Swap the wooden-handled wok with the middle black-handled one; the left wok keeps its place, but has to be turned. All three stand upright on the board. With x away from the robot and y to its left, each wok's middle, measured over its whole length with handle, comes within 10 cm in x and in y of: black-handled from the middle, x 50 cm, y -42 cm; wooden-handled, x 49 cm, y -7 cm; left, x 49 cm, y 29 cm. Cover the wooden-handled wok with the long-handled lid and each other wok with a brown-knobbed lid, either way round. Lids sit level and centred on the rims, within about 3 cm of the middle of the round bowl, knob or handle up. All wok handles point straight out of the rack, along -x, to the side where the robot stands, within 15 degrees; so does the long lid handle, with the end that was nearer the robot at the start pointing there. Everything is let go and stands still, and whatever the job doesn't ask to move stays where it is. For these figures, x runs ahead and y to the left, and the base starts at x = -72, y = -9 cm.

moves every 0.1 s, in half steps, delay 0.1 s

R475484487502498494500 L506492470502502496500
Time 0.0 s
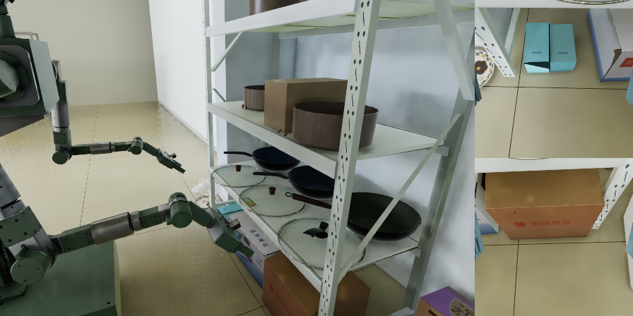C520 R510645447566570527537501407086e386607390 L423652631569565531541500409086e294608578 E500541

R453468471504498486500 L505490441502504496500
R426460459506496481500 L509486413502506494500
R408448452508494477500 L513480394503508493500
R403448447508494477500 L514480386503508493500
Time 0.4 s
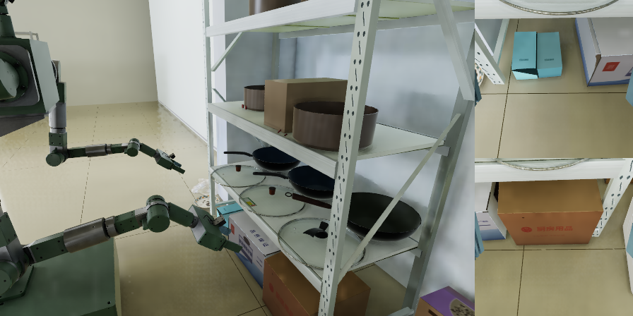C520 R498636443572561533539502408086e372607381 L426647617574560530538500407086e292609568 E500541

R403448447508494477500 L516480387504508491500
R403448447508494477500 L515480384504508491500
R400450449507494479500 L515480384503508493500
R401448451508494477500 L516480387501508492500
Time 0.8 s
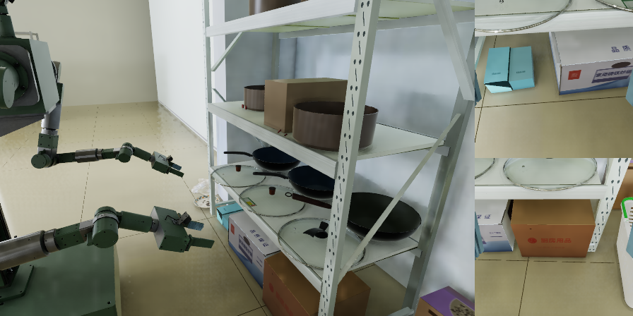C520 R477623432581544540543502410086e347599361 L430640592581553527531500405086e291608550 E500541

R399446450509494478500 L517478385502508490500
R418458458507496483500 L515478384502508490495e489484443
R434466467504496486500 L515478384501508492495e489484454
R464484482501496492500 L516478387503508493500
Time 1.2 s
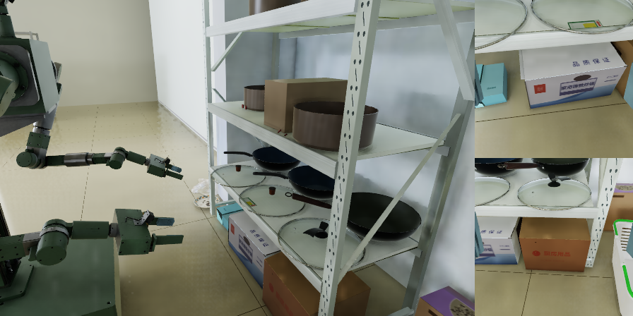C520 R459612423585528544546502411086e329584343 L435633567587545522525499403083e290603533 E500541

R489500495 L515480389503508493500
L516480385502508490500e497474445
L516478385502508490500e499476452
L516478385503510493500
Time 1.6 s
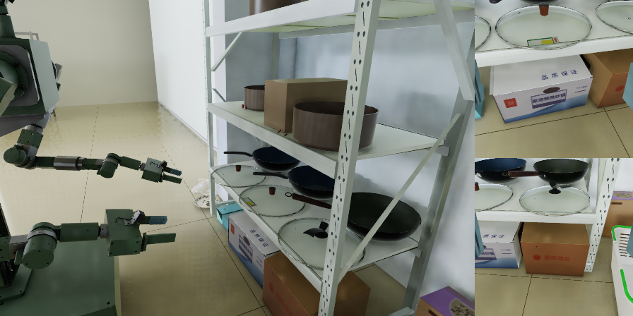C520 R456610421585525545547501412086e326580339 L439626542591537517519500402083e290598521 E500541

L516478385501508492500
L517478388502508490500e508504506
L517476388502508490500e516516524
L513482408505506493495
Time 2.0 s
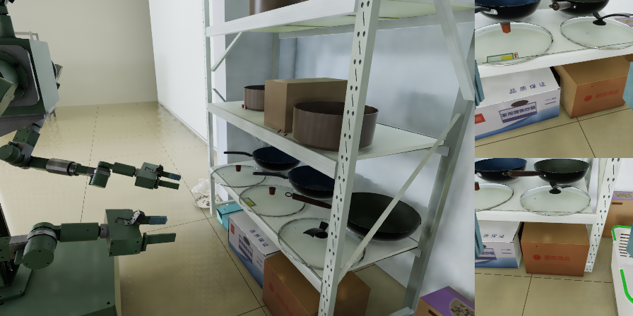C520 R456610421585526545547501412086e326580339 L443620516595529511512498401083e291595516 E500541

L511486429504506495495
L507496464e518516529
L501504494e509516530
L499506502
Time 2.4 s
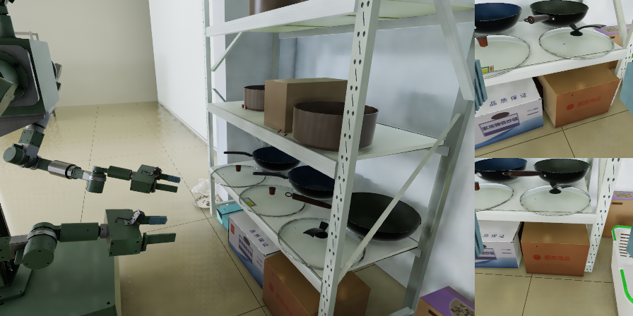C520 R456610421585526546547501412086e326580339 L445616503596525508508499400079e294598519 E500541

L499508502
L497508501
L497506501
L500504500
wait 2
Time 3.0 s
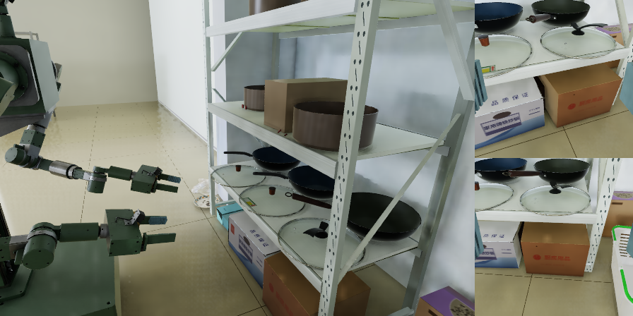C520 R456610421585526546547501412086e326580339 L445617504596526508508500400079e295599521 E500541

hold
R500514500e498516504 L500514500e500516504
R500528500e498530504 L500528500e500530504
R500536500e499536502 L499538502e499536502
R500536500e499536502 L500536500e500536500
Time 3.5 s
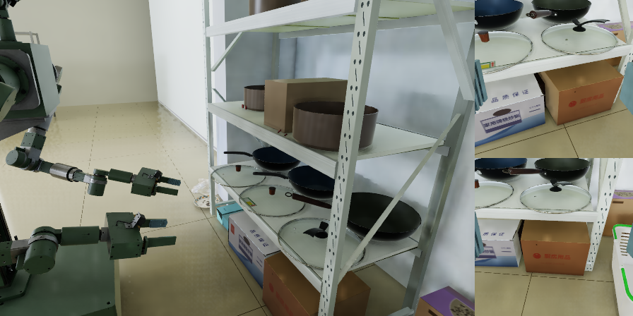C520 R456614421585526546547501412086e326583339 L445621504596526508509500400079e295602521 E500541

R500536500e500536500 L500534500e500536500
R500536500e500536500 L500536500e500536500
R500536500e500536500 L500536500e500536500
R500524500e500524500 L500524500e500524500
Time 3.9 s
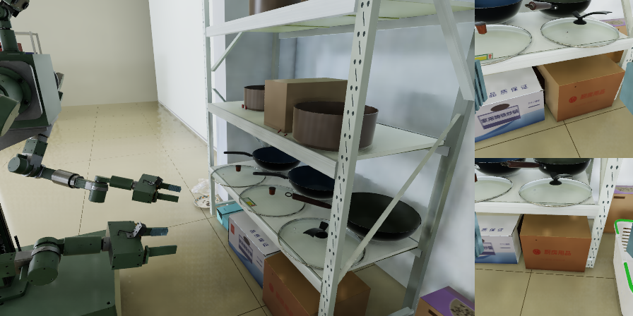C520 R456621421585526546547501412086e326590339 L445628504596526508509499400079e295609521 E500541

R500510500e500512500 L500512500e500510500
R500506500e500506500 L500506500e500506500
R500506500e500508500 L500506500e500508500
R500506500e500510500 L500506500e499510497
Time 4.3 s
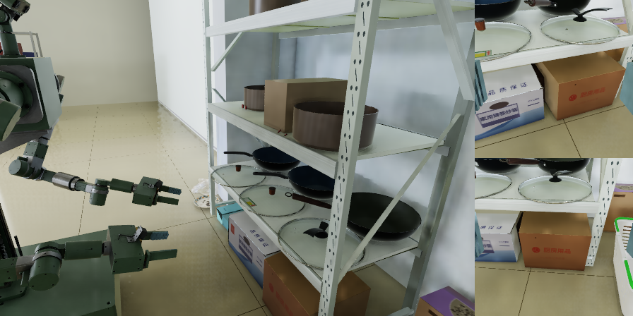C520 R456623421585526546547500412086e326592339 L445630504596526508509499400079e295611521 E500541

R500506500e500512500 L500506500e499510497
R500508500e500508500 L501508498e500508500
R500506500e500506500 L501506498e500506500
R500506500e500508500 L500506500e498508499
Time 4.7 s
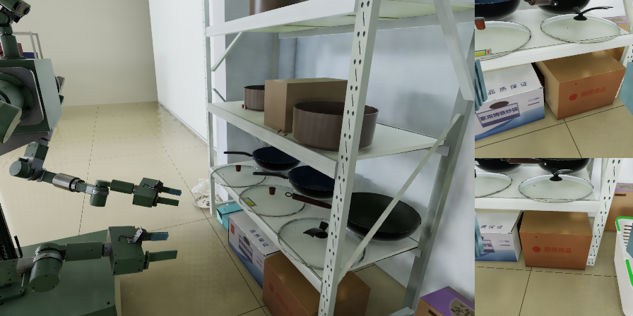C520 R456624421585526546547501412086e326594339 L445631504596526508509500400079e295612521 E500541

R500506500e501510498 L500506500e498510499
R500506500e501512498 L500506500e499512497
R500506500e500510500 L500506500e498508499
R500506500e500508500 L500504500e500506500
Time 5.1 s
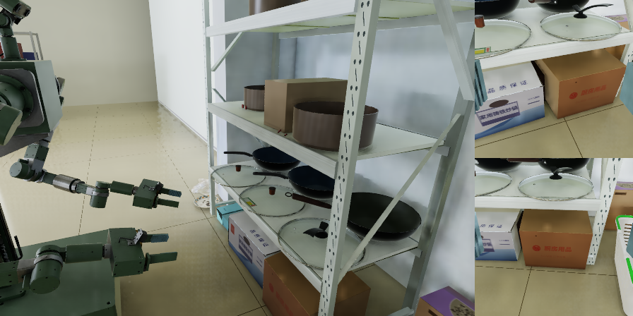C520 R456626421585526546547501412086e326595340 L445633504596526508509500400079e295614521 E500541

R500506500e500508500 L500506500e500508500
R500506500e501510498 L500506500e499510497
R500506500e501512498 L500506500e499510497
R500508500e500510500 L500508500e500508500
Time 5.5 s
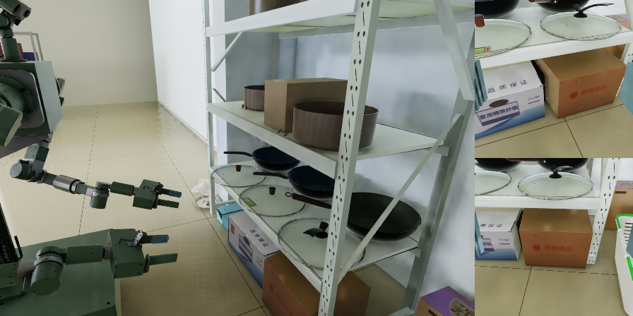C520 R456627421585526546547501412086e326595340 L445633504596526508509500400079e295614521 E500541

R500506500e500506500 L500506500e500506500
R500504500e500508500 L500506500e498508499
Re500508500 L500504500e499508497
Re501508498 Le499506497
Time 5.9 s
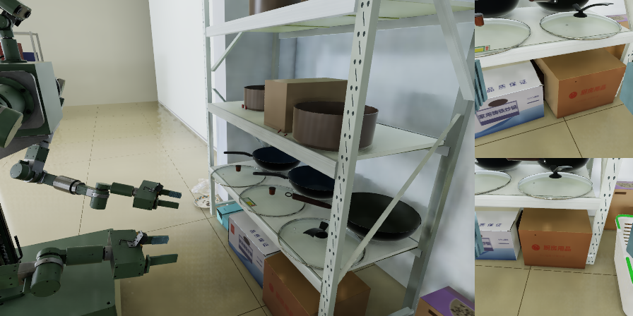C520 R456627421585526546547500412086e326596340 L445634504596526508509499400079e295615521 E500541

Re501508498 Le499506497
Re501508498 Le499506497
Re501508498 Le499508497
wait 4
B505502501
B509503501
B514505501
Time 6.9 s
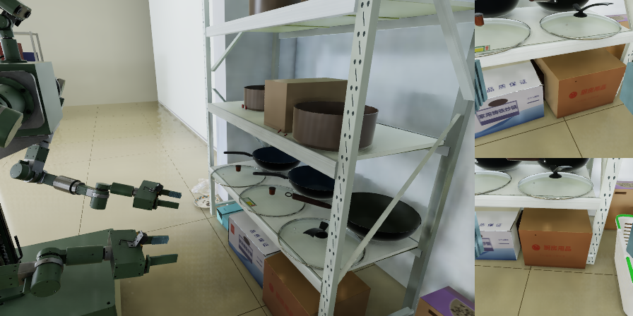C520 R456627421585526546547501412086e326596340 L445634504596526508509499400079e295615522 E500541

B517506500
B518506500
B519506500
B518506500
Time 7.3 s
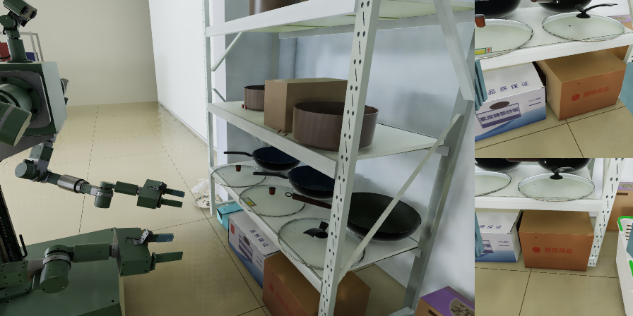C520 R459627424585526546547501412086e330596342 L448634507596526508509499400079e298615524 E500541

B518506500
B518507500
B518507500
B519507500
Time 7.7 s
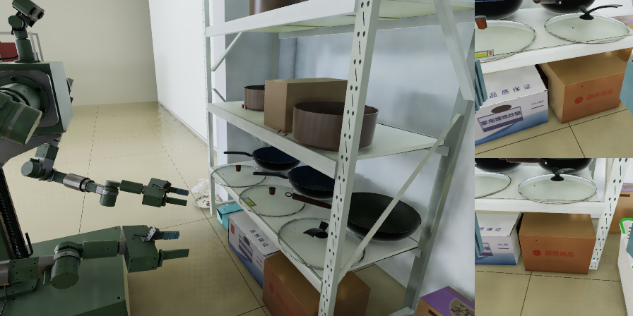C520 R463627427585526546547501412086e333596346 L452634510596526508509499400079e302615527 E500541

B519506500
B519506500
B518506500
B518506500
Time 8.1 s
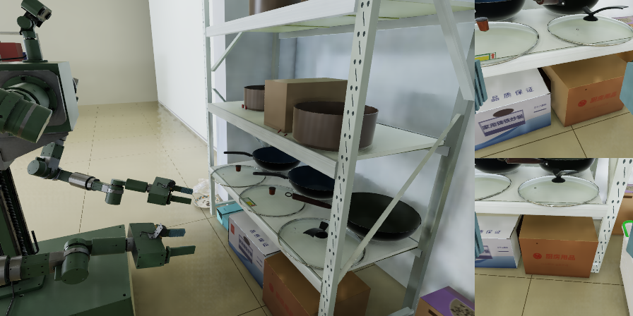C520 R467627430585526546547501412086e337596349 L456634513596526508509499400079e306615531 E500541

B518506499
B518506500
B519507500
B518507500
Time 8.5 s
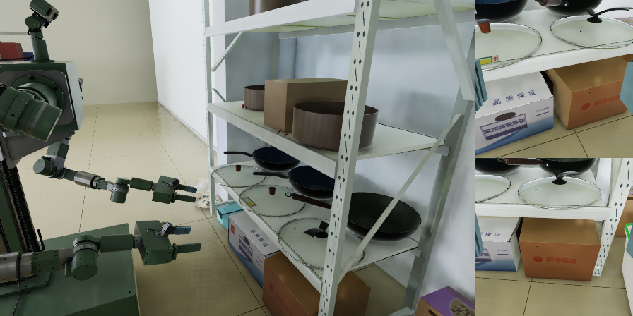C520 R471627433585526546547501412086e341596352 L460634516596526508509499400079e310615534 E500541

B519507500
B518506500
B518506499
B518506499
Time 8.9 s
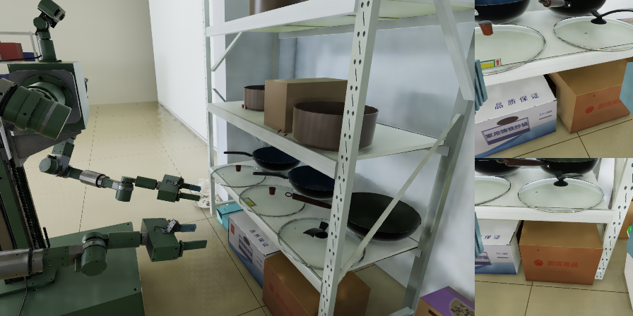C520 R475627437585526546547501412086e345596355 L464634520596526508509499400079e313615537 E500541

B518506500
B519507500
B519507500
B519507500
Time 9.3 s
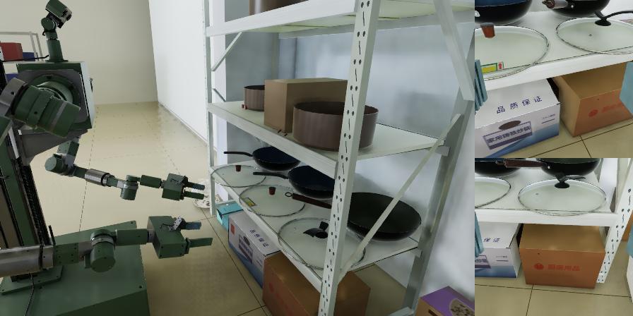C520 R478627440585526546547501412086e349596358 L467634523596526508509499400079e317615540 E500541

B518506500
B518506500
B518506500
B518506499
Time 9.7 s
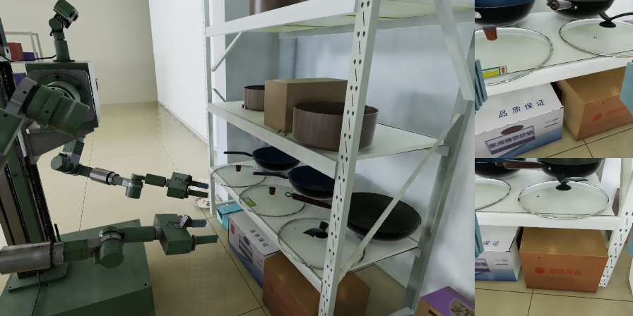C520 R482627443585526546547501412086e353596362 L471634526596526508509499400079e321615543 E500541

B518507500
B518507500
B519507500
B519506500
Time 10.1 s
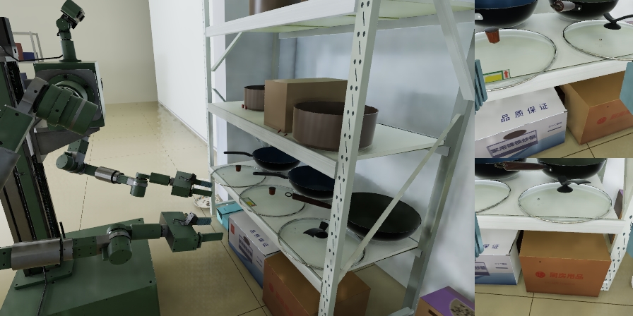C520 R486627446585526546547501412086e356596365 L475634529596526508509499400079e325615547 E500541

B519506499
B518506499
B518506499
B518506500
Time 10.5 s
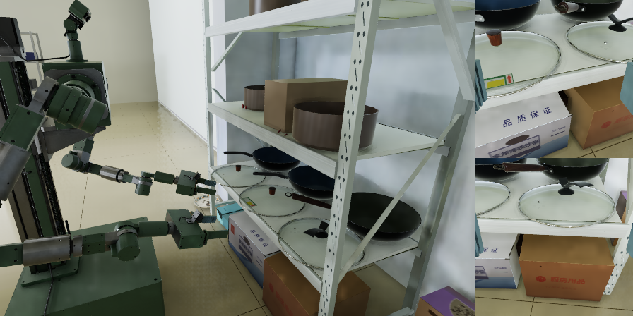C520 R490627449585526546547501412086e360596368 L479634532596526508509499400079e329615550 E500541

B518507500
B518507500
B518507500
B519506500
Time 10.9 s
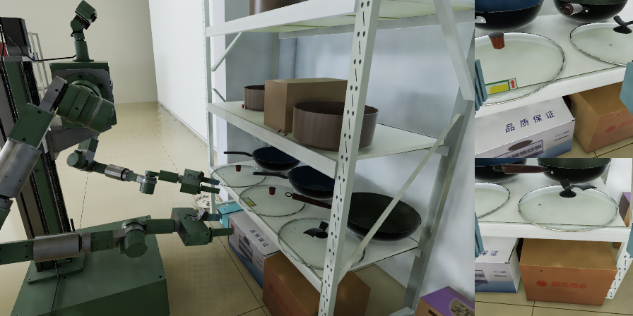C520 R494627453585526546547501412086e364596371 L483634535596526508509499400079e333615553 E500541

B519506500
B519506499
B518506499
B518506500
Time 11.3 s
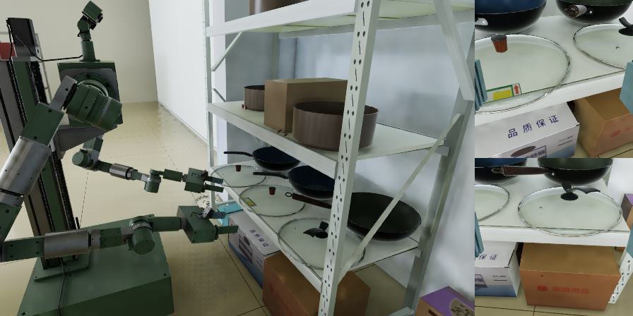C520 R498627456585526546547501412086e368596375 L487634539596526508509499400079e337615556 E500541

B518507500
B518507500
B518507500
B518506499
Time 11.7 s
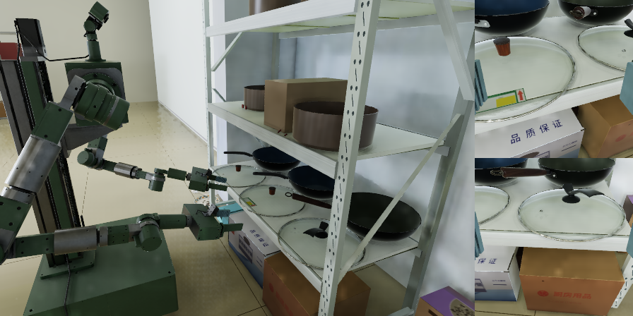C520 R501627459585526546547501412086e371596378 L490634542596526508509499400079e340615560 E500541

B518506500
B519506500
B519506499
B519507499
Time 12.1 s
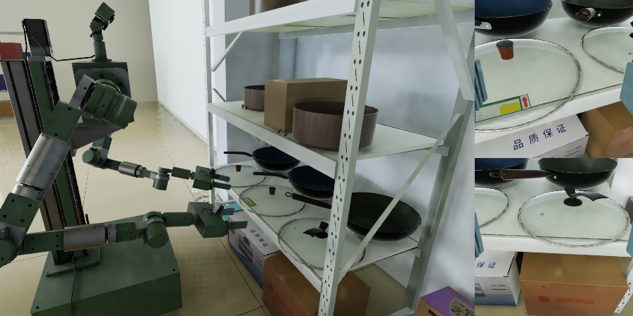C520 R505627462585526546547501412086e375596381 L494634545596526508509499400079e344615563 E500541

B518507500
B518507500
B518506500
B518506500
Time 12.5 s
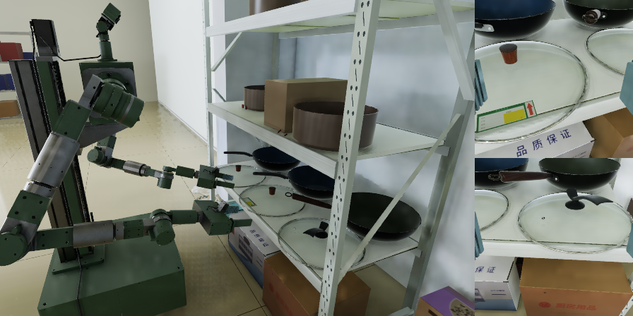C520 R509627465585526545547501412086e379596384 L498634548596526508508499400079e348615566 E500541

B518506500
B518506499
B518506499
B519506500
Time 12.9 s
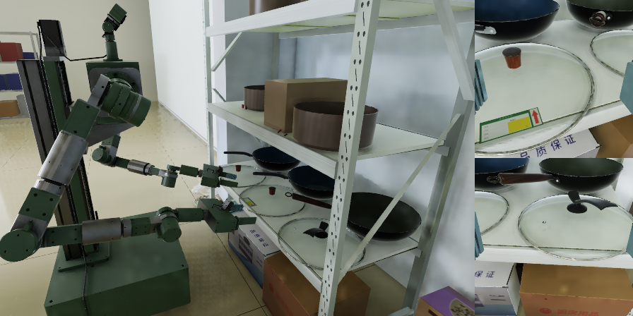C520 R513627468585526545547501412086e383596387 L502634551596526508508499400079e352615569 E500541

B519507500
B519507500
B518507499
B518506499
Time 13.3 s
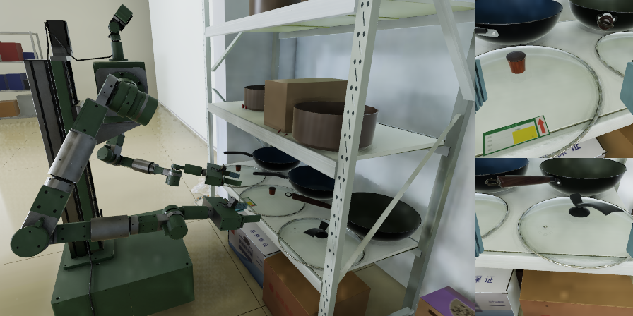C520 R517627472585526545547501412086e387596391 L506634554596526508508499400079e356615572 E500541

B518506500
B518506500
B519506500
B519507500
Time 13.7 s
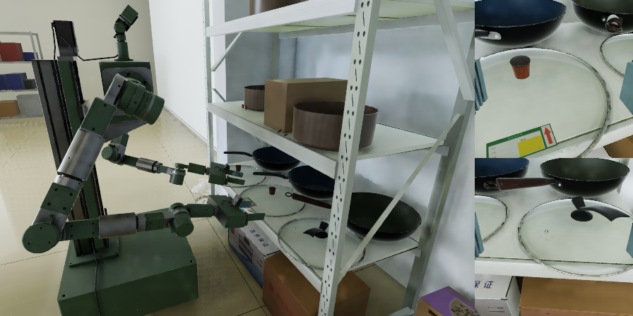C520 R520627475585526545547501412086e390596394 L510634557596526508508499400079e360615576 E500541

B519507499
B518507500
B518506500
B518506500
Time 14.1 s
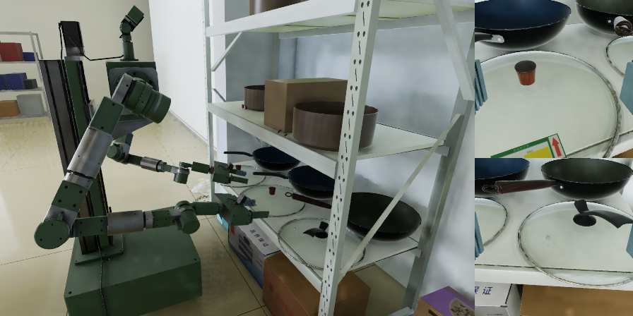C520 R524627478585526545547501412086e394596397 L514634561596526508508499400079e364615579 E500541

B518506499
B518506499
B518507500
B518507500
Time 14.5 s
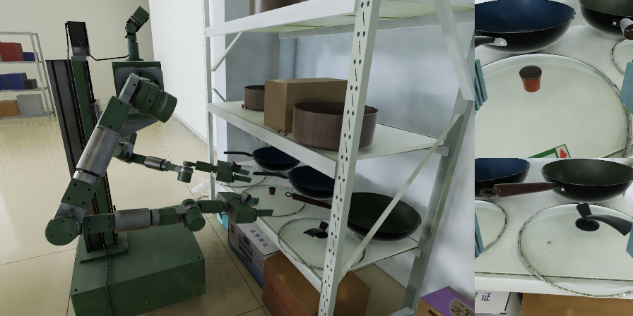C520 R528627481585526545547501412086e398596400 L517634564596526508508499400079e367615582 E500541

B519507500
B519506500
B519506500
B518506499
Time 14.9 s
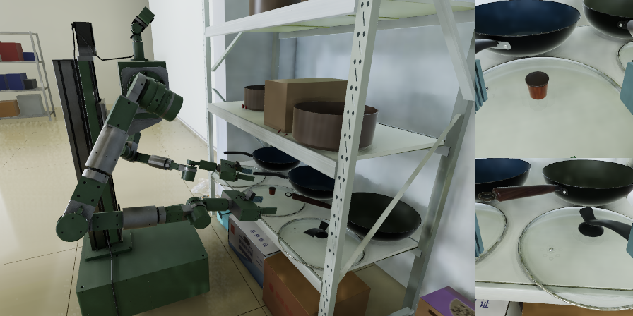C520 R532627484585526545547501412086e402596404 L521634567596526508508499400079e371615585 E500541

B518506499
B513505500
B509503500
hold
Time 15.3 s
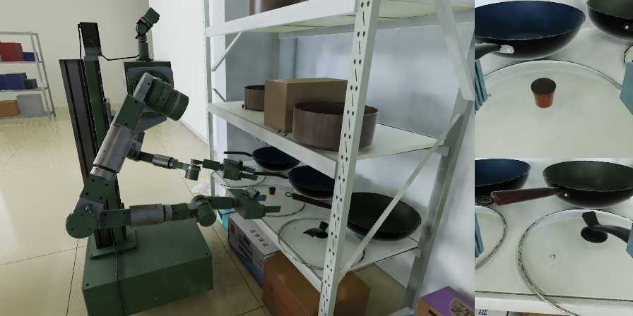C520 R535627487585526545547501412086e405596406 L525634570596526508508499400079e375615588 E500541

hold
hold
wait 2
L514522504
L527540509
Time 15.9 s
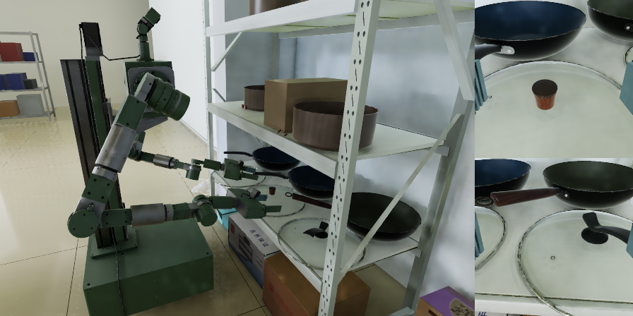C520 R536627487585526545547501412086e406596407 L526635570596526508508499400079e377615590 E500541

L538558514501502498494e565532584
L548570516501502498494e584532600
L552568522503502497494
L551564517503500499495
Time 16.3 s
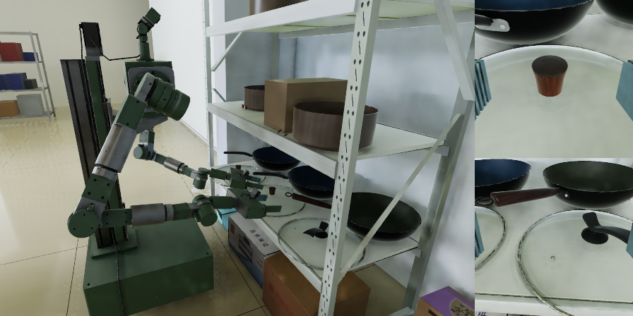C520 R536627487585526545547501412086e406596407 L534650573596526507507499400073e389620604 E500541

L549544512503500499494
L551528508503502499495e578490537
L550520506502500501495e577486533
L550514506
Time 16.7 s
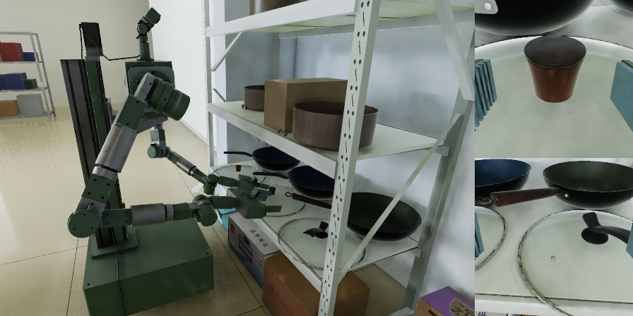C520 R536627487585526545547501412086e406596407 L544659575596526507507500400067e405619612 E500541

L529506503
L511498500
hold
hold
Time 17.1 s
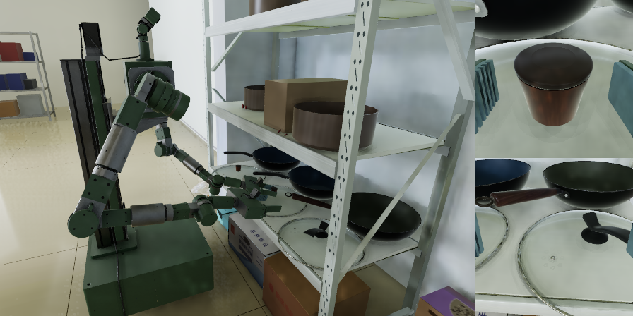C520 R536627487585526545547501412086e406596407 L550659575596525507507500400065e413616614 E500541

hold
hold
L508502501500500500474
L519502501500500500474
L514502502498500499460
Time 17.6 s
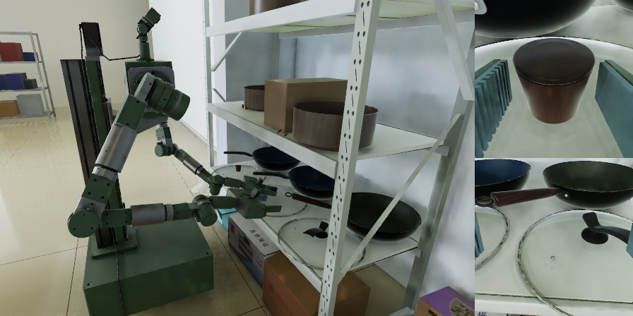C520 R536627487585526545547501412086e406596407 L551660575596526507507500400046e414616614 E500541

L504500500501502498460e509500510
L500502500500500500466
L499500502500500500466
L500500500500500500466
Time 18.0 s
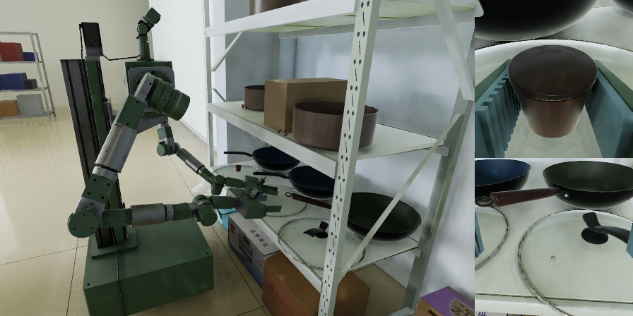C520 R536627487585526545547501412086e406596407 L552660575597525506507500400035e415615614 E500541

L480492491
L461478484
L443482476
L431486469e437522495
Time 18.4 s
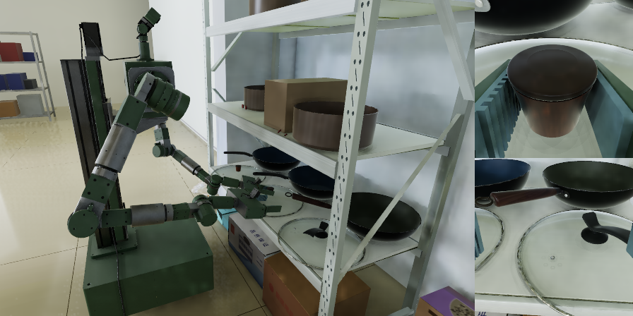C520 R536627487585526545547501411086e406596407 L546659574596527507507500400035e408618614 E500541

L418490463e431520495
L410490462
L406492461
L406492461
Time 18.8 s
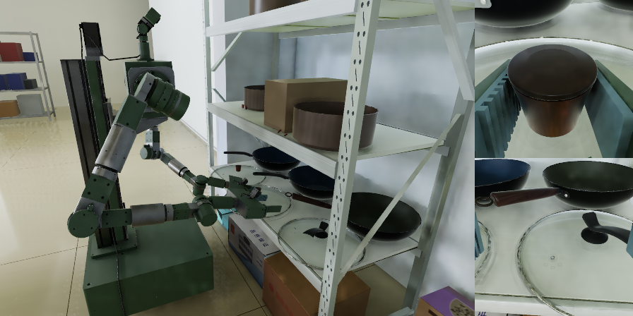C520 R536627487585526545547501411086e406596407 L528656566596527507507500400035e393621611 E500541

L423476468
L439460475
L465432485e436490456
L485414494e444484446
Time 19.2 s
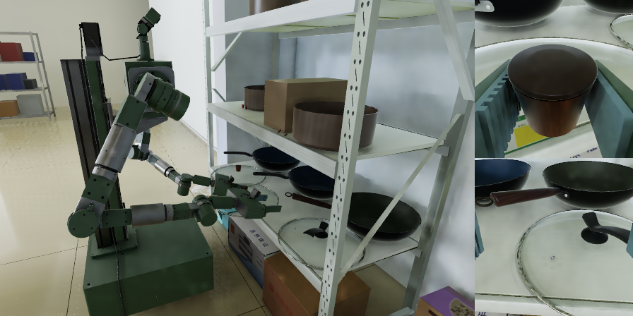C520 R536627487585526545547501411086e406596407 L513649560596527506507500400035e379622607 E500541

L497410507
L499416517
L502446557498496499490
L504474593
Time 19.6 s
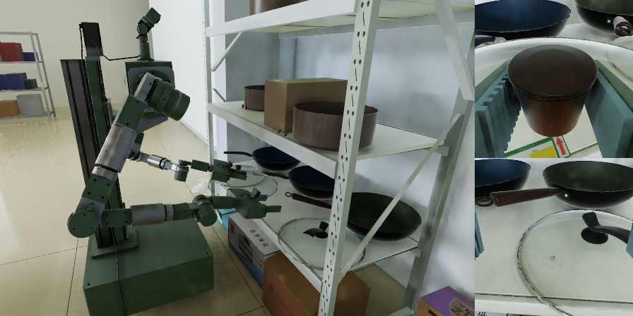C520 R536627487585526545547501411086e406596407 L513631563596526507507500400035e370620600 E500541

L505490613500496500490
L506496622500494500490
L508494620501494498490
L508494620
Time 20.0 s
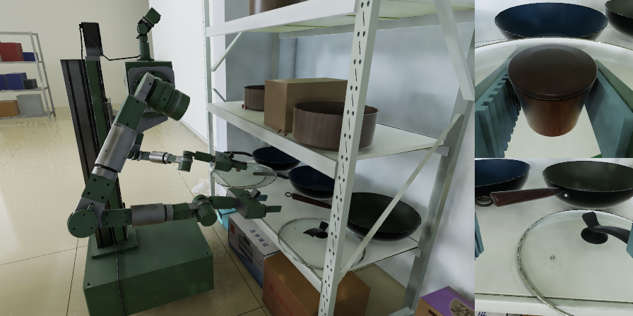C520 R536627487586526545547501411086e406596407 L514629588596527511512499401035e367622609 E500541

L508494620500496500490
L508494620500494500490
L508494620
L507494622501496498490
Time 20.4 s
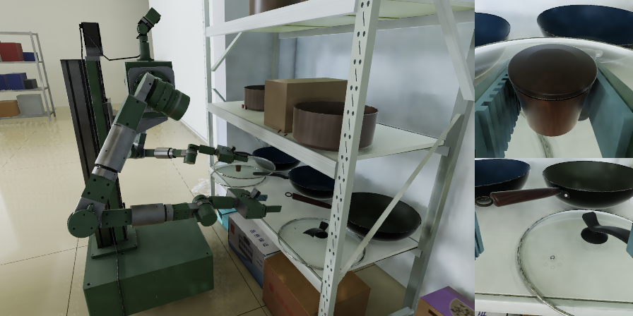C520 R536627487586526545547501411086e406596407 L515629614595527515515499401035e367625625 E500541

L507494624501494498490
L509492623501496498490
L510492621503496499490
L507492622503494499490
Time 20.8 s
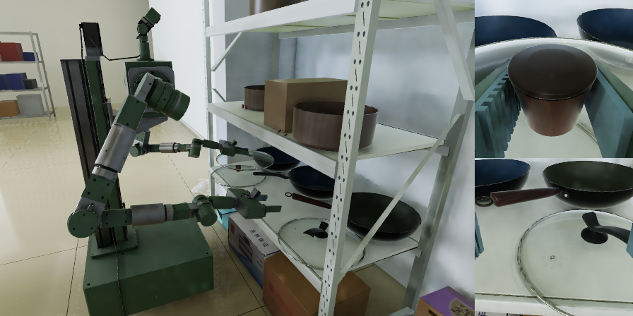C520 R536627487586526545547501411086e406596407 L517628641595527518519499402035e367624644 E500541

L507494622
L510492621500496500490
L508492599e504486554
L505492580503498499490e501490535
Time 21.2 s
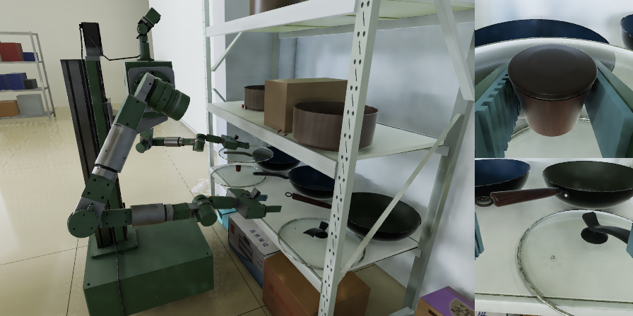C520 R536627487586526545546501411086e406596407 L519628667594527522523499403035e368621661 E500541

L503494540
L502496505
hold
hold
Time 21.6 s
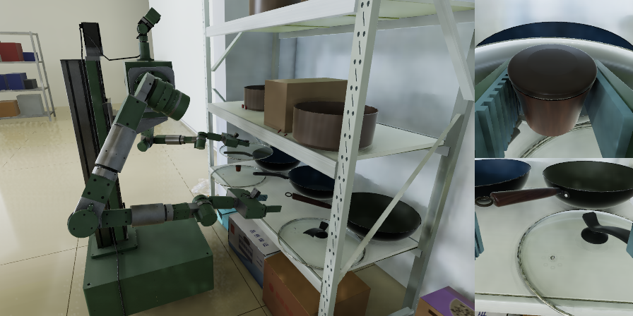C520 R536627487585526545547501411086e405597409 L519627674594526523524500403035e369620666 E500541

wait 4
R501500535498502504500 L529504508500498500490
R504498569498502506500 L557508515
R505494602497500507500 L587506521498498499490
R504492625495500511500 L606508527498496499490
R506490635497502512500 L612504528
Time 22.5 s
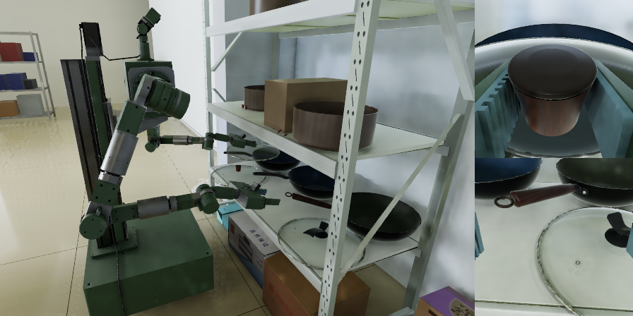C520 R536628504584532544546500411086e403607430 L533629678593527524525500403035e382620665 E500541

R507488633498502510500 L615504526501496498490
R509492634499504508500 L612504528e613484467
R509496634497504507500 L613504526501498498490
R509506634497506507500 L594508520
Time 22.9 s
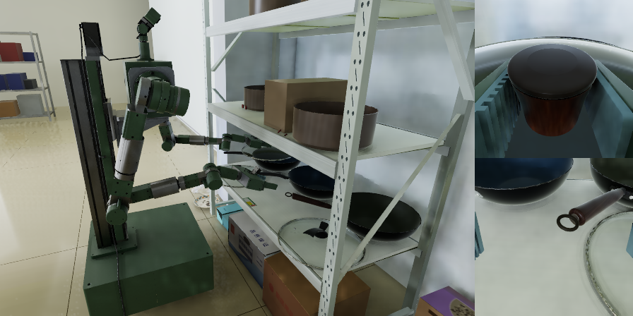C520 R538626532582539541545500411086e402613469 L557632685593526527528500404035e405617660 E500541

R511512633500508506500 L574512516498498499490
R511518635500508504500e511464628 L538524507
R513518634500510504500e522464609 L510530502
R512520633498508504500 L502526496500500500526
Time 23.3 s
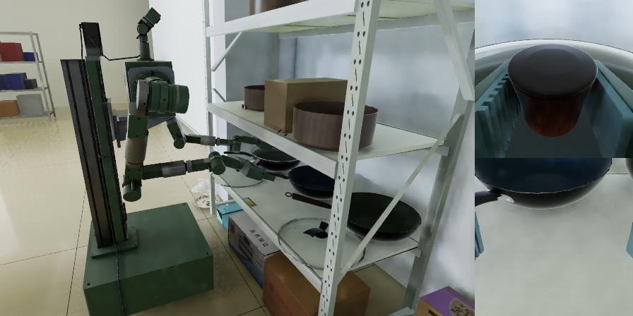C520 R540630560583544535539501408086e405607499 L570636687593526527529499404035e420613653 E500541

R514518632499508502500 L501516498502500501526
R517518631497508501500e597526532 L501510498500500500519
R518518629496508500500e614522534 L498506499
R517510605496506498500 L497504501
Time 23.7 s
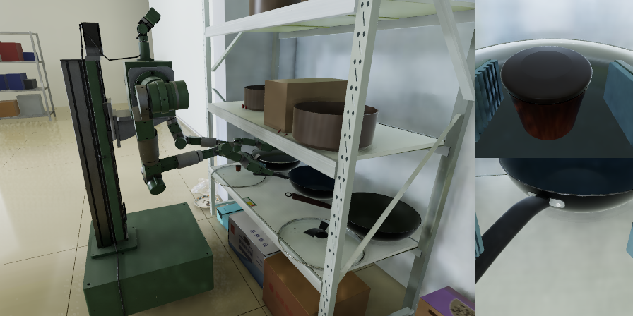C520 R542635590583547530532503405086e419607512 L570637687593525527528500404060e421613648 E500541

R513506583498504499500 L499504502
R508504544e552502515 L499504502
R504496510e522506498 L497506501
hold
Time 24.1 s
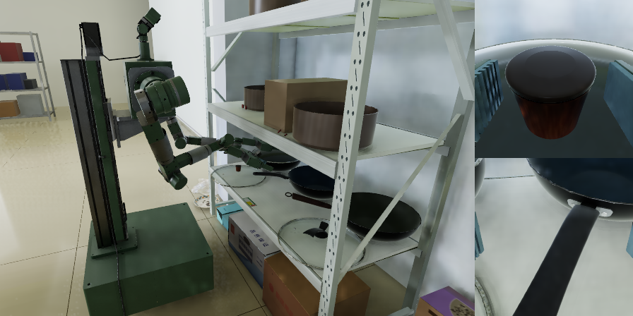C520 R544637604584547527530501405086e433607518 L570637687593525528528500404060e421613648 E500541

hold
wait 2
R517512501 L481490494
R532522502 L462480488
R545530501e573518485 L443472481502500501510
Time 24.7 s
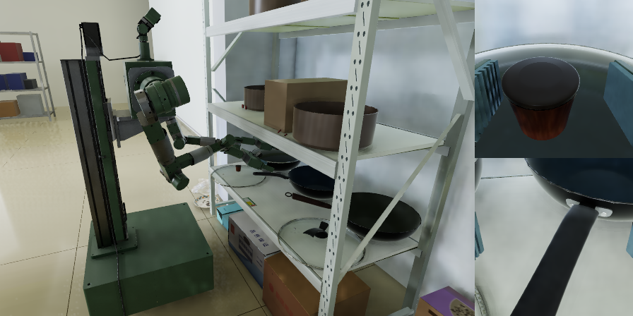C520 R546638604584547527530501404086e436608517 L568634686593524527528499404060e417614651 E500541

R555536503e590520481 L428466481501500503510
R548534498498500499494 L418470472499500502506
R533532499498500499494 L413476470
R524534499498500499495e549508486 L403482462
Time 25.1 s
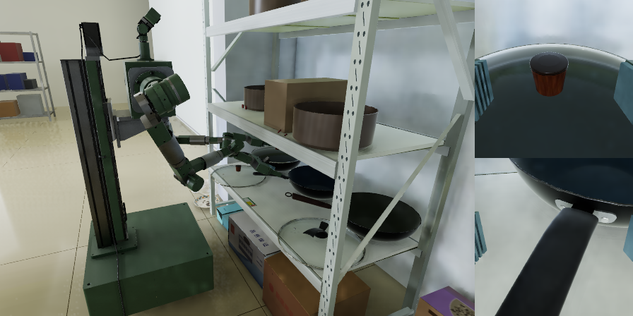C520 R556646604584547526529501404082e449611514 L552627681593525528529499404072e401619659 E500541

R520534498e553508481 L398488453
R515520495 L413494459e417520470
R505504498 L430496466e433514468
L463500480
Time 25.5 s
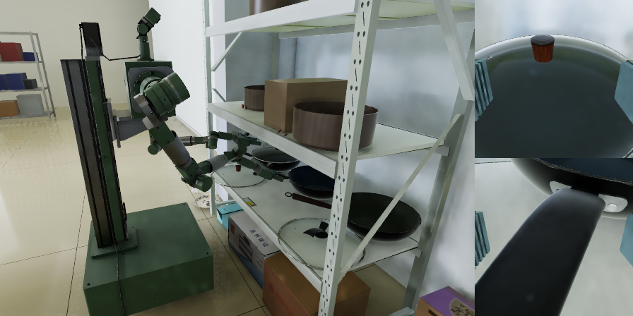C520 R559652603584547526529500404078e456612512 L533624672593525528529500404073e385623656 E500541

Re510502496 L491504496
Re510502496
hold
hold
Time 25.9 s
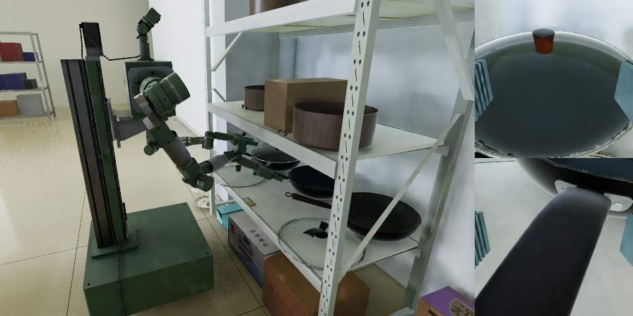C520 R558652604584548526530500405078e457612512 L529624671593525528529500404073e380623654 E500541

hold
hold
R499498476500500500472 L479498493
R500498452500500500472 L458496487
R500502444500502500463 L436496482
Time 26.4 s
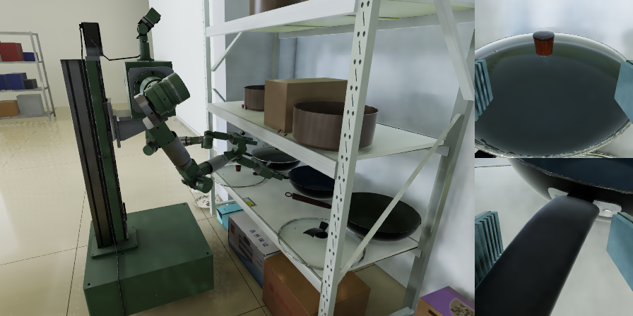C520 R559650601584547527530501405058e457613509 L527623670593525528529499404073e377623653 E500541

R500502444500502500472e502526444 L422494478
R503500445500500500470e509526441 L417496476
R507502442500498500476 L417496476
R504500448500500500470 L417496476
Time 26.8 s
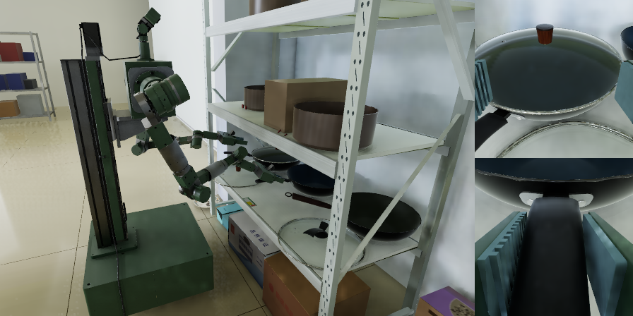C520 R560650589584547526529501404031e456618498 L511621665593525528529499404073e362623650 E500541

R503498451500502500470 L416496478
R483488463499500502470 L416498482500504500500
R465476475 L416498484500508500500
R437486474502496501490 L417496491499510502500
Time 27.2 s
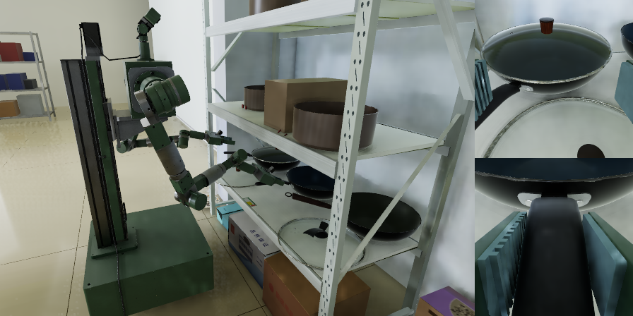C520 R558649579584548526529500404031e452621489 L493619661593525526527499404073e343619647 E500541

R415498469502492501490 L415496497499512502500e402452515
R408506466500492500490 L415496501500516500508e397438528
R406506465500492500490 L415498506500520500508
R411504458500490500490 L414498508502522501505
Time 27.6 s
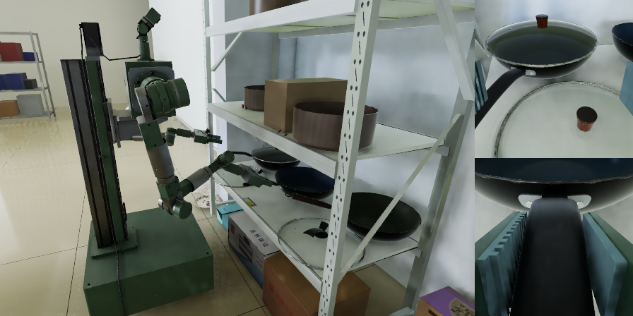C520 R540648572583548530534501406031e439624478 L475617661596524516517499401080e322607652 E500541

R415504454500490500490 L414496508501522503500
R423504446499488502490 L428498507499518502500
R428504439499488502490 L444500505500516500500
R436504430500486500490 L470500505500508500500
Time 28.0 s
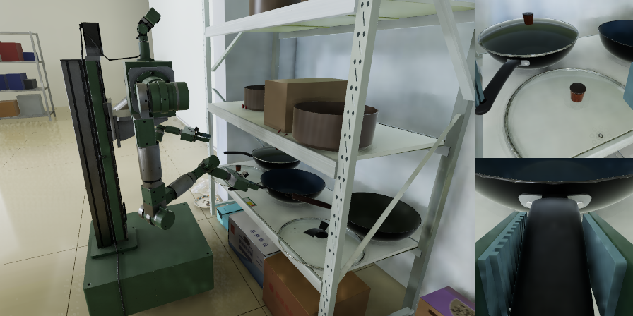C520 R523647562580548537541501409031e428623461 L459615663597524502502500400083e306591659 E500541

R441504423500484500490 L491502501
R445506418498484499490
R448504417498484499490
R456504414499484502490
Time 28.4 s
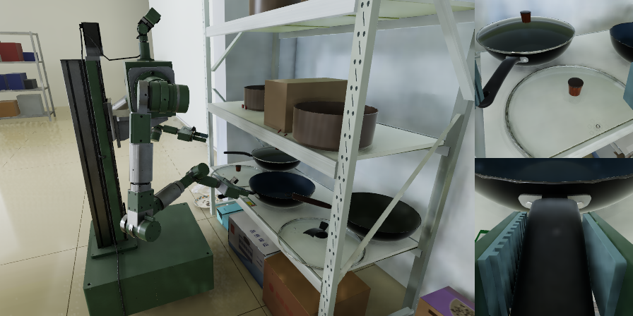C520 R511647546575548546551501414031e424618436 L456616663597524500500500400083e302588659 E500541

R461504412500484500490
R471506408498482499490
R479504405497482501490
R486502403499482502490e524414380
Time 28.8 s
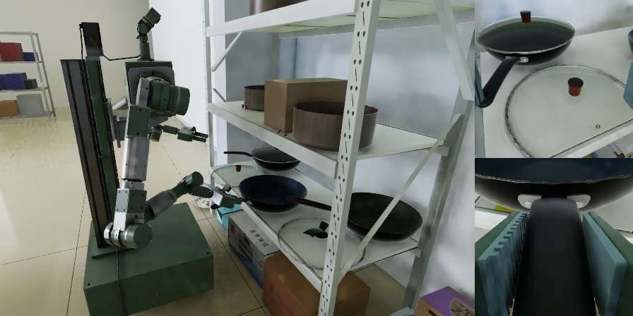C520 R504648527569547555562501422031e426606409 L456616663597524500500500400083e302588659 E500541

R493502402500482500490e523404388
R497508420500486500490
R494514441497490501490
R495518470499496502520
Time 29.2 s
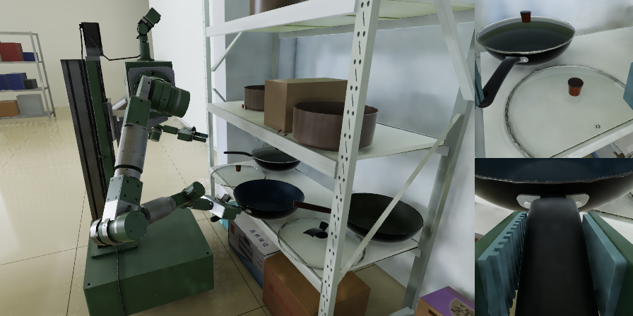C520 R502648509562547563571501429031e430590389 L456616663597524500500500400083e302588659 E500541

R499522493500500500520
R500514500500500500514
R498504499
hold
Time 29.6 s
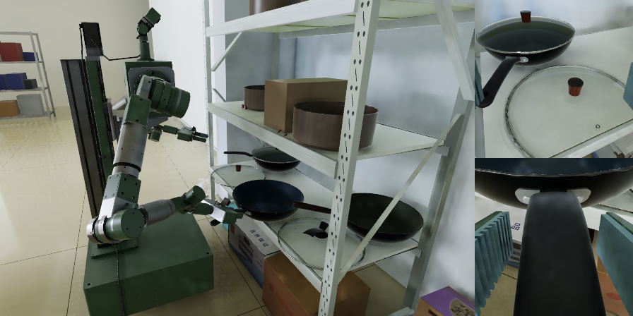C520 R502650507561547564572501430050e430588387 L456616663597524500500500400083e302588659 E500541

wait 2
R494480498500500500505
R492458494500500500505
R490440487500500500509
R487426484500500500508
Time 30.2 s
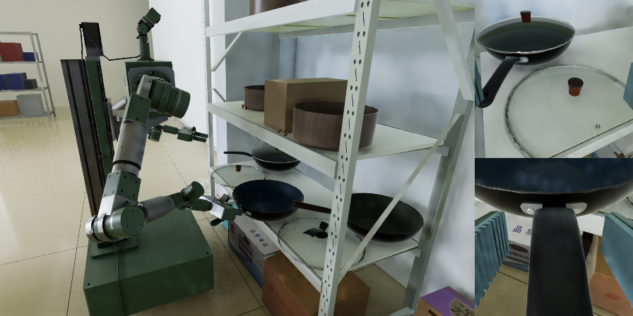C520 R501644506561547564572501430058e431585385 L456616663597524500500500400083e302588659 E500541

R508434492501506498509
R529450499501514498507
R564470514504528495500
R592488523505538493500e459606598
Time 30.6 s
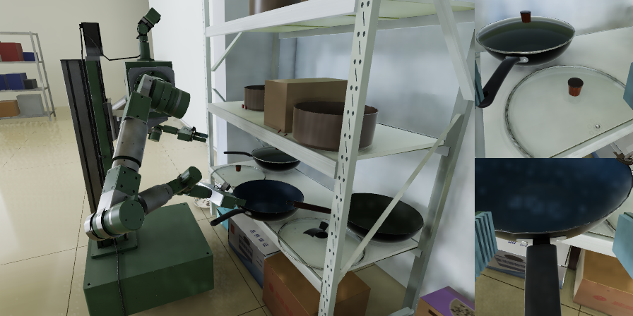C520 R505632505567546558565501424069e431584385 L456616663597524500500500400083e302588659 E500541

R605496529508542492506
R607498534508544490506
R610496533506544490500
R610496533506544492500
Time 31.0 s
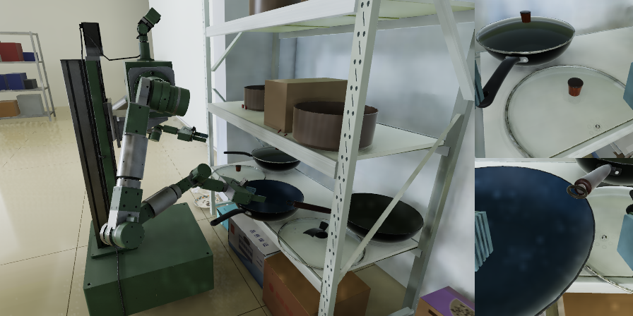C520 R528631510585539536539500408075e425607412 L456616663597524500500500400083e302588659 E500541

R610498533504544491505
R607496534504542491505
R590496529504536491500
R572496526501528492500e523516631
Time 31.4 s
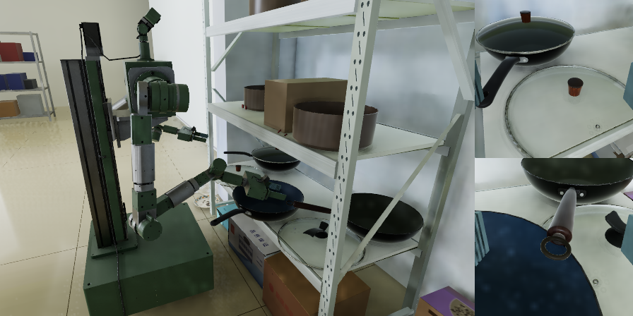C520 R551630516595532507507501400080e427622448 L456616663597524500500500400083e303588659 E500541

R535498515499514497500e511506572
R506498507
hold
hold
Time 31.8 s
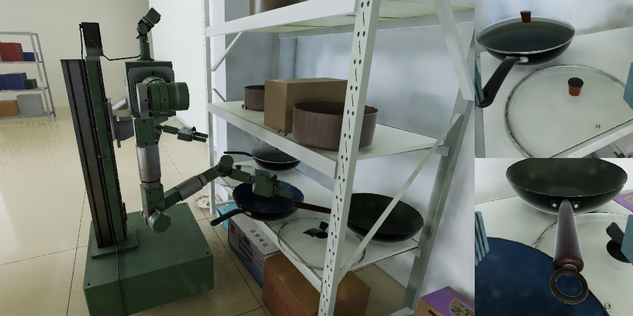C520 R558630519595530498498501400080e430624463 L456616663597524500500500400083e302588658 E500541

hold
R515510495
R530520491
R546530484
R553536483
R544538488501500498492
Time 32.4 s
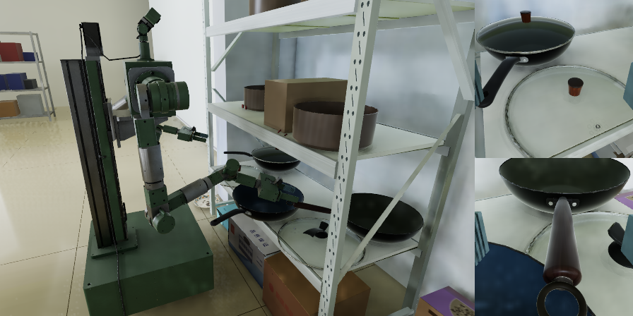C520 R565635517595530498498500400080e434624462 L456616663597524500500500400083e302588659 E500541

R533536494501500498492
R524536495500500500485
R519534497500500500487
R511518500
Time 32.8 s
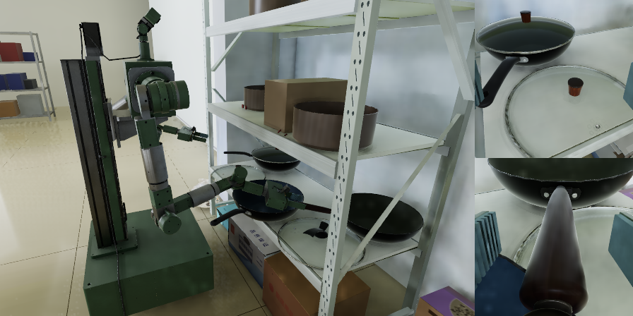C520 R572644515596530498498501400063e439625462 L456616663597524500500500400083e302588659 E500541

R504504500
hold
hold
hold
R500500500500500500460
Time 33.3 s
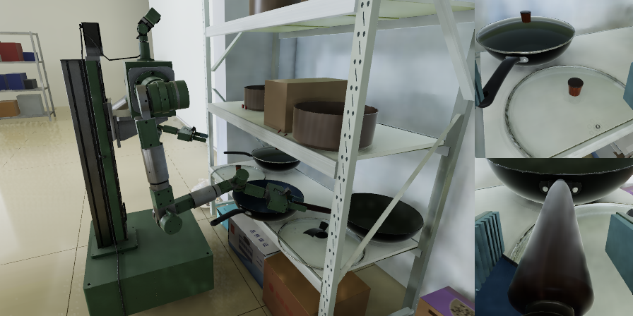C520 R573645515595530498498501400061e440625462 L456616663597524500500500400083e302588659 E500541

R500500500500500500460
R500502500500500500460
R500500500500500500471
R500500500500500500471
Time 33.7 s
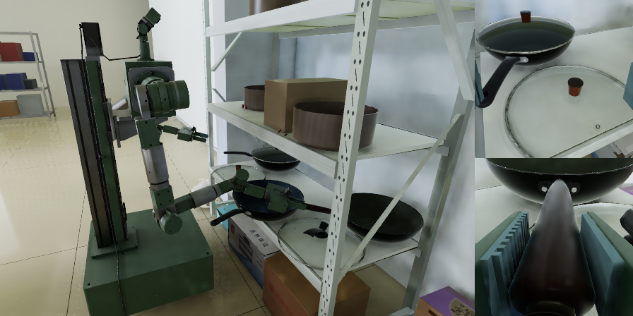C520 R573645515595530498497501400030e440625462 L456616663597524500500500400083e302588659 E500541

R500502500500500500471
R497480507
R493458512
R494450515
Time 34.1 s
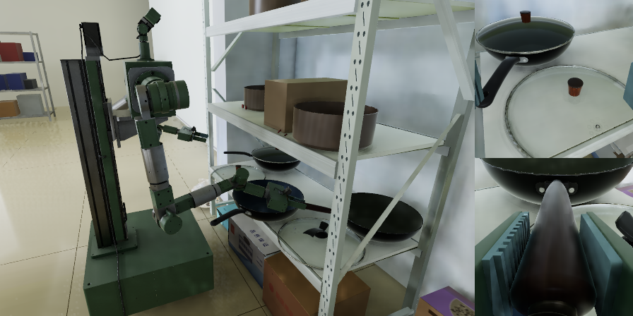C520 R572643514595530497496501400029e440625462 L456616663597524500500500400083e303588659 E500541

R493450517
R476470542500496500490
R463486567500492500490
R455494581500488500490
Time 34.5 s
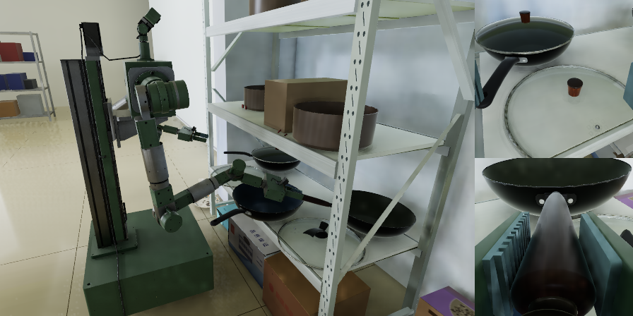C520 R569635521595530498498501400029e439625466 L457616663597524500500500400083e303588659 E500541

R451498586500488500490
R451500586500488500490
R451498586500488500490
R451498586500488500490
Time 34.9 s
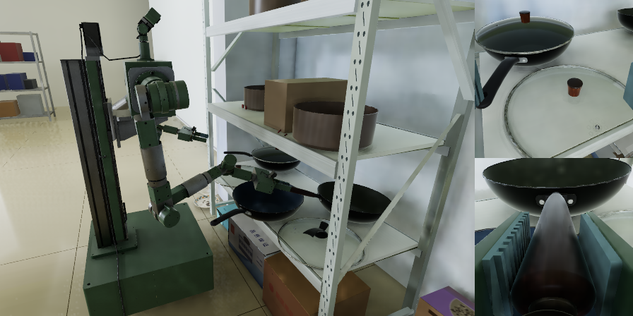C520 R558635539595530507507501400029e434624472 L457616663597524500500500400083e303588659 E500541

R451498588500488500490
R451498588500488500490
R451498586501488498490
R451498586501488498490
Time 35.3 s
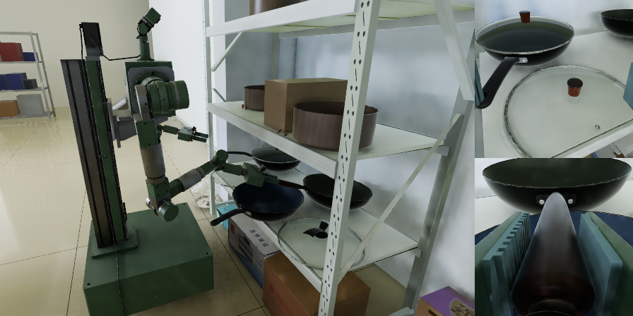C520 R548635557594531515516501401028e430622480 L457616663597524500500500400083e303588659 E500541

R451498586500488500490
R451496588500486500490
R452496589500488500490
R455500581500490500490e515498526
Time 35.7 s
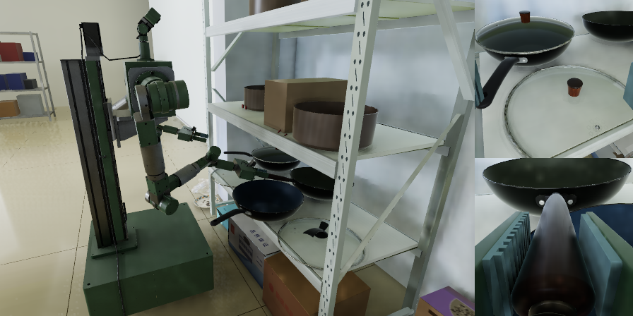C520 R537635576592530524525501403029e428621486 L457616663597524500500500400083e303588659 E500541

R460504575500490500490e525500519
R481518542501494498490
R495532511
R500540500500500500522
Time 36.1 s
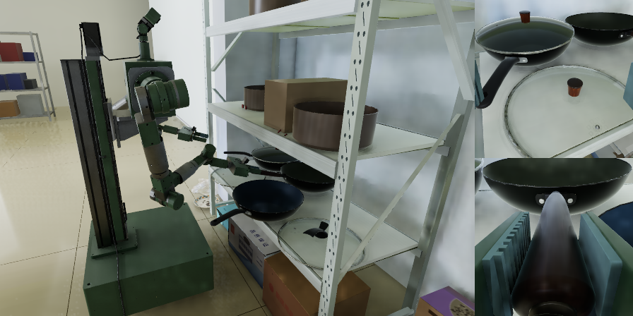C520 R530637588591530529530501405029e431620490 L457616663597524500500500400083e303588659 E500541

R500540500500500500522e524508488
R500524500500500500515e522506490
R500506500
hold
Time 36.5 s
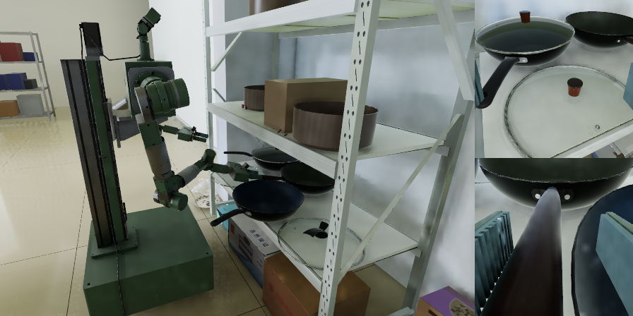C520 R531643588591530529530501405050e434621489 L457616663597524500500500400083e303588659 E500541

hold
R494478498500500500506
R489456495500500500506
R484438491500500500510
R480424490502500501509
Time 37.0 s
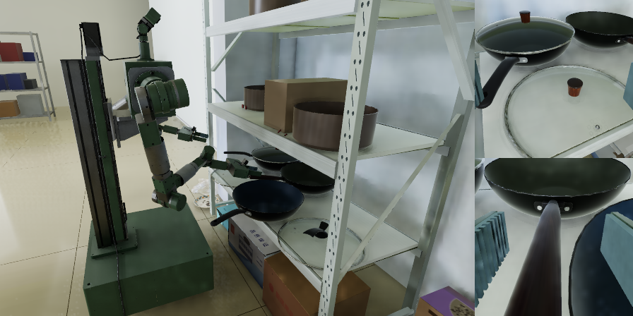C520 R529636588591529530531501405059e432621488 L457616663597524500500500400083e303588659 E500541

R489438465511500505505e496508464
R495460439517498507500e502516434
R508482408525498508500
R516498388532498511500
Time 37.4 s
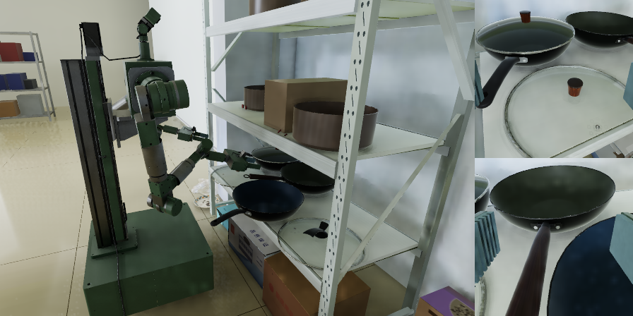C520 R527624578590529534532512406066e430622479 L457616663597524500500500400083e303588659 E500541

R518504380531498513500
R518504380531498515500
R518504380530498517494
R518502380530498517494
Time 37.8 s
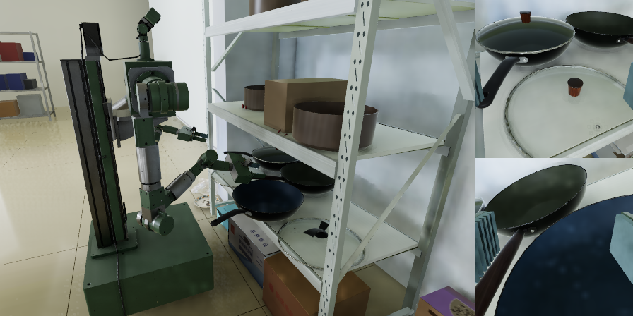C520 R531624553586529542530538413065e431623451 L456616663597524500500500400083e303588659 E500541

R518502380530498517495
R518504380530498517500
R520502380527498518500e505436359
R518502380527498518500
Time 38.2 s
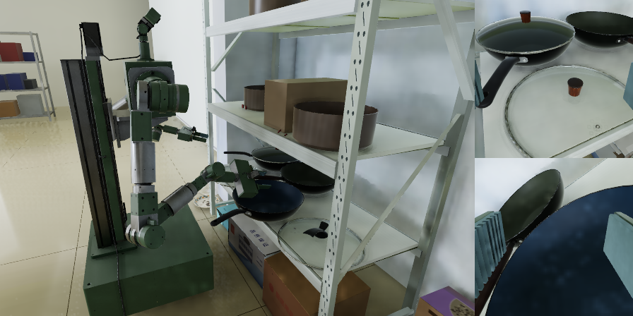C520 R535624528581529551524562425059e434614420 L456616663597524500500500400083e303588659 E500541

R518502380528498520495
R517502381526496522495
R518502380526496522495
R516502379526498522500
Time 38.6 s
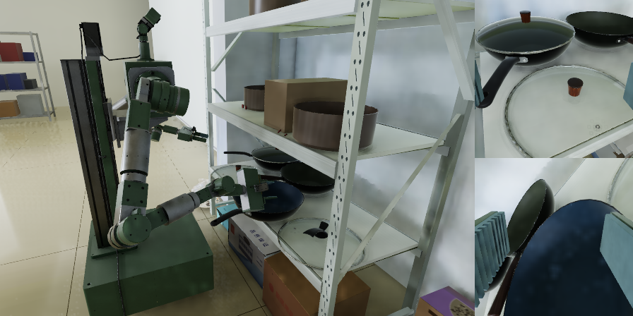C520 R539623503575529559514581443054e437593392 L456616663597524500500500400083e303588659 E500541

R520504380524498521500e522374412
R519506382525498523500
R527520394523496523500
R537536407521496522500
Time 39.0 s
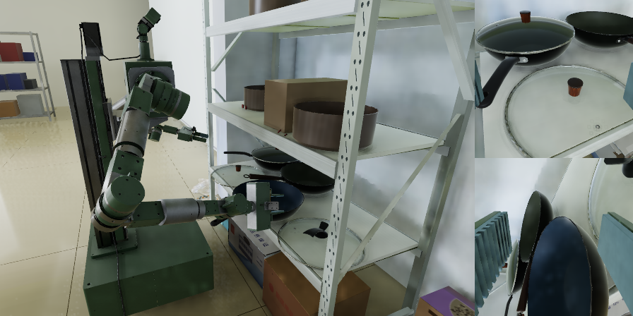C520 R543624477570528566500592461052e443569374 L457616663597524500500500400083e303588659 E500541

R549554419520496519500
R559566431521496517500e582494500
R554556449518496514500e568514509
R544548462513496510500
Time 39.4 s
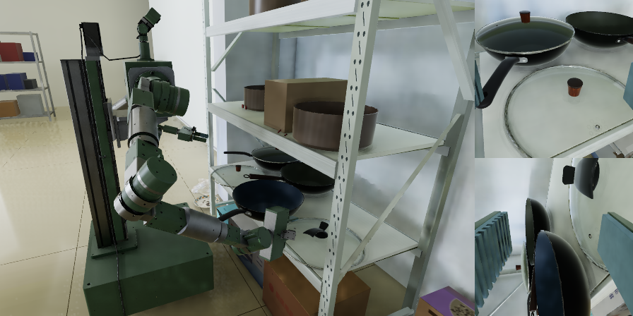C520 R553637460563527572485596476052e456561370 L457616663597524500500500400083e303588659 E500541

R527522481507498503500
R508504497
hold
hold
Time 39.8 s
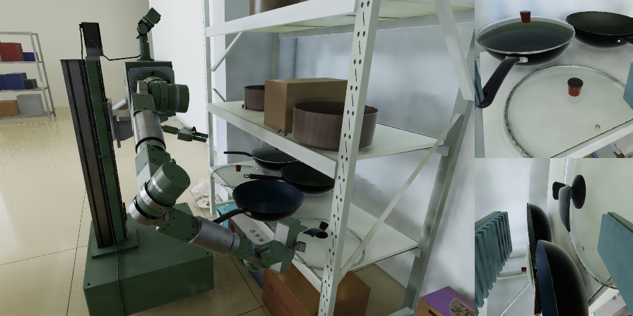C520 R558641457562526574483597481052e462565372 L456616663597524500500500400083e303588659 E500541

hold
R511510515500500500494
R520518530499502502494
R530522543
R537526552
R540522554
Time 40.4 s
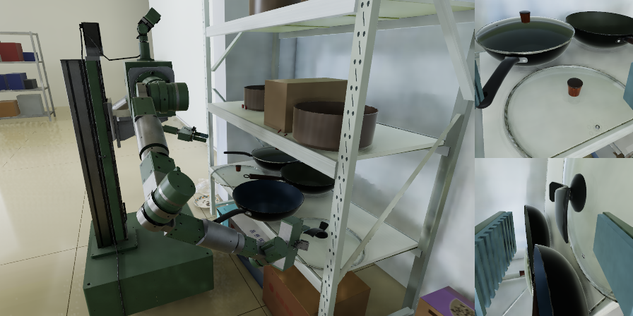C520 R563645464562526574482597481047e464571375 L457616663597524500500500400083e303588659 E500541

R542516550
R541514547
R539512547
R539512547
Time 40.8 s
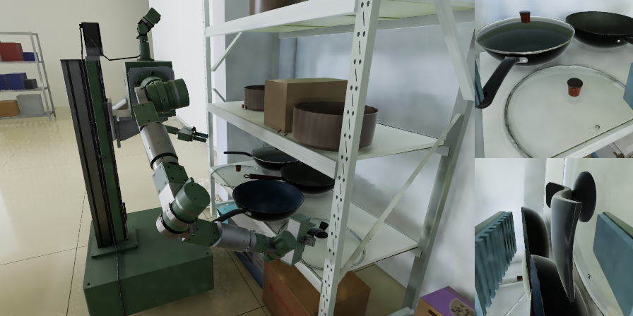C520 R571649474562526574482597481046e471579382 L457616663597524500500500400083e303588659 E500541

R541512547
R524506530
R509498510
hold
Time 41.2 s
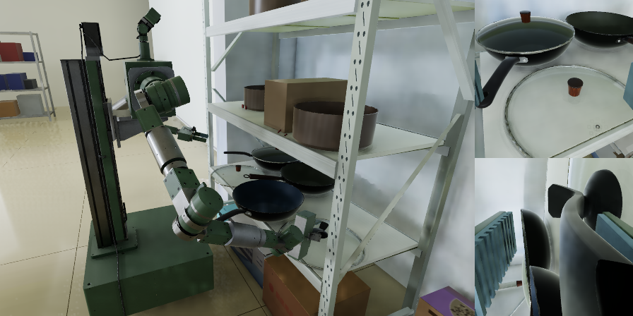C520 R578650483562525574483597481046e477584387 L456616663597524500500500400083e303588659 E500541

hold
hold
R498504490498502499480
R496508483498502499480
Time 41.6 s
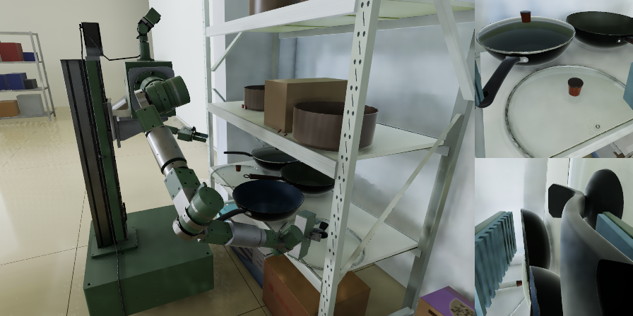C520 R578650482562526574483597481040e477584387 L456616663597524500500500400083e302588659 E500541

R496506488500500500467
R499502497500500500472
R500500500500500500489
R500500500500500500490
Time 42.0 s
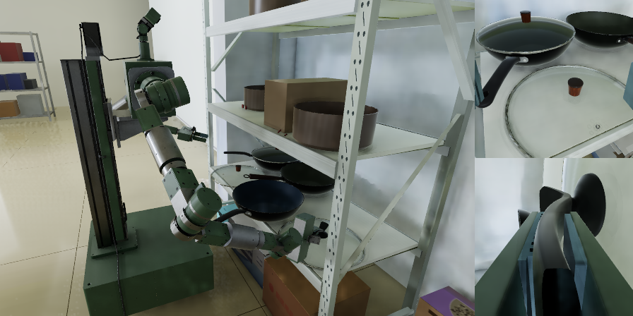C520 R577652480562526574483596480011e476584387 L456616663597524500500500400083e302588659 E500541

R500500500500500500490
R500500500500500500490
R520490509
R539478516
R558474528501510498490
R569474537501520498490
R574474550503530499490
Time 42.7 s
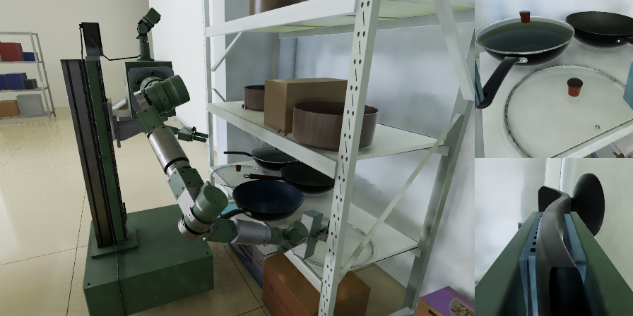C520 R586650482567528569481596480011e480585390 L457616663597524500500500400083e303588659 E500541

R579474555503536499490
R560456544502528501490
R537440535502520501490
R523414518501510498490
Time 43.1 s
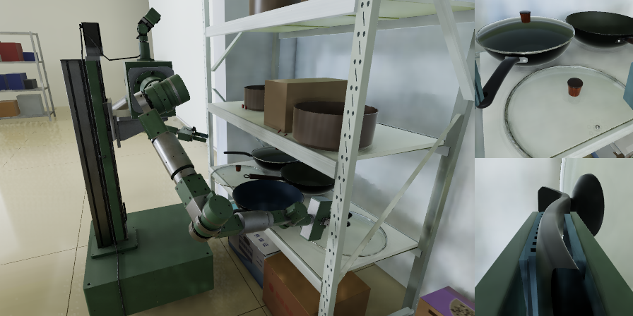C520 R600643492580528553476596485011e484593399 L456616663597524500500500400083e303588659 E500541

R505402509
R499420534
R495446563
R487472599503502499490e506560570
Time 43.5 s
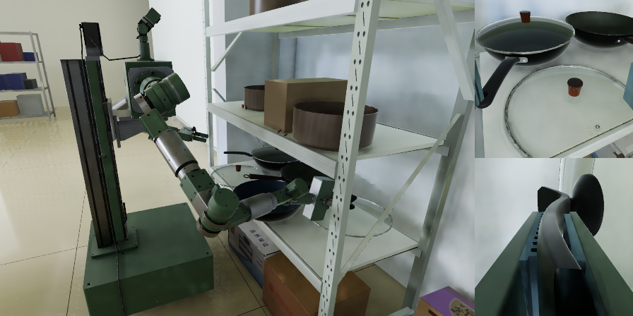C520 R601626498582528550476596485010e488591400 L457616663597524500500500400083e303588659 E500541

R482488620503504499490e497586601
R477500633
R480496632502502501490
R481492629501504498490
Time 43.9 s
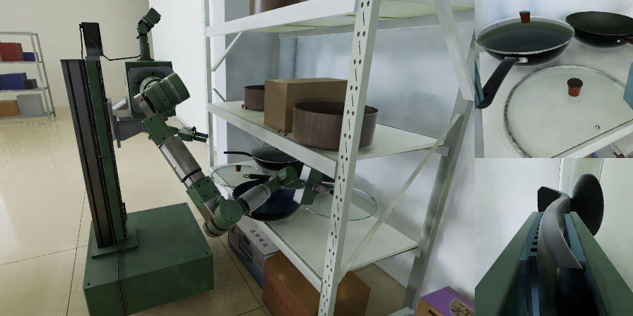C520 R598625522583528548475596487010e489604419 L457616663597524500500500400083e303588659 E500541

R480494632e487560635
R480494630503502499490e482550638
R481494629
R483492608502502501490
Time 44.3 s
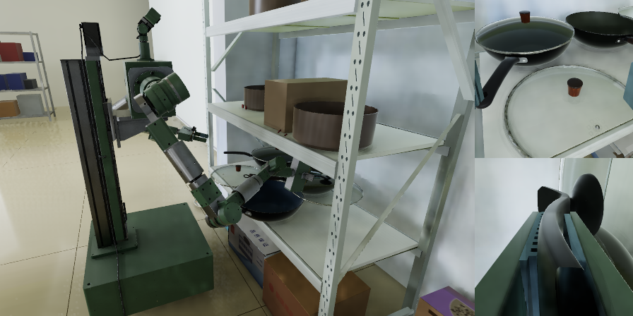C520 R594625549584528546475596487010e487615445 L457616663597524500500500400083e303588659 E500541

R488490586e484516595
R494494545e487510553
R496494514
R500496500
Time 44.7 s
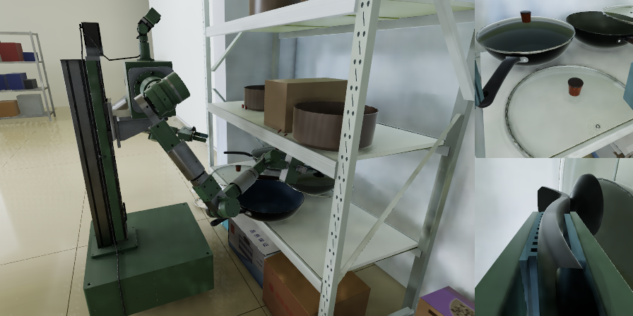C520 R591624565584528546474596488010e486618461 L456616663597524500500500400083e302588659 E500541

R502496501
R502496501
R502496501
R499496502
R500498500
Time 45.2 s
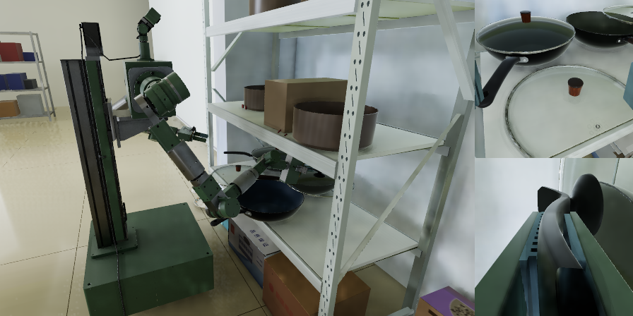C520 R591624564585528546475596488010e486618462 L456616663597524500500500400083e302588659 E500541

hold
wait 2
R498500532500502500490
R498500562500504500490
R495498595501504498490
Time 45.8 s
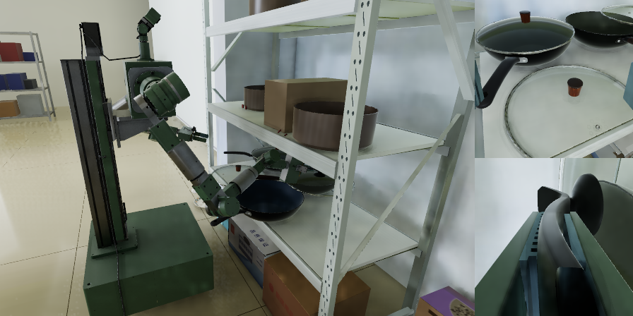C520 R592624568585528544475596488010e485618467 L457616663597524500500500400083e303588659 E500541

R494498614501506498490
R491496622502506501490e476478637
R492496624500504500490e476468637
R493502605500504500490
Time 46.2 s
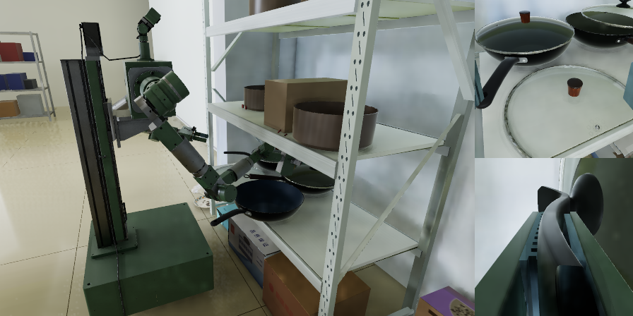C520 R591624591587527540475596489010e481615491 L457616663597524500500500400083e303588659 E500541

R493506586
R495520548
R498530514
R499526502500502500533
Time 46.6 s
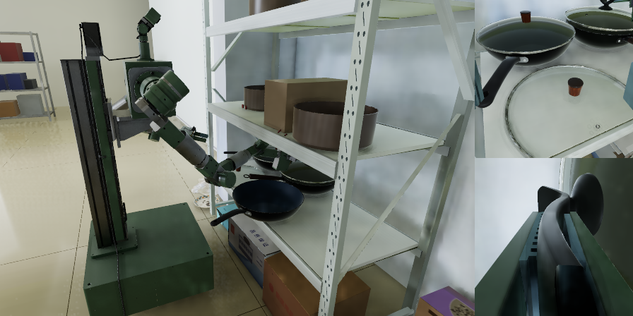C520 R589627606588527539475596490010e480609507 L456616663597524500500500400083e302588659 E500541

R498516499500502500533
R498508499500500500521
R499506497
R501504498
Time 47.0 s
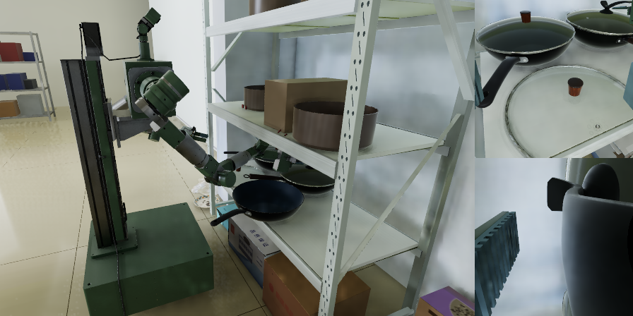C520 R590627606588525539476597491043e480609508 L456616663597524500500500400083e302588659 E500541

R500506500
R498506499
R499504497
hold
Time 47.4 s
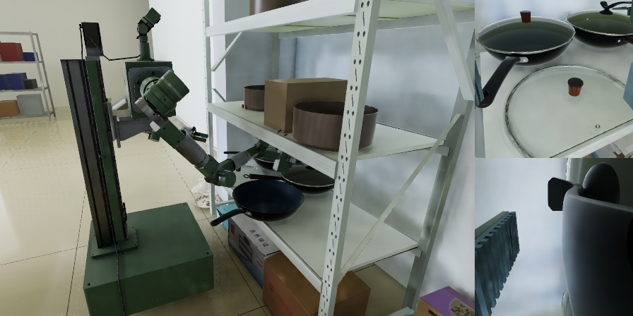C520 R590628606588525539476597491043e479609507 L456616663597524500500500400083e302588659 E500541

hold
R478496491
R458490482
R437486474
R423482466
R418484457494496500500
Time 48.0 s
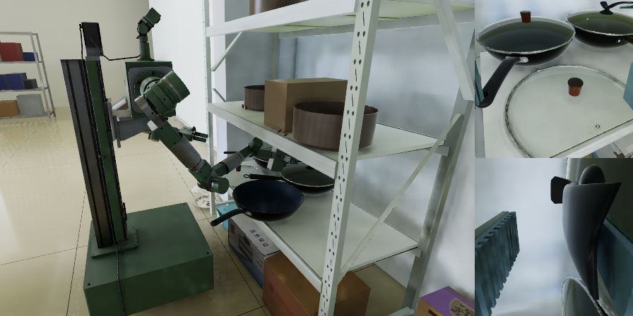C520 R580625602589525539476597491043e472614502 L456616663597524500500500400083e302588659 E500541

R418484448488494497500
R418486433476488490511
R414486421466482483511
R415486412464482483511
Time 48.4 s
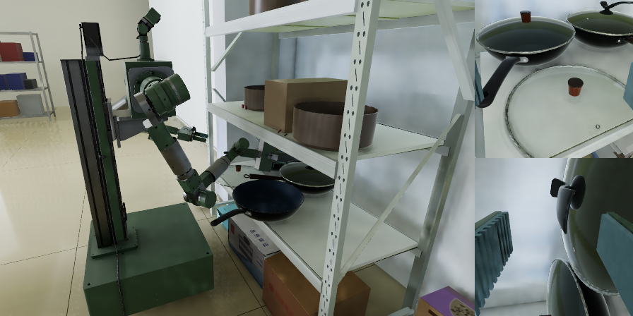C520 R562620590587525542484596475052e461621487 L456616663597524500500500400083e302588659 E500541

R418488411462482482508
R418494411462480482508
R419500408461478484506e476504377
R425510404463478485505e478494371
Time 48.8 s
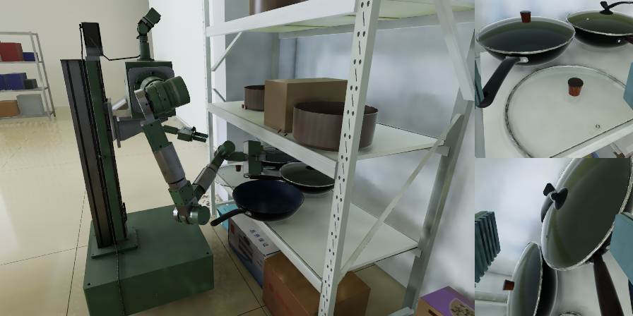C520 R544617571584526547503585448067e458625461 L456616663597524500500500400083e302588659 E500541

R431518402465478485500
R433526400462476486500
R434528399462476486500
R435530397462476486500
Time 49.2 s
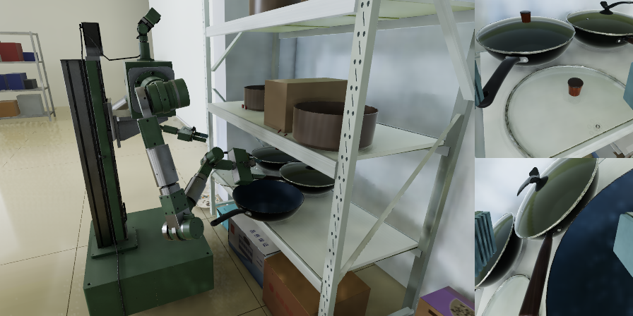C520 R529620550578531554523567429071e456620432 L456616663597524500500500400083e302588659 E500541

R434530399463476485500e488434363
R434528399466474483506e481420364
R435530397465472485506
R435530397464472483500
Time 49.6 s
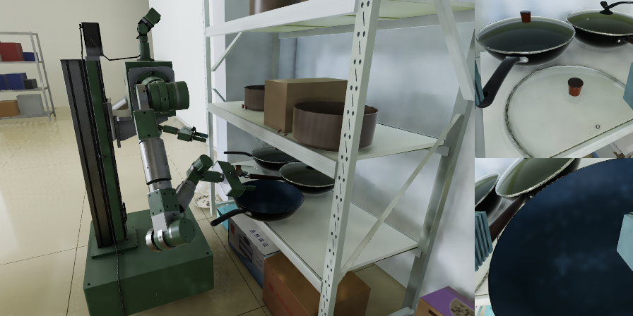C520 R514626529571537559544542421076e454605403 L456616663597524500500500400083e302588659 E500541

R433530396465472481500
R432530398467472482500
R432528398467470482500e477378415
R444524416471474486505e481396438
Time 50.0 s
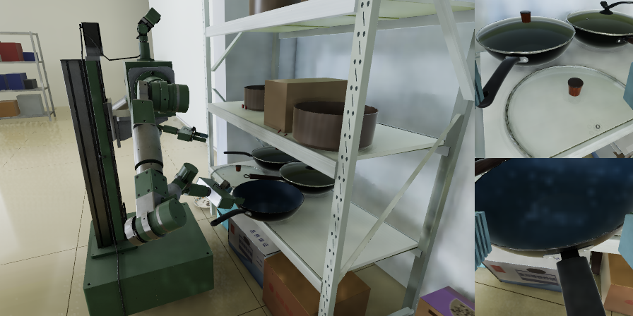C520 R500632507564543564565514425076e453581380 L456616663597524500500500400083e302588659 E500541

R454520433479482489505
R476510464490490494500
R493504491
hold
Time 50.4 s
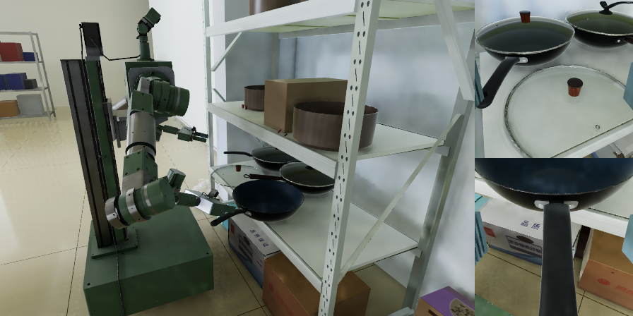C520 R492635496559547565574501433081e450567372 L457616663597524500500500400083e303588659 E500541

hold
R511512511
R521524522
R533534531
R538542538
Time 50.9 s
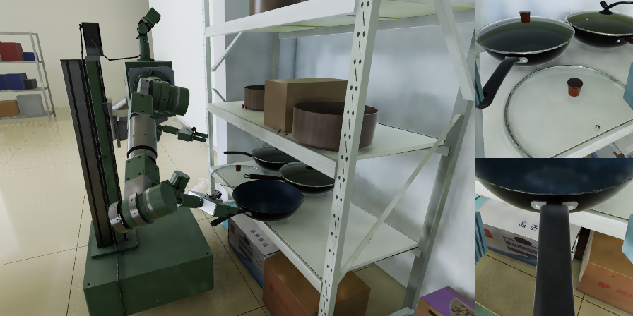C520 R495638499559547565574500433081e450571374 L457616663597524500500500400083e303588659 E500541

R532540533502500501491
R524536525502500501491
R518536520500500500485
R515536517500500500487
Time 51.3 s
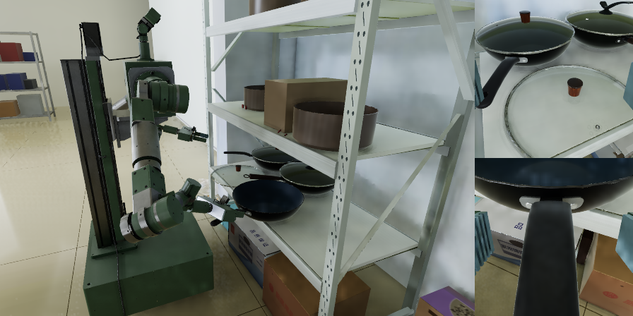C520 R501647505559547565574501433069e452580379 L457616663597524500500500400083e303588659 E500541

R507520509500500500495
R501504503
hold
hold
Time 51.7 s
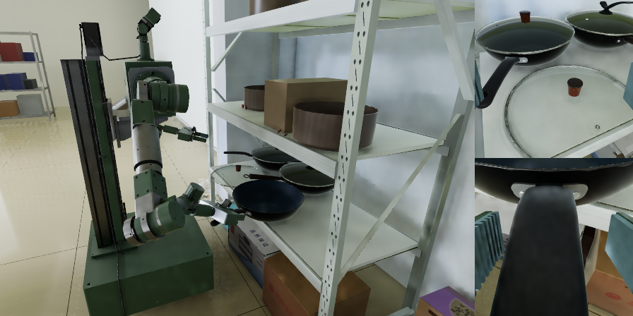C520 R503651506559547565574501432061e452584382 L457616663597524500500500400083e303588659 E500541

hold
R494494500500500500478
R487490499500500500478
R492494499500500500460
R496500498500500500460
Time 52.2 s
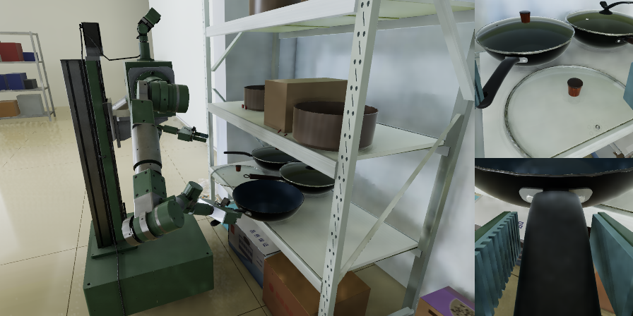C520 R502650506559547565574501432036e452584381 L457616663597524500500500400083e303588659 E500541

R500500500500500500471
R500500500500500500470
R500500500500500500470
R511486485
R522470472
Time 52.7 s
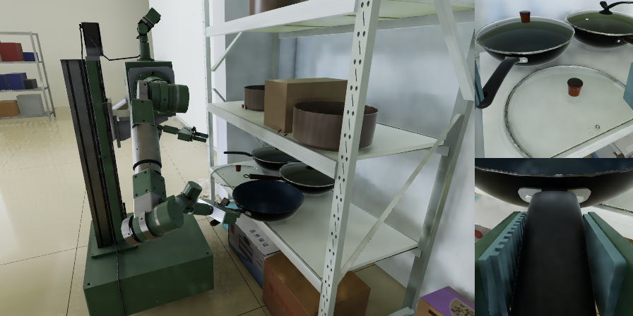C520 R501649505559547565574501433031e452582381 L457616663597524500500500400083e303588659 E500541

R540480450500510500490
R557494431500518500490
R566500430500520500490
R575500436500518500490
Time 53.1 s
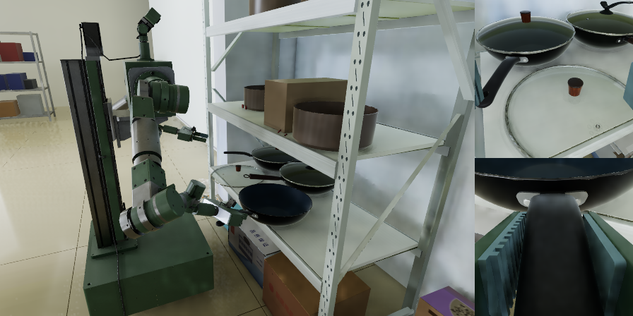C520 R510646495564548561569501427031e454575376 L456616663597524500500500400083e302588659 E500541

R583500448500516500490
R588498455500514500490
R591498460500514500490
R592498461501514498490e518502503
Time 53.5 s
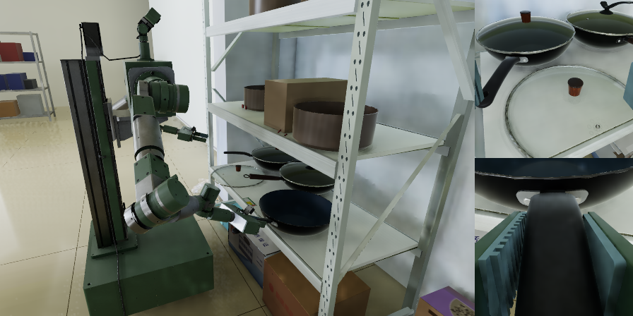C520 R528647483570548553560501420031e458571375 L456616663597524500500500400083e303588659 E500541

R593498476501514498490e520516510
R592498489500516500490
R592496508502516501490
R591496525503516499490
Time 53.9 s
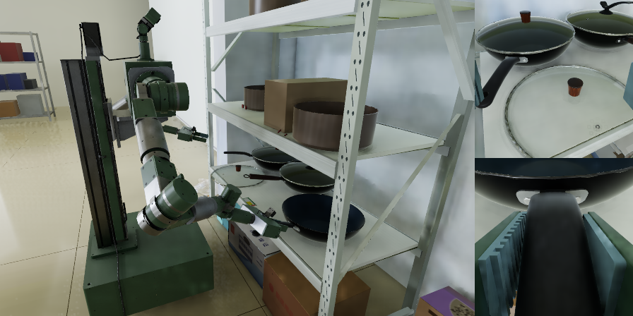C520 R548647479576548544550500414031e464575378 L456616663597524500500500400083e303588659 E500541

R590498538501516498490
R589496546500514500490
R591494547502510501490
R591494547503506499490e546550560
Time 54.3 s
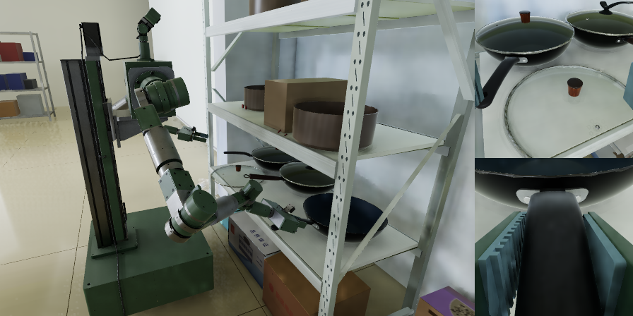C520 R567647486580549535540500408031e474586388 L457616663597524500500500400083e303588659 E500541

R591494547e546544560
R589498546503504499490
R571500538
R552504530
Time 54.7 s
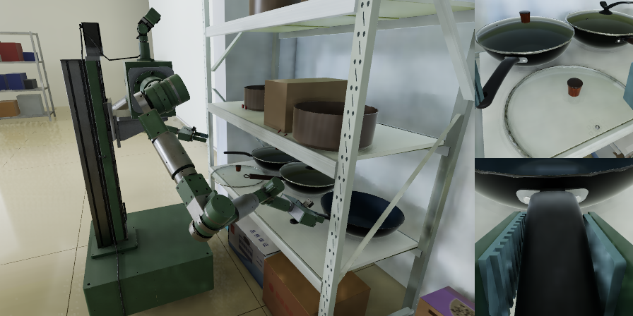C520 R585647495581548533537501407031e484594400 L457616663597524500500500400083e303588659 E500541

R526512515500500500520
R507518505500500500520
R501512503500500500514
hold
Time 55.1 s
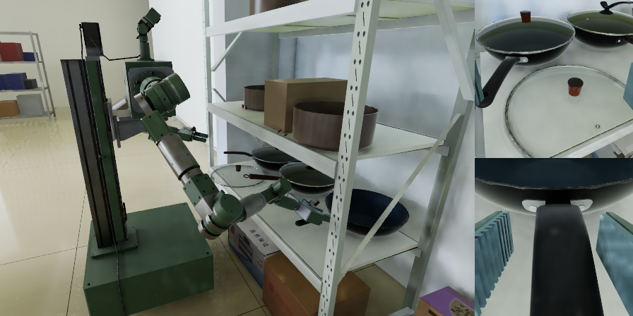C520 R591649499582547534538501408050e488596405 L456616663597524500500500400083e302588659 E500541

hold
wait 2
R493478497500500500506
R487454495500500500506
R481434494500500500512
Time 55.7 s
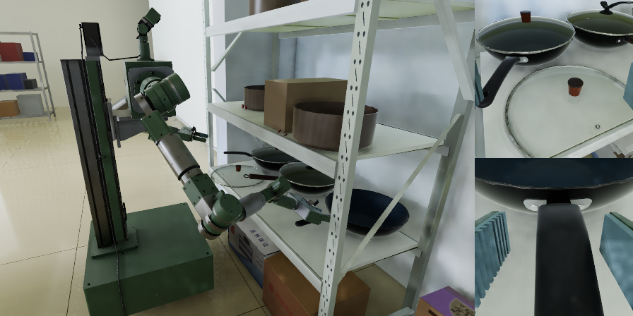C520 R589646499581548534538501407055e488595404 L456616663597524500500500400083e302588659 E500541

R474420495500500500510
R451438525502494496505
R428460552502488494500
R407480576502486496500
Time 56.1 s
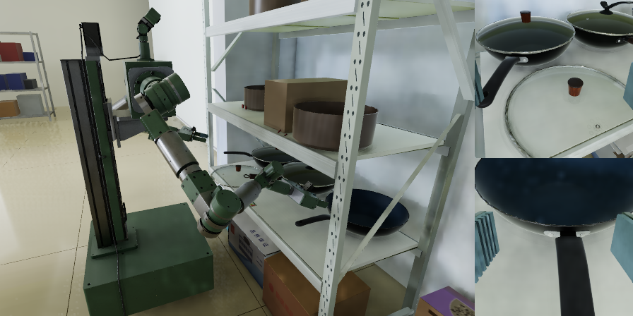C520 R581631502581545536541500409068e487592400 L456616663597524500500500400083e302588659 E500541

R399486590502484494500e465548531
R395488595505482493500e459552537
R393492594504482495500
R393490596504482495500
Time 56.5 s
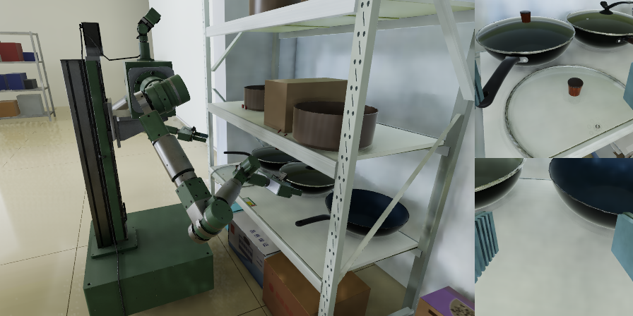C520 R560628521578541547551501414068e481600406 L456616663597524500500500400083e302588659 E500541

R395490595505482493500
R395490595505482493500
R395490595504482495500e451550560
R403494598506484496500e451550566
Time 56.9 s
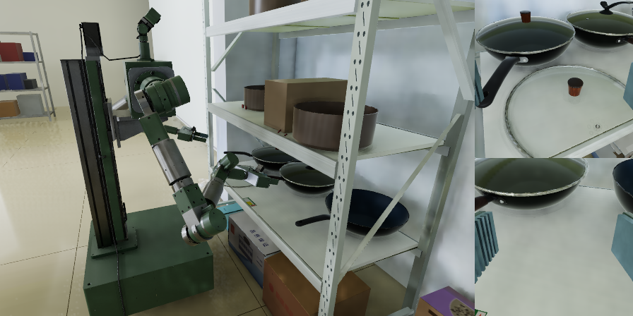C520 R537626541573536558563500422068e474610416 L456616663597524500500500400083e302588659 E500541

R407498604505484498500
R415504610503482497500
R425508612505482498500
R438512617505482498500
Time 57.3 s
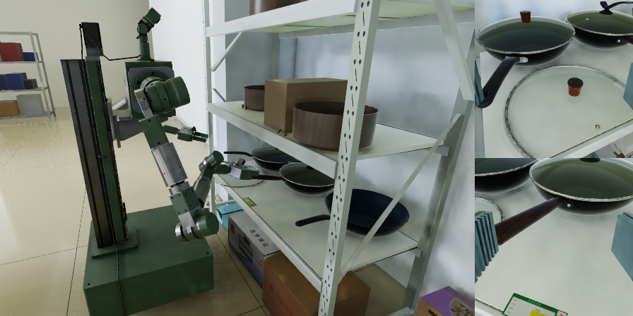C520 R518626563565532568572501431068e467619432 L456616663597524500500500400083e303588659 E500541

R445516622503482497500e477528590
R450522629503482497505e479524597
R458526632504482500505
R462526634503482499500
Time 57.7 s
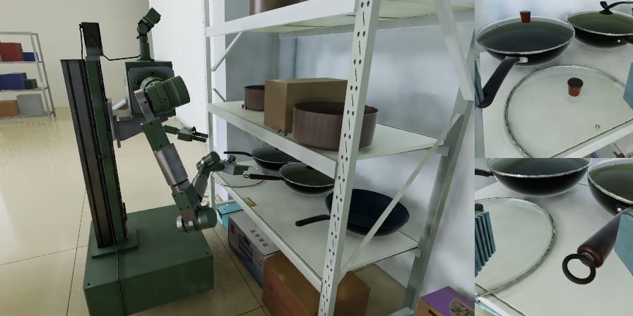C520 R506631590556529578581501441072e464623451 L456616663597524500500500400083e303588659 E500541

R464526632503482499500e494504602
R465528635503482497500e487500605
R463528634504482500500
R471520611503484499500
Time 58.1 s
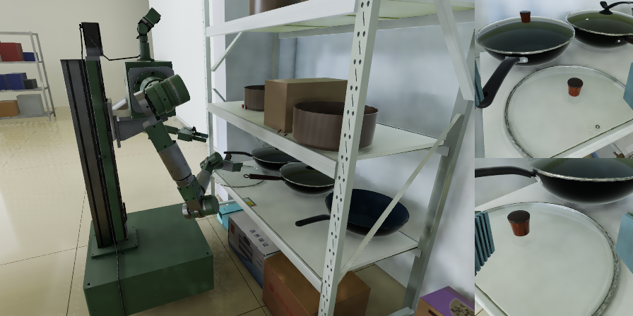C520 R499638618545527585588501453073e464624472 L456616663597524500500500400083e303588659 E500541

R478516588503488499500e489488573
R487506547e481496540
R495498511
hold
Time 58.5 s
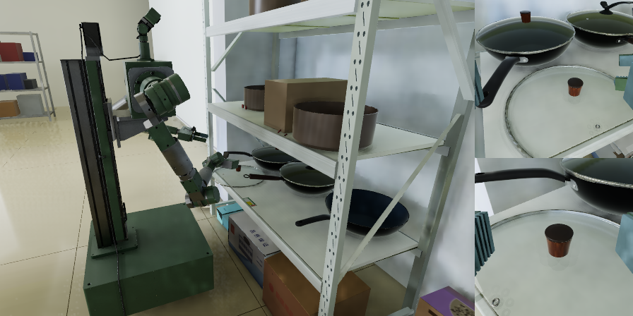C520 R494640634539526589592501460073e463622486 L456616663597524500500500400083e302588659 E500541

hold
R506518511
R513534521
R519548532
R524558541
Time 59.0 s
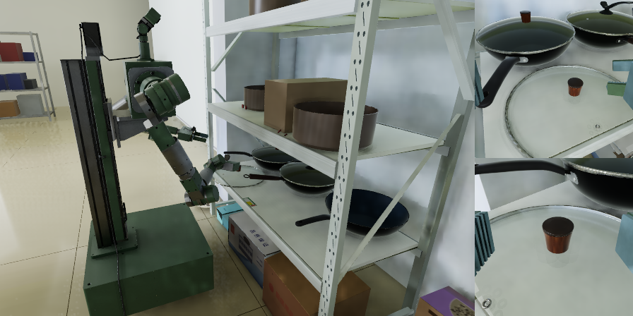C520 R497646636539526588591501460073e462621489 L456616663597524500500500400083e302588659 E500541

R523552542498500499495
R520544541498500499495
R517526542500500500495
R516516539
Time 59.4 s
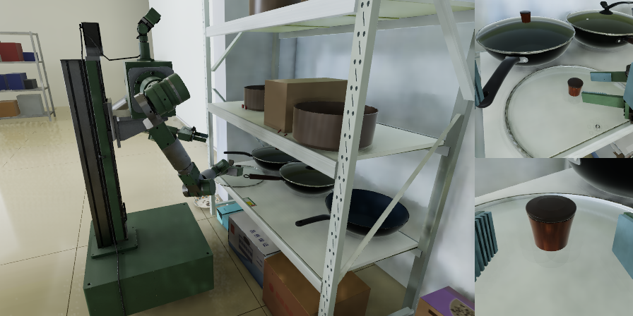C520 R502656645539526588591500459068e458618501 L456616663597524500500500400083e302588659 E500541

R516514539
R516512539
R507506525
R500500506
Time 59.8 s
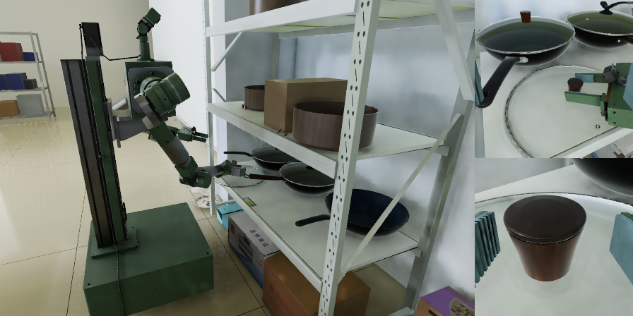C520 R505659653539526588591501459066e454612513 L456616663597524500500500400083e302588659 E500541

hold
hold
hold
hold
R500500500500500500460
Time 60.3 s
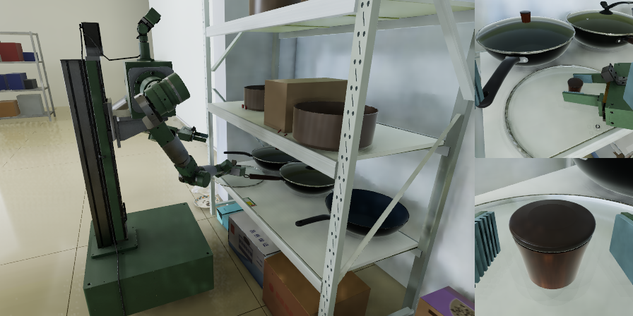C520 R505659654539526588591501459066e453611514 L456616663597524500500500400083e302588659 E500541

R500500500500500500460
R502500501500500500460
R500500500500500500465
R500500500500500500466
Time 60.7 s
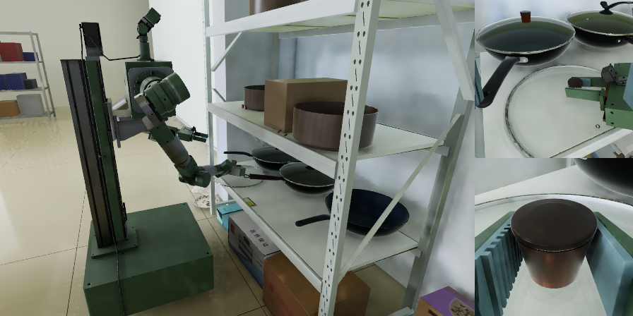C520 R505659653539526588591501460035e453611514 L456616663597524500500500400083e302588659 E500541

R500502500500500500466
R490490483
R480478466
R470478448
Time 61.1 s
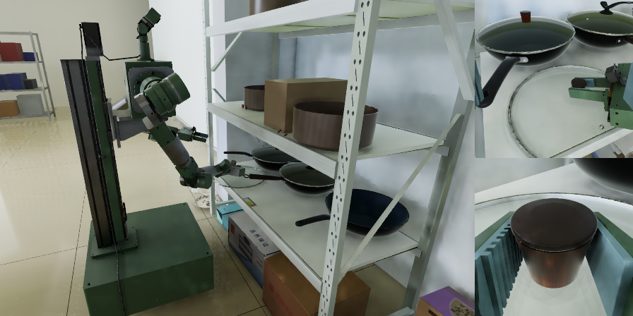C520 R504659650539527588591500459035e455614509 L456616663597524500500500400083e302588659 E500541

R466470440
R474452452
R485428470
R495408487
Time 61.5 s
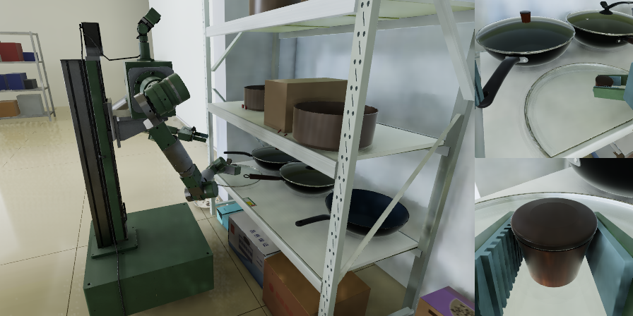C520 R498650640539528588591501459035e463620493 L456616663597524500500500400083e303588659 E500541

R501404498
R504404495e513498499
R506408492e503500499
R520438456502506501490
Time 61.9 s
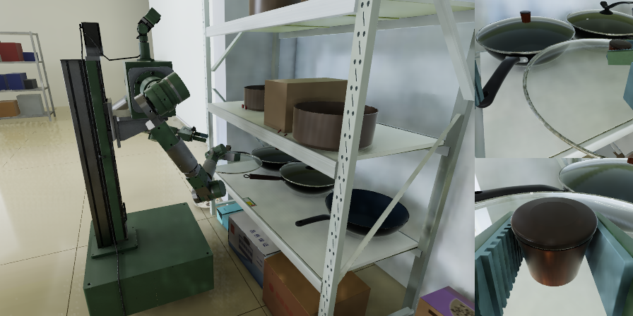C520 R498630638539528588591500459035e469620489 L456616663597524500500500400083e302588659 E500541

R534464425503510499490
R545488404500512500490
R551496393500512500490
R551498389501512498490
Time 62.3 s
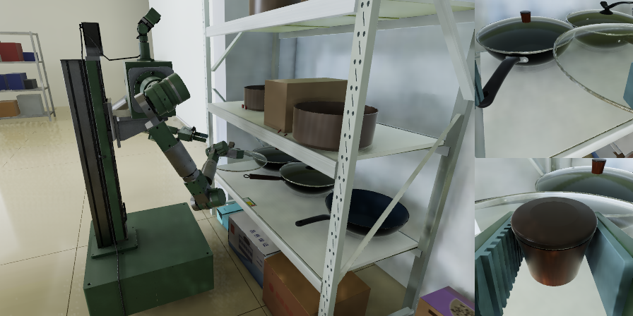C520 R505623621545527585588501453035e469622478 L456616663597524500500500400083e302588659 E500541

R551498389501512498490e482510408
R551498389500514500490e481506412 L503502499499496502500
R549498388500514500490 L507502499498492504500
R549498388500512500490 L512500496496486505500
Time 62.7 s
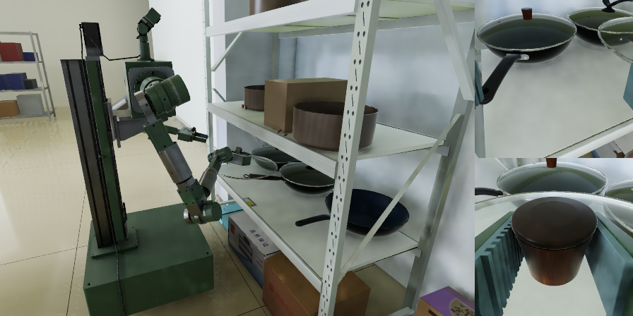C520 R515623597553527580583501445035e467623458 L456616663597526502502499400083e303589659 E500541

R552498387500512500490 L515500495493482506500
R552498387501512498490 L520502493490478509500e532536501
R552498387501512498490e478484413 L525502493489474511500e545550491
R552498387500514500490e476480416 L528502495489468511500
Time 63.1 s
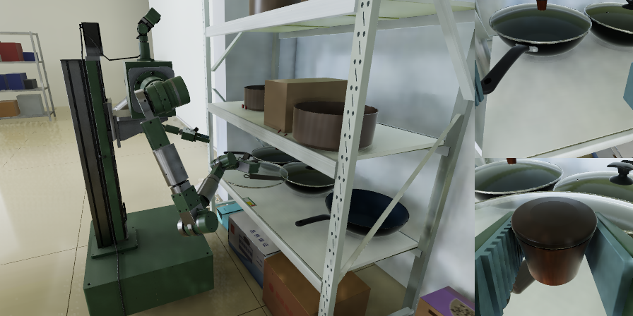C520 R526623573560527575578501437035e466621438 L460617662594532514517494402083e309595656 E500541

R549498388500514500490 L532500492485464509500
R549498388499512497490 L541502500484466506500
R551496389499512497490 L552506506484470506500e607574432
R556496393500514500490 L568516520485476505500e617564469
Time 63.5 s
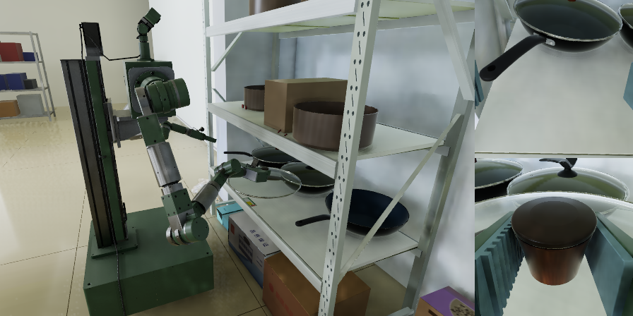C520 R537623549567527569571501430035e462615421 L468618662585541533542486410083e326611643 E500541

R560498397500514500490 L582522532487482501500
R568500405499514497490 L596528545487486499500
R575500408499514497490e494472458 L606532553487490499500
R581500415501514498490 L607532556487492499500
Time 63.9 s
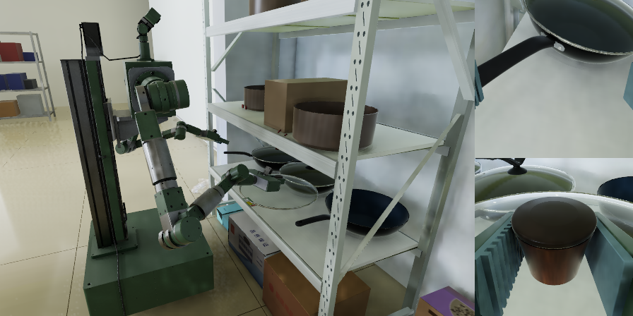C520 R550623528574528561563501422035e462608408 L486624669580547539553478418083e350622641 E500541

R587502422501516498490 L607532556488490497500
R595504429500516500490 L591524547490492498500e591508510
R599504433500516500490 L572518536492494499500
R602500432501516498490 L538510518
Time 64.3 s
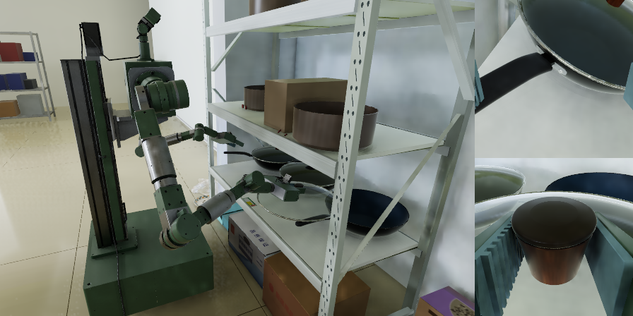C520 R570625511581528551553501415035e464604403 L506632679577550539558471423083e370625646 E500541

R601500434501516498490 L508500506
R585500447499514497490
R569498459501510498490
R536496480
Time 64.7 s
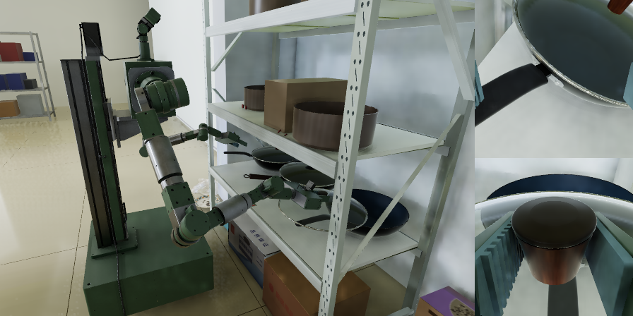C520 R589626498586528542543501410035e471603404 L510632681577549540558470424083e375625647 E500541

R510494496e497506507
R502496501e493508506
hold
R500496500
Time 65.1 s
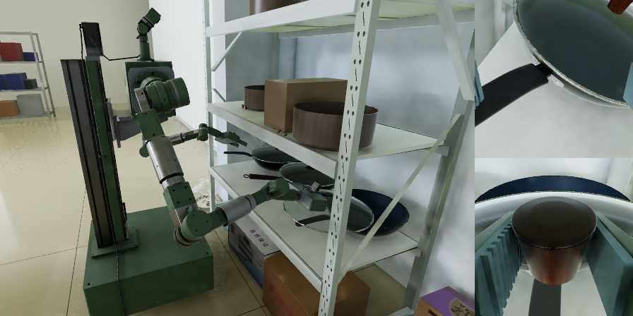C520 R592626496587528541542501409035e472603404 L510632681577549540558470424083e375625647 E500541

R502494501
R502496501
hold
hold
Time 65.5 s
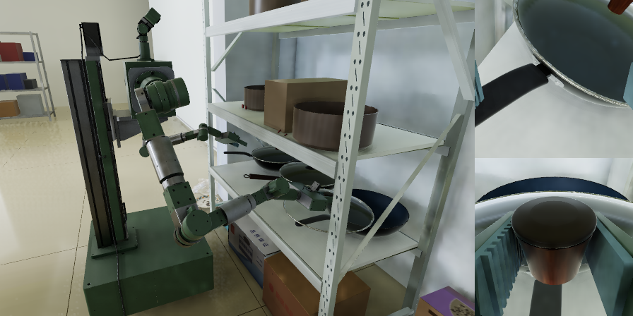C520 R592626496587527541542501409035e472603405 L510632681577549540558470424083e375625647 E500541

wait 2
R527504513 L512512514
R554506527500502500490 L521522528
R583506539 L532532543
R601508548501504498490 L541538554
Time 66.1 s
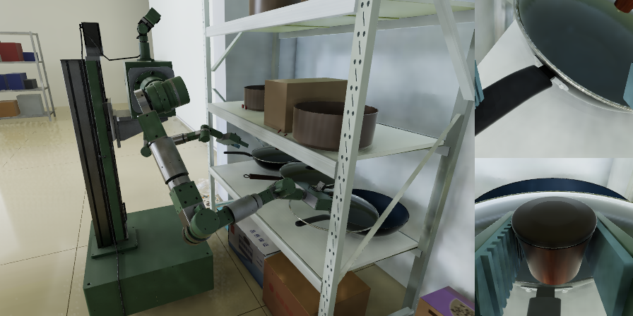C520 R600628499587528540541501409035e478604410 L513636684577550539558469424083e377624649 E500541

R606506553e580512585 L537540546
R604508556500502500490 L534542533
R607506555500504500490 L522536509
R607504555 L513530490
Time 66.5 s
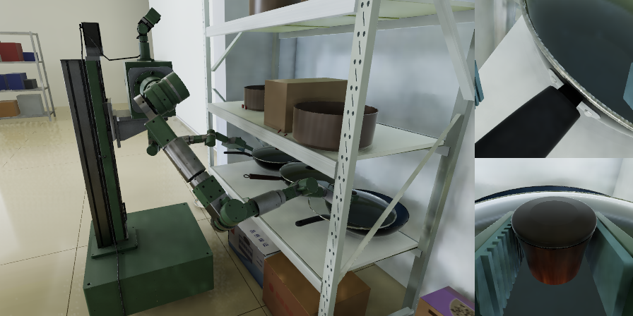C520 R623631510588528537539500408035e495605426 L520645693577550539558470424083e382623653 E500541

R589508548 L500518468502504501500
R573512539503502499490 L494504448500506500500
R538524522e522498550 L492502442500506500500
R509530510 L490502442500506500500
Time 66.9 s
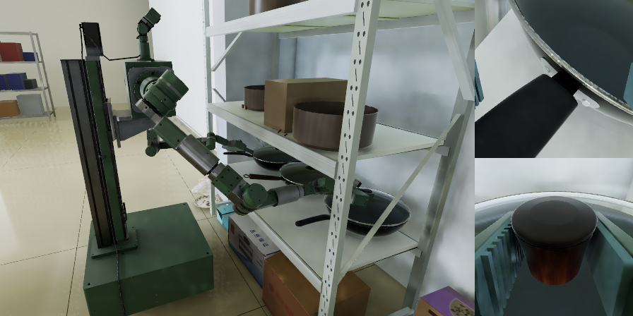C520 R640634519589527536538501407035e508602442 L520647687578549538556471423083e381624649 E500541

R501524503500500500526 L492502442500506500500
R500514500500500500526 L496504442497506501500e493504460
R500508500498500499519 L500502444497506501500e495504459
R500506500 L500502444500504500500
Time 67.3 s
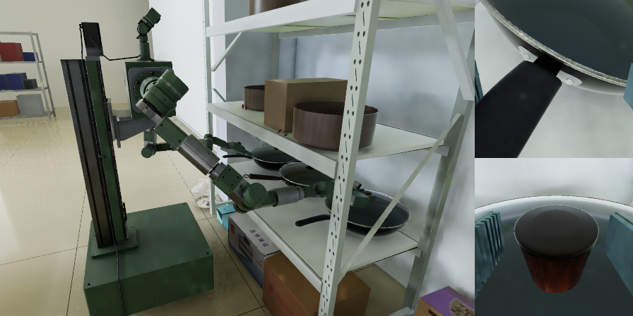C520 R641636520589525537538501408060e509603445 L519647674580549535553471420083e378625642 E500541

R500504500 L502502444500506500500
R499504497 L504502445498506499500
R499504497 L502502470
R498504499 L499502491
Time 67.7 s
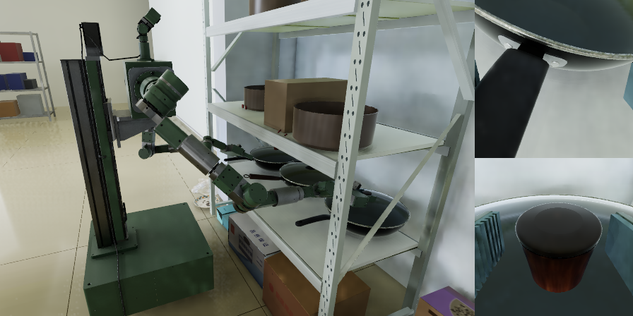C520 R641636521589525537538501408061e509603446 L519647663581549531550471418083e378625636 E500541

hold
hold
hold
R482490492 L489482500
R463480485 L478466501
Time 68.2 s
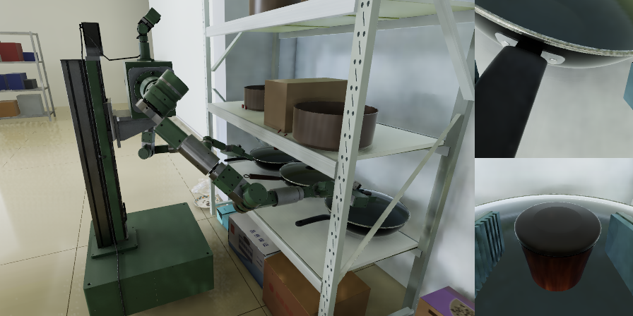C520 R640636521589525537538501408061e508603444 L519646662581550531550470419083e377625635 E500541

R445472475499500502509 L465454501
R432466471499500502509 L458442502503502499500
R421468467500500500505 L453446493510504498500
R414474466 L450454484514506497500
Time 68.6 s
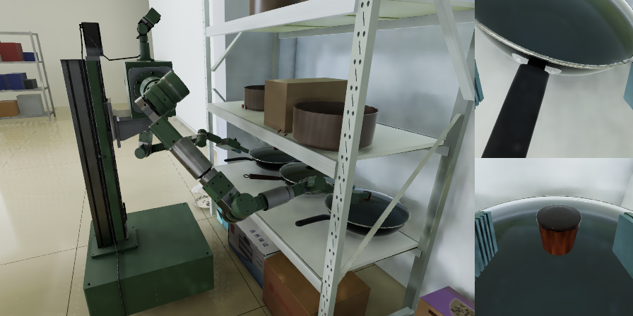C520 R628629516589526537538501408070e499606434 L511635662582548531549470418084e372625636 E500541

R404484466 L448462474521508496500
R394488464 L446470469528510495500
R387490465 L442474463531510493500
R389492464e401514456 L443474461531510493500e417482454
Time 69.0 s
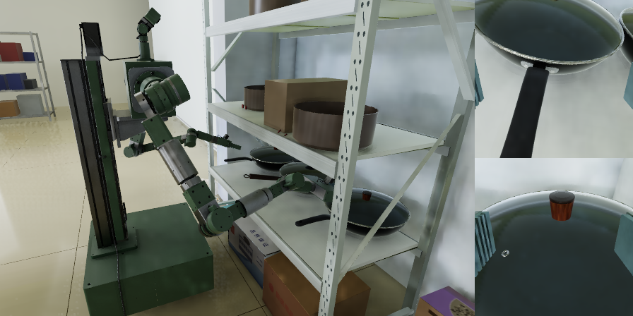C520 R606624509589526537538501408072e482610422 L500627657586539534542484411084e358624633 E500541

R389492464e397510461 L453482467526508496500
R385492463 L461488475521504496500
R404496471 L479494487512502498500
R425498477 L493502497
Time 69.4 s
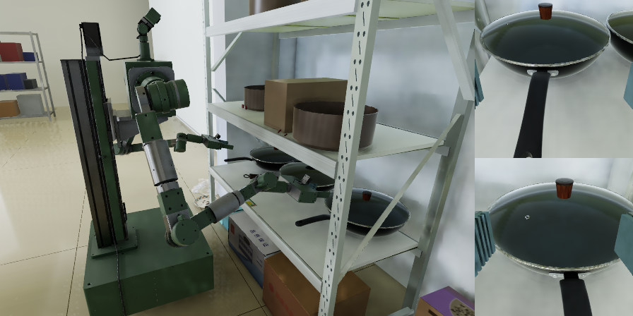C520 R583621501589526537538501408072e462611414 L491623651589529536537500407084e345620627 E500541

R462498488 L500500500
R490502498
hold
hold
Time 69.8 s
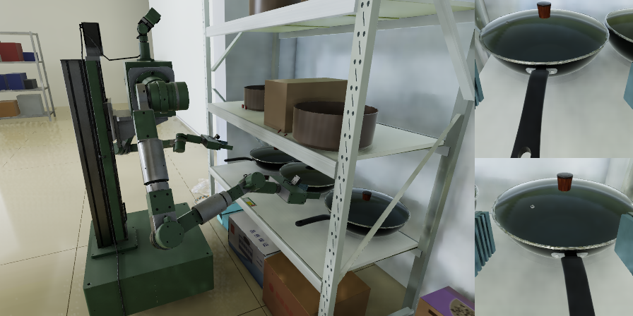C520 R575621499589526537538501408072e454610410 L491623650589529535537500407084e344620626 E500541

hold
hold
hold
hold
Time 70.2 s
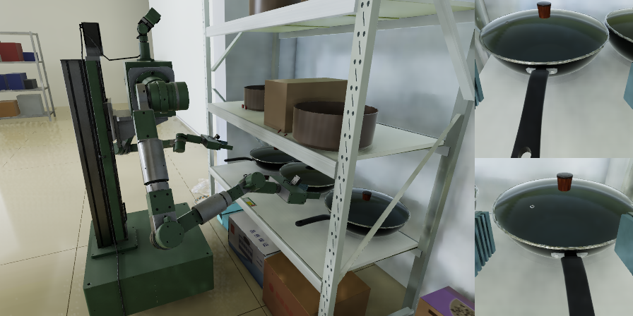C520 R575621499589526537538501408072e454610410 L491623650589529535537500407084e344620626 E500541

hold
hold
hold
hold
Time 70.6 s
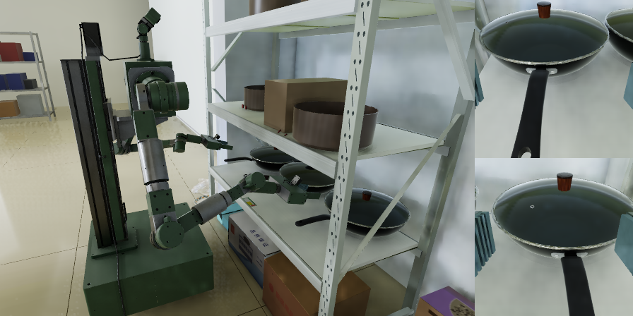C520 R575621499589526537538501408072e454610410 L491623650589529535537500407084e344620626 E500541

hold
hold
hold
hold
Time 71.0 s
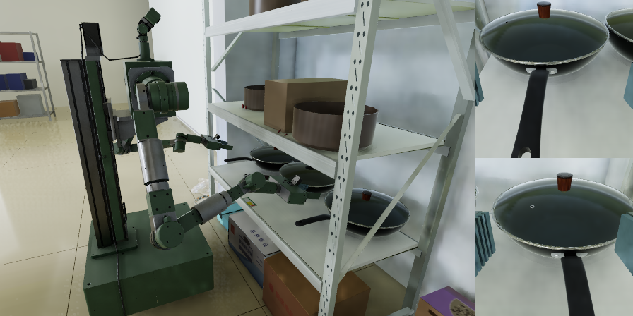C520 R575621499589526537538501408072e454610410 L491623650589529535537500407084e344620626 E500541

done
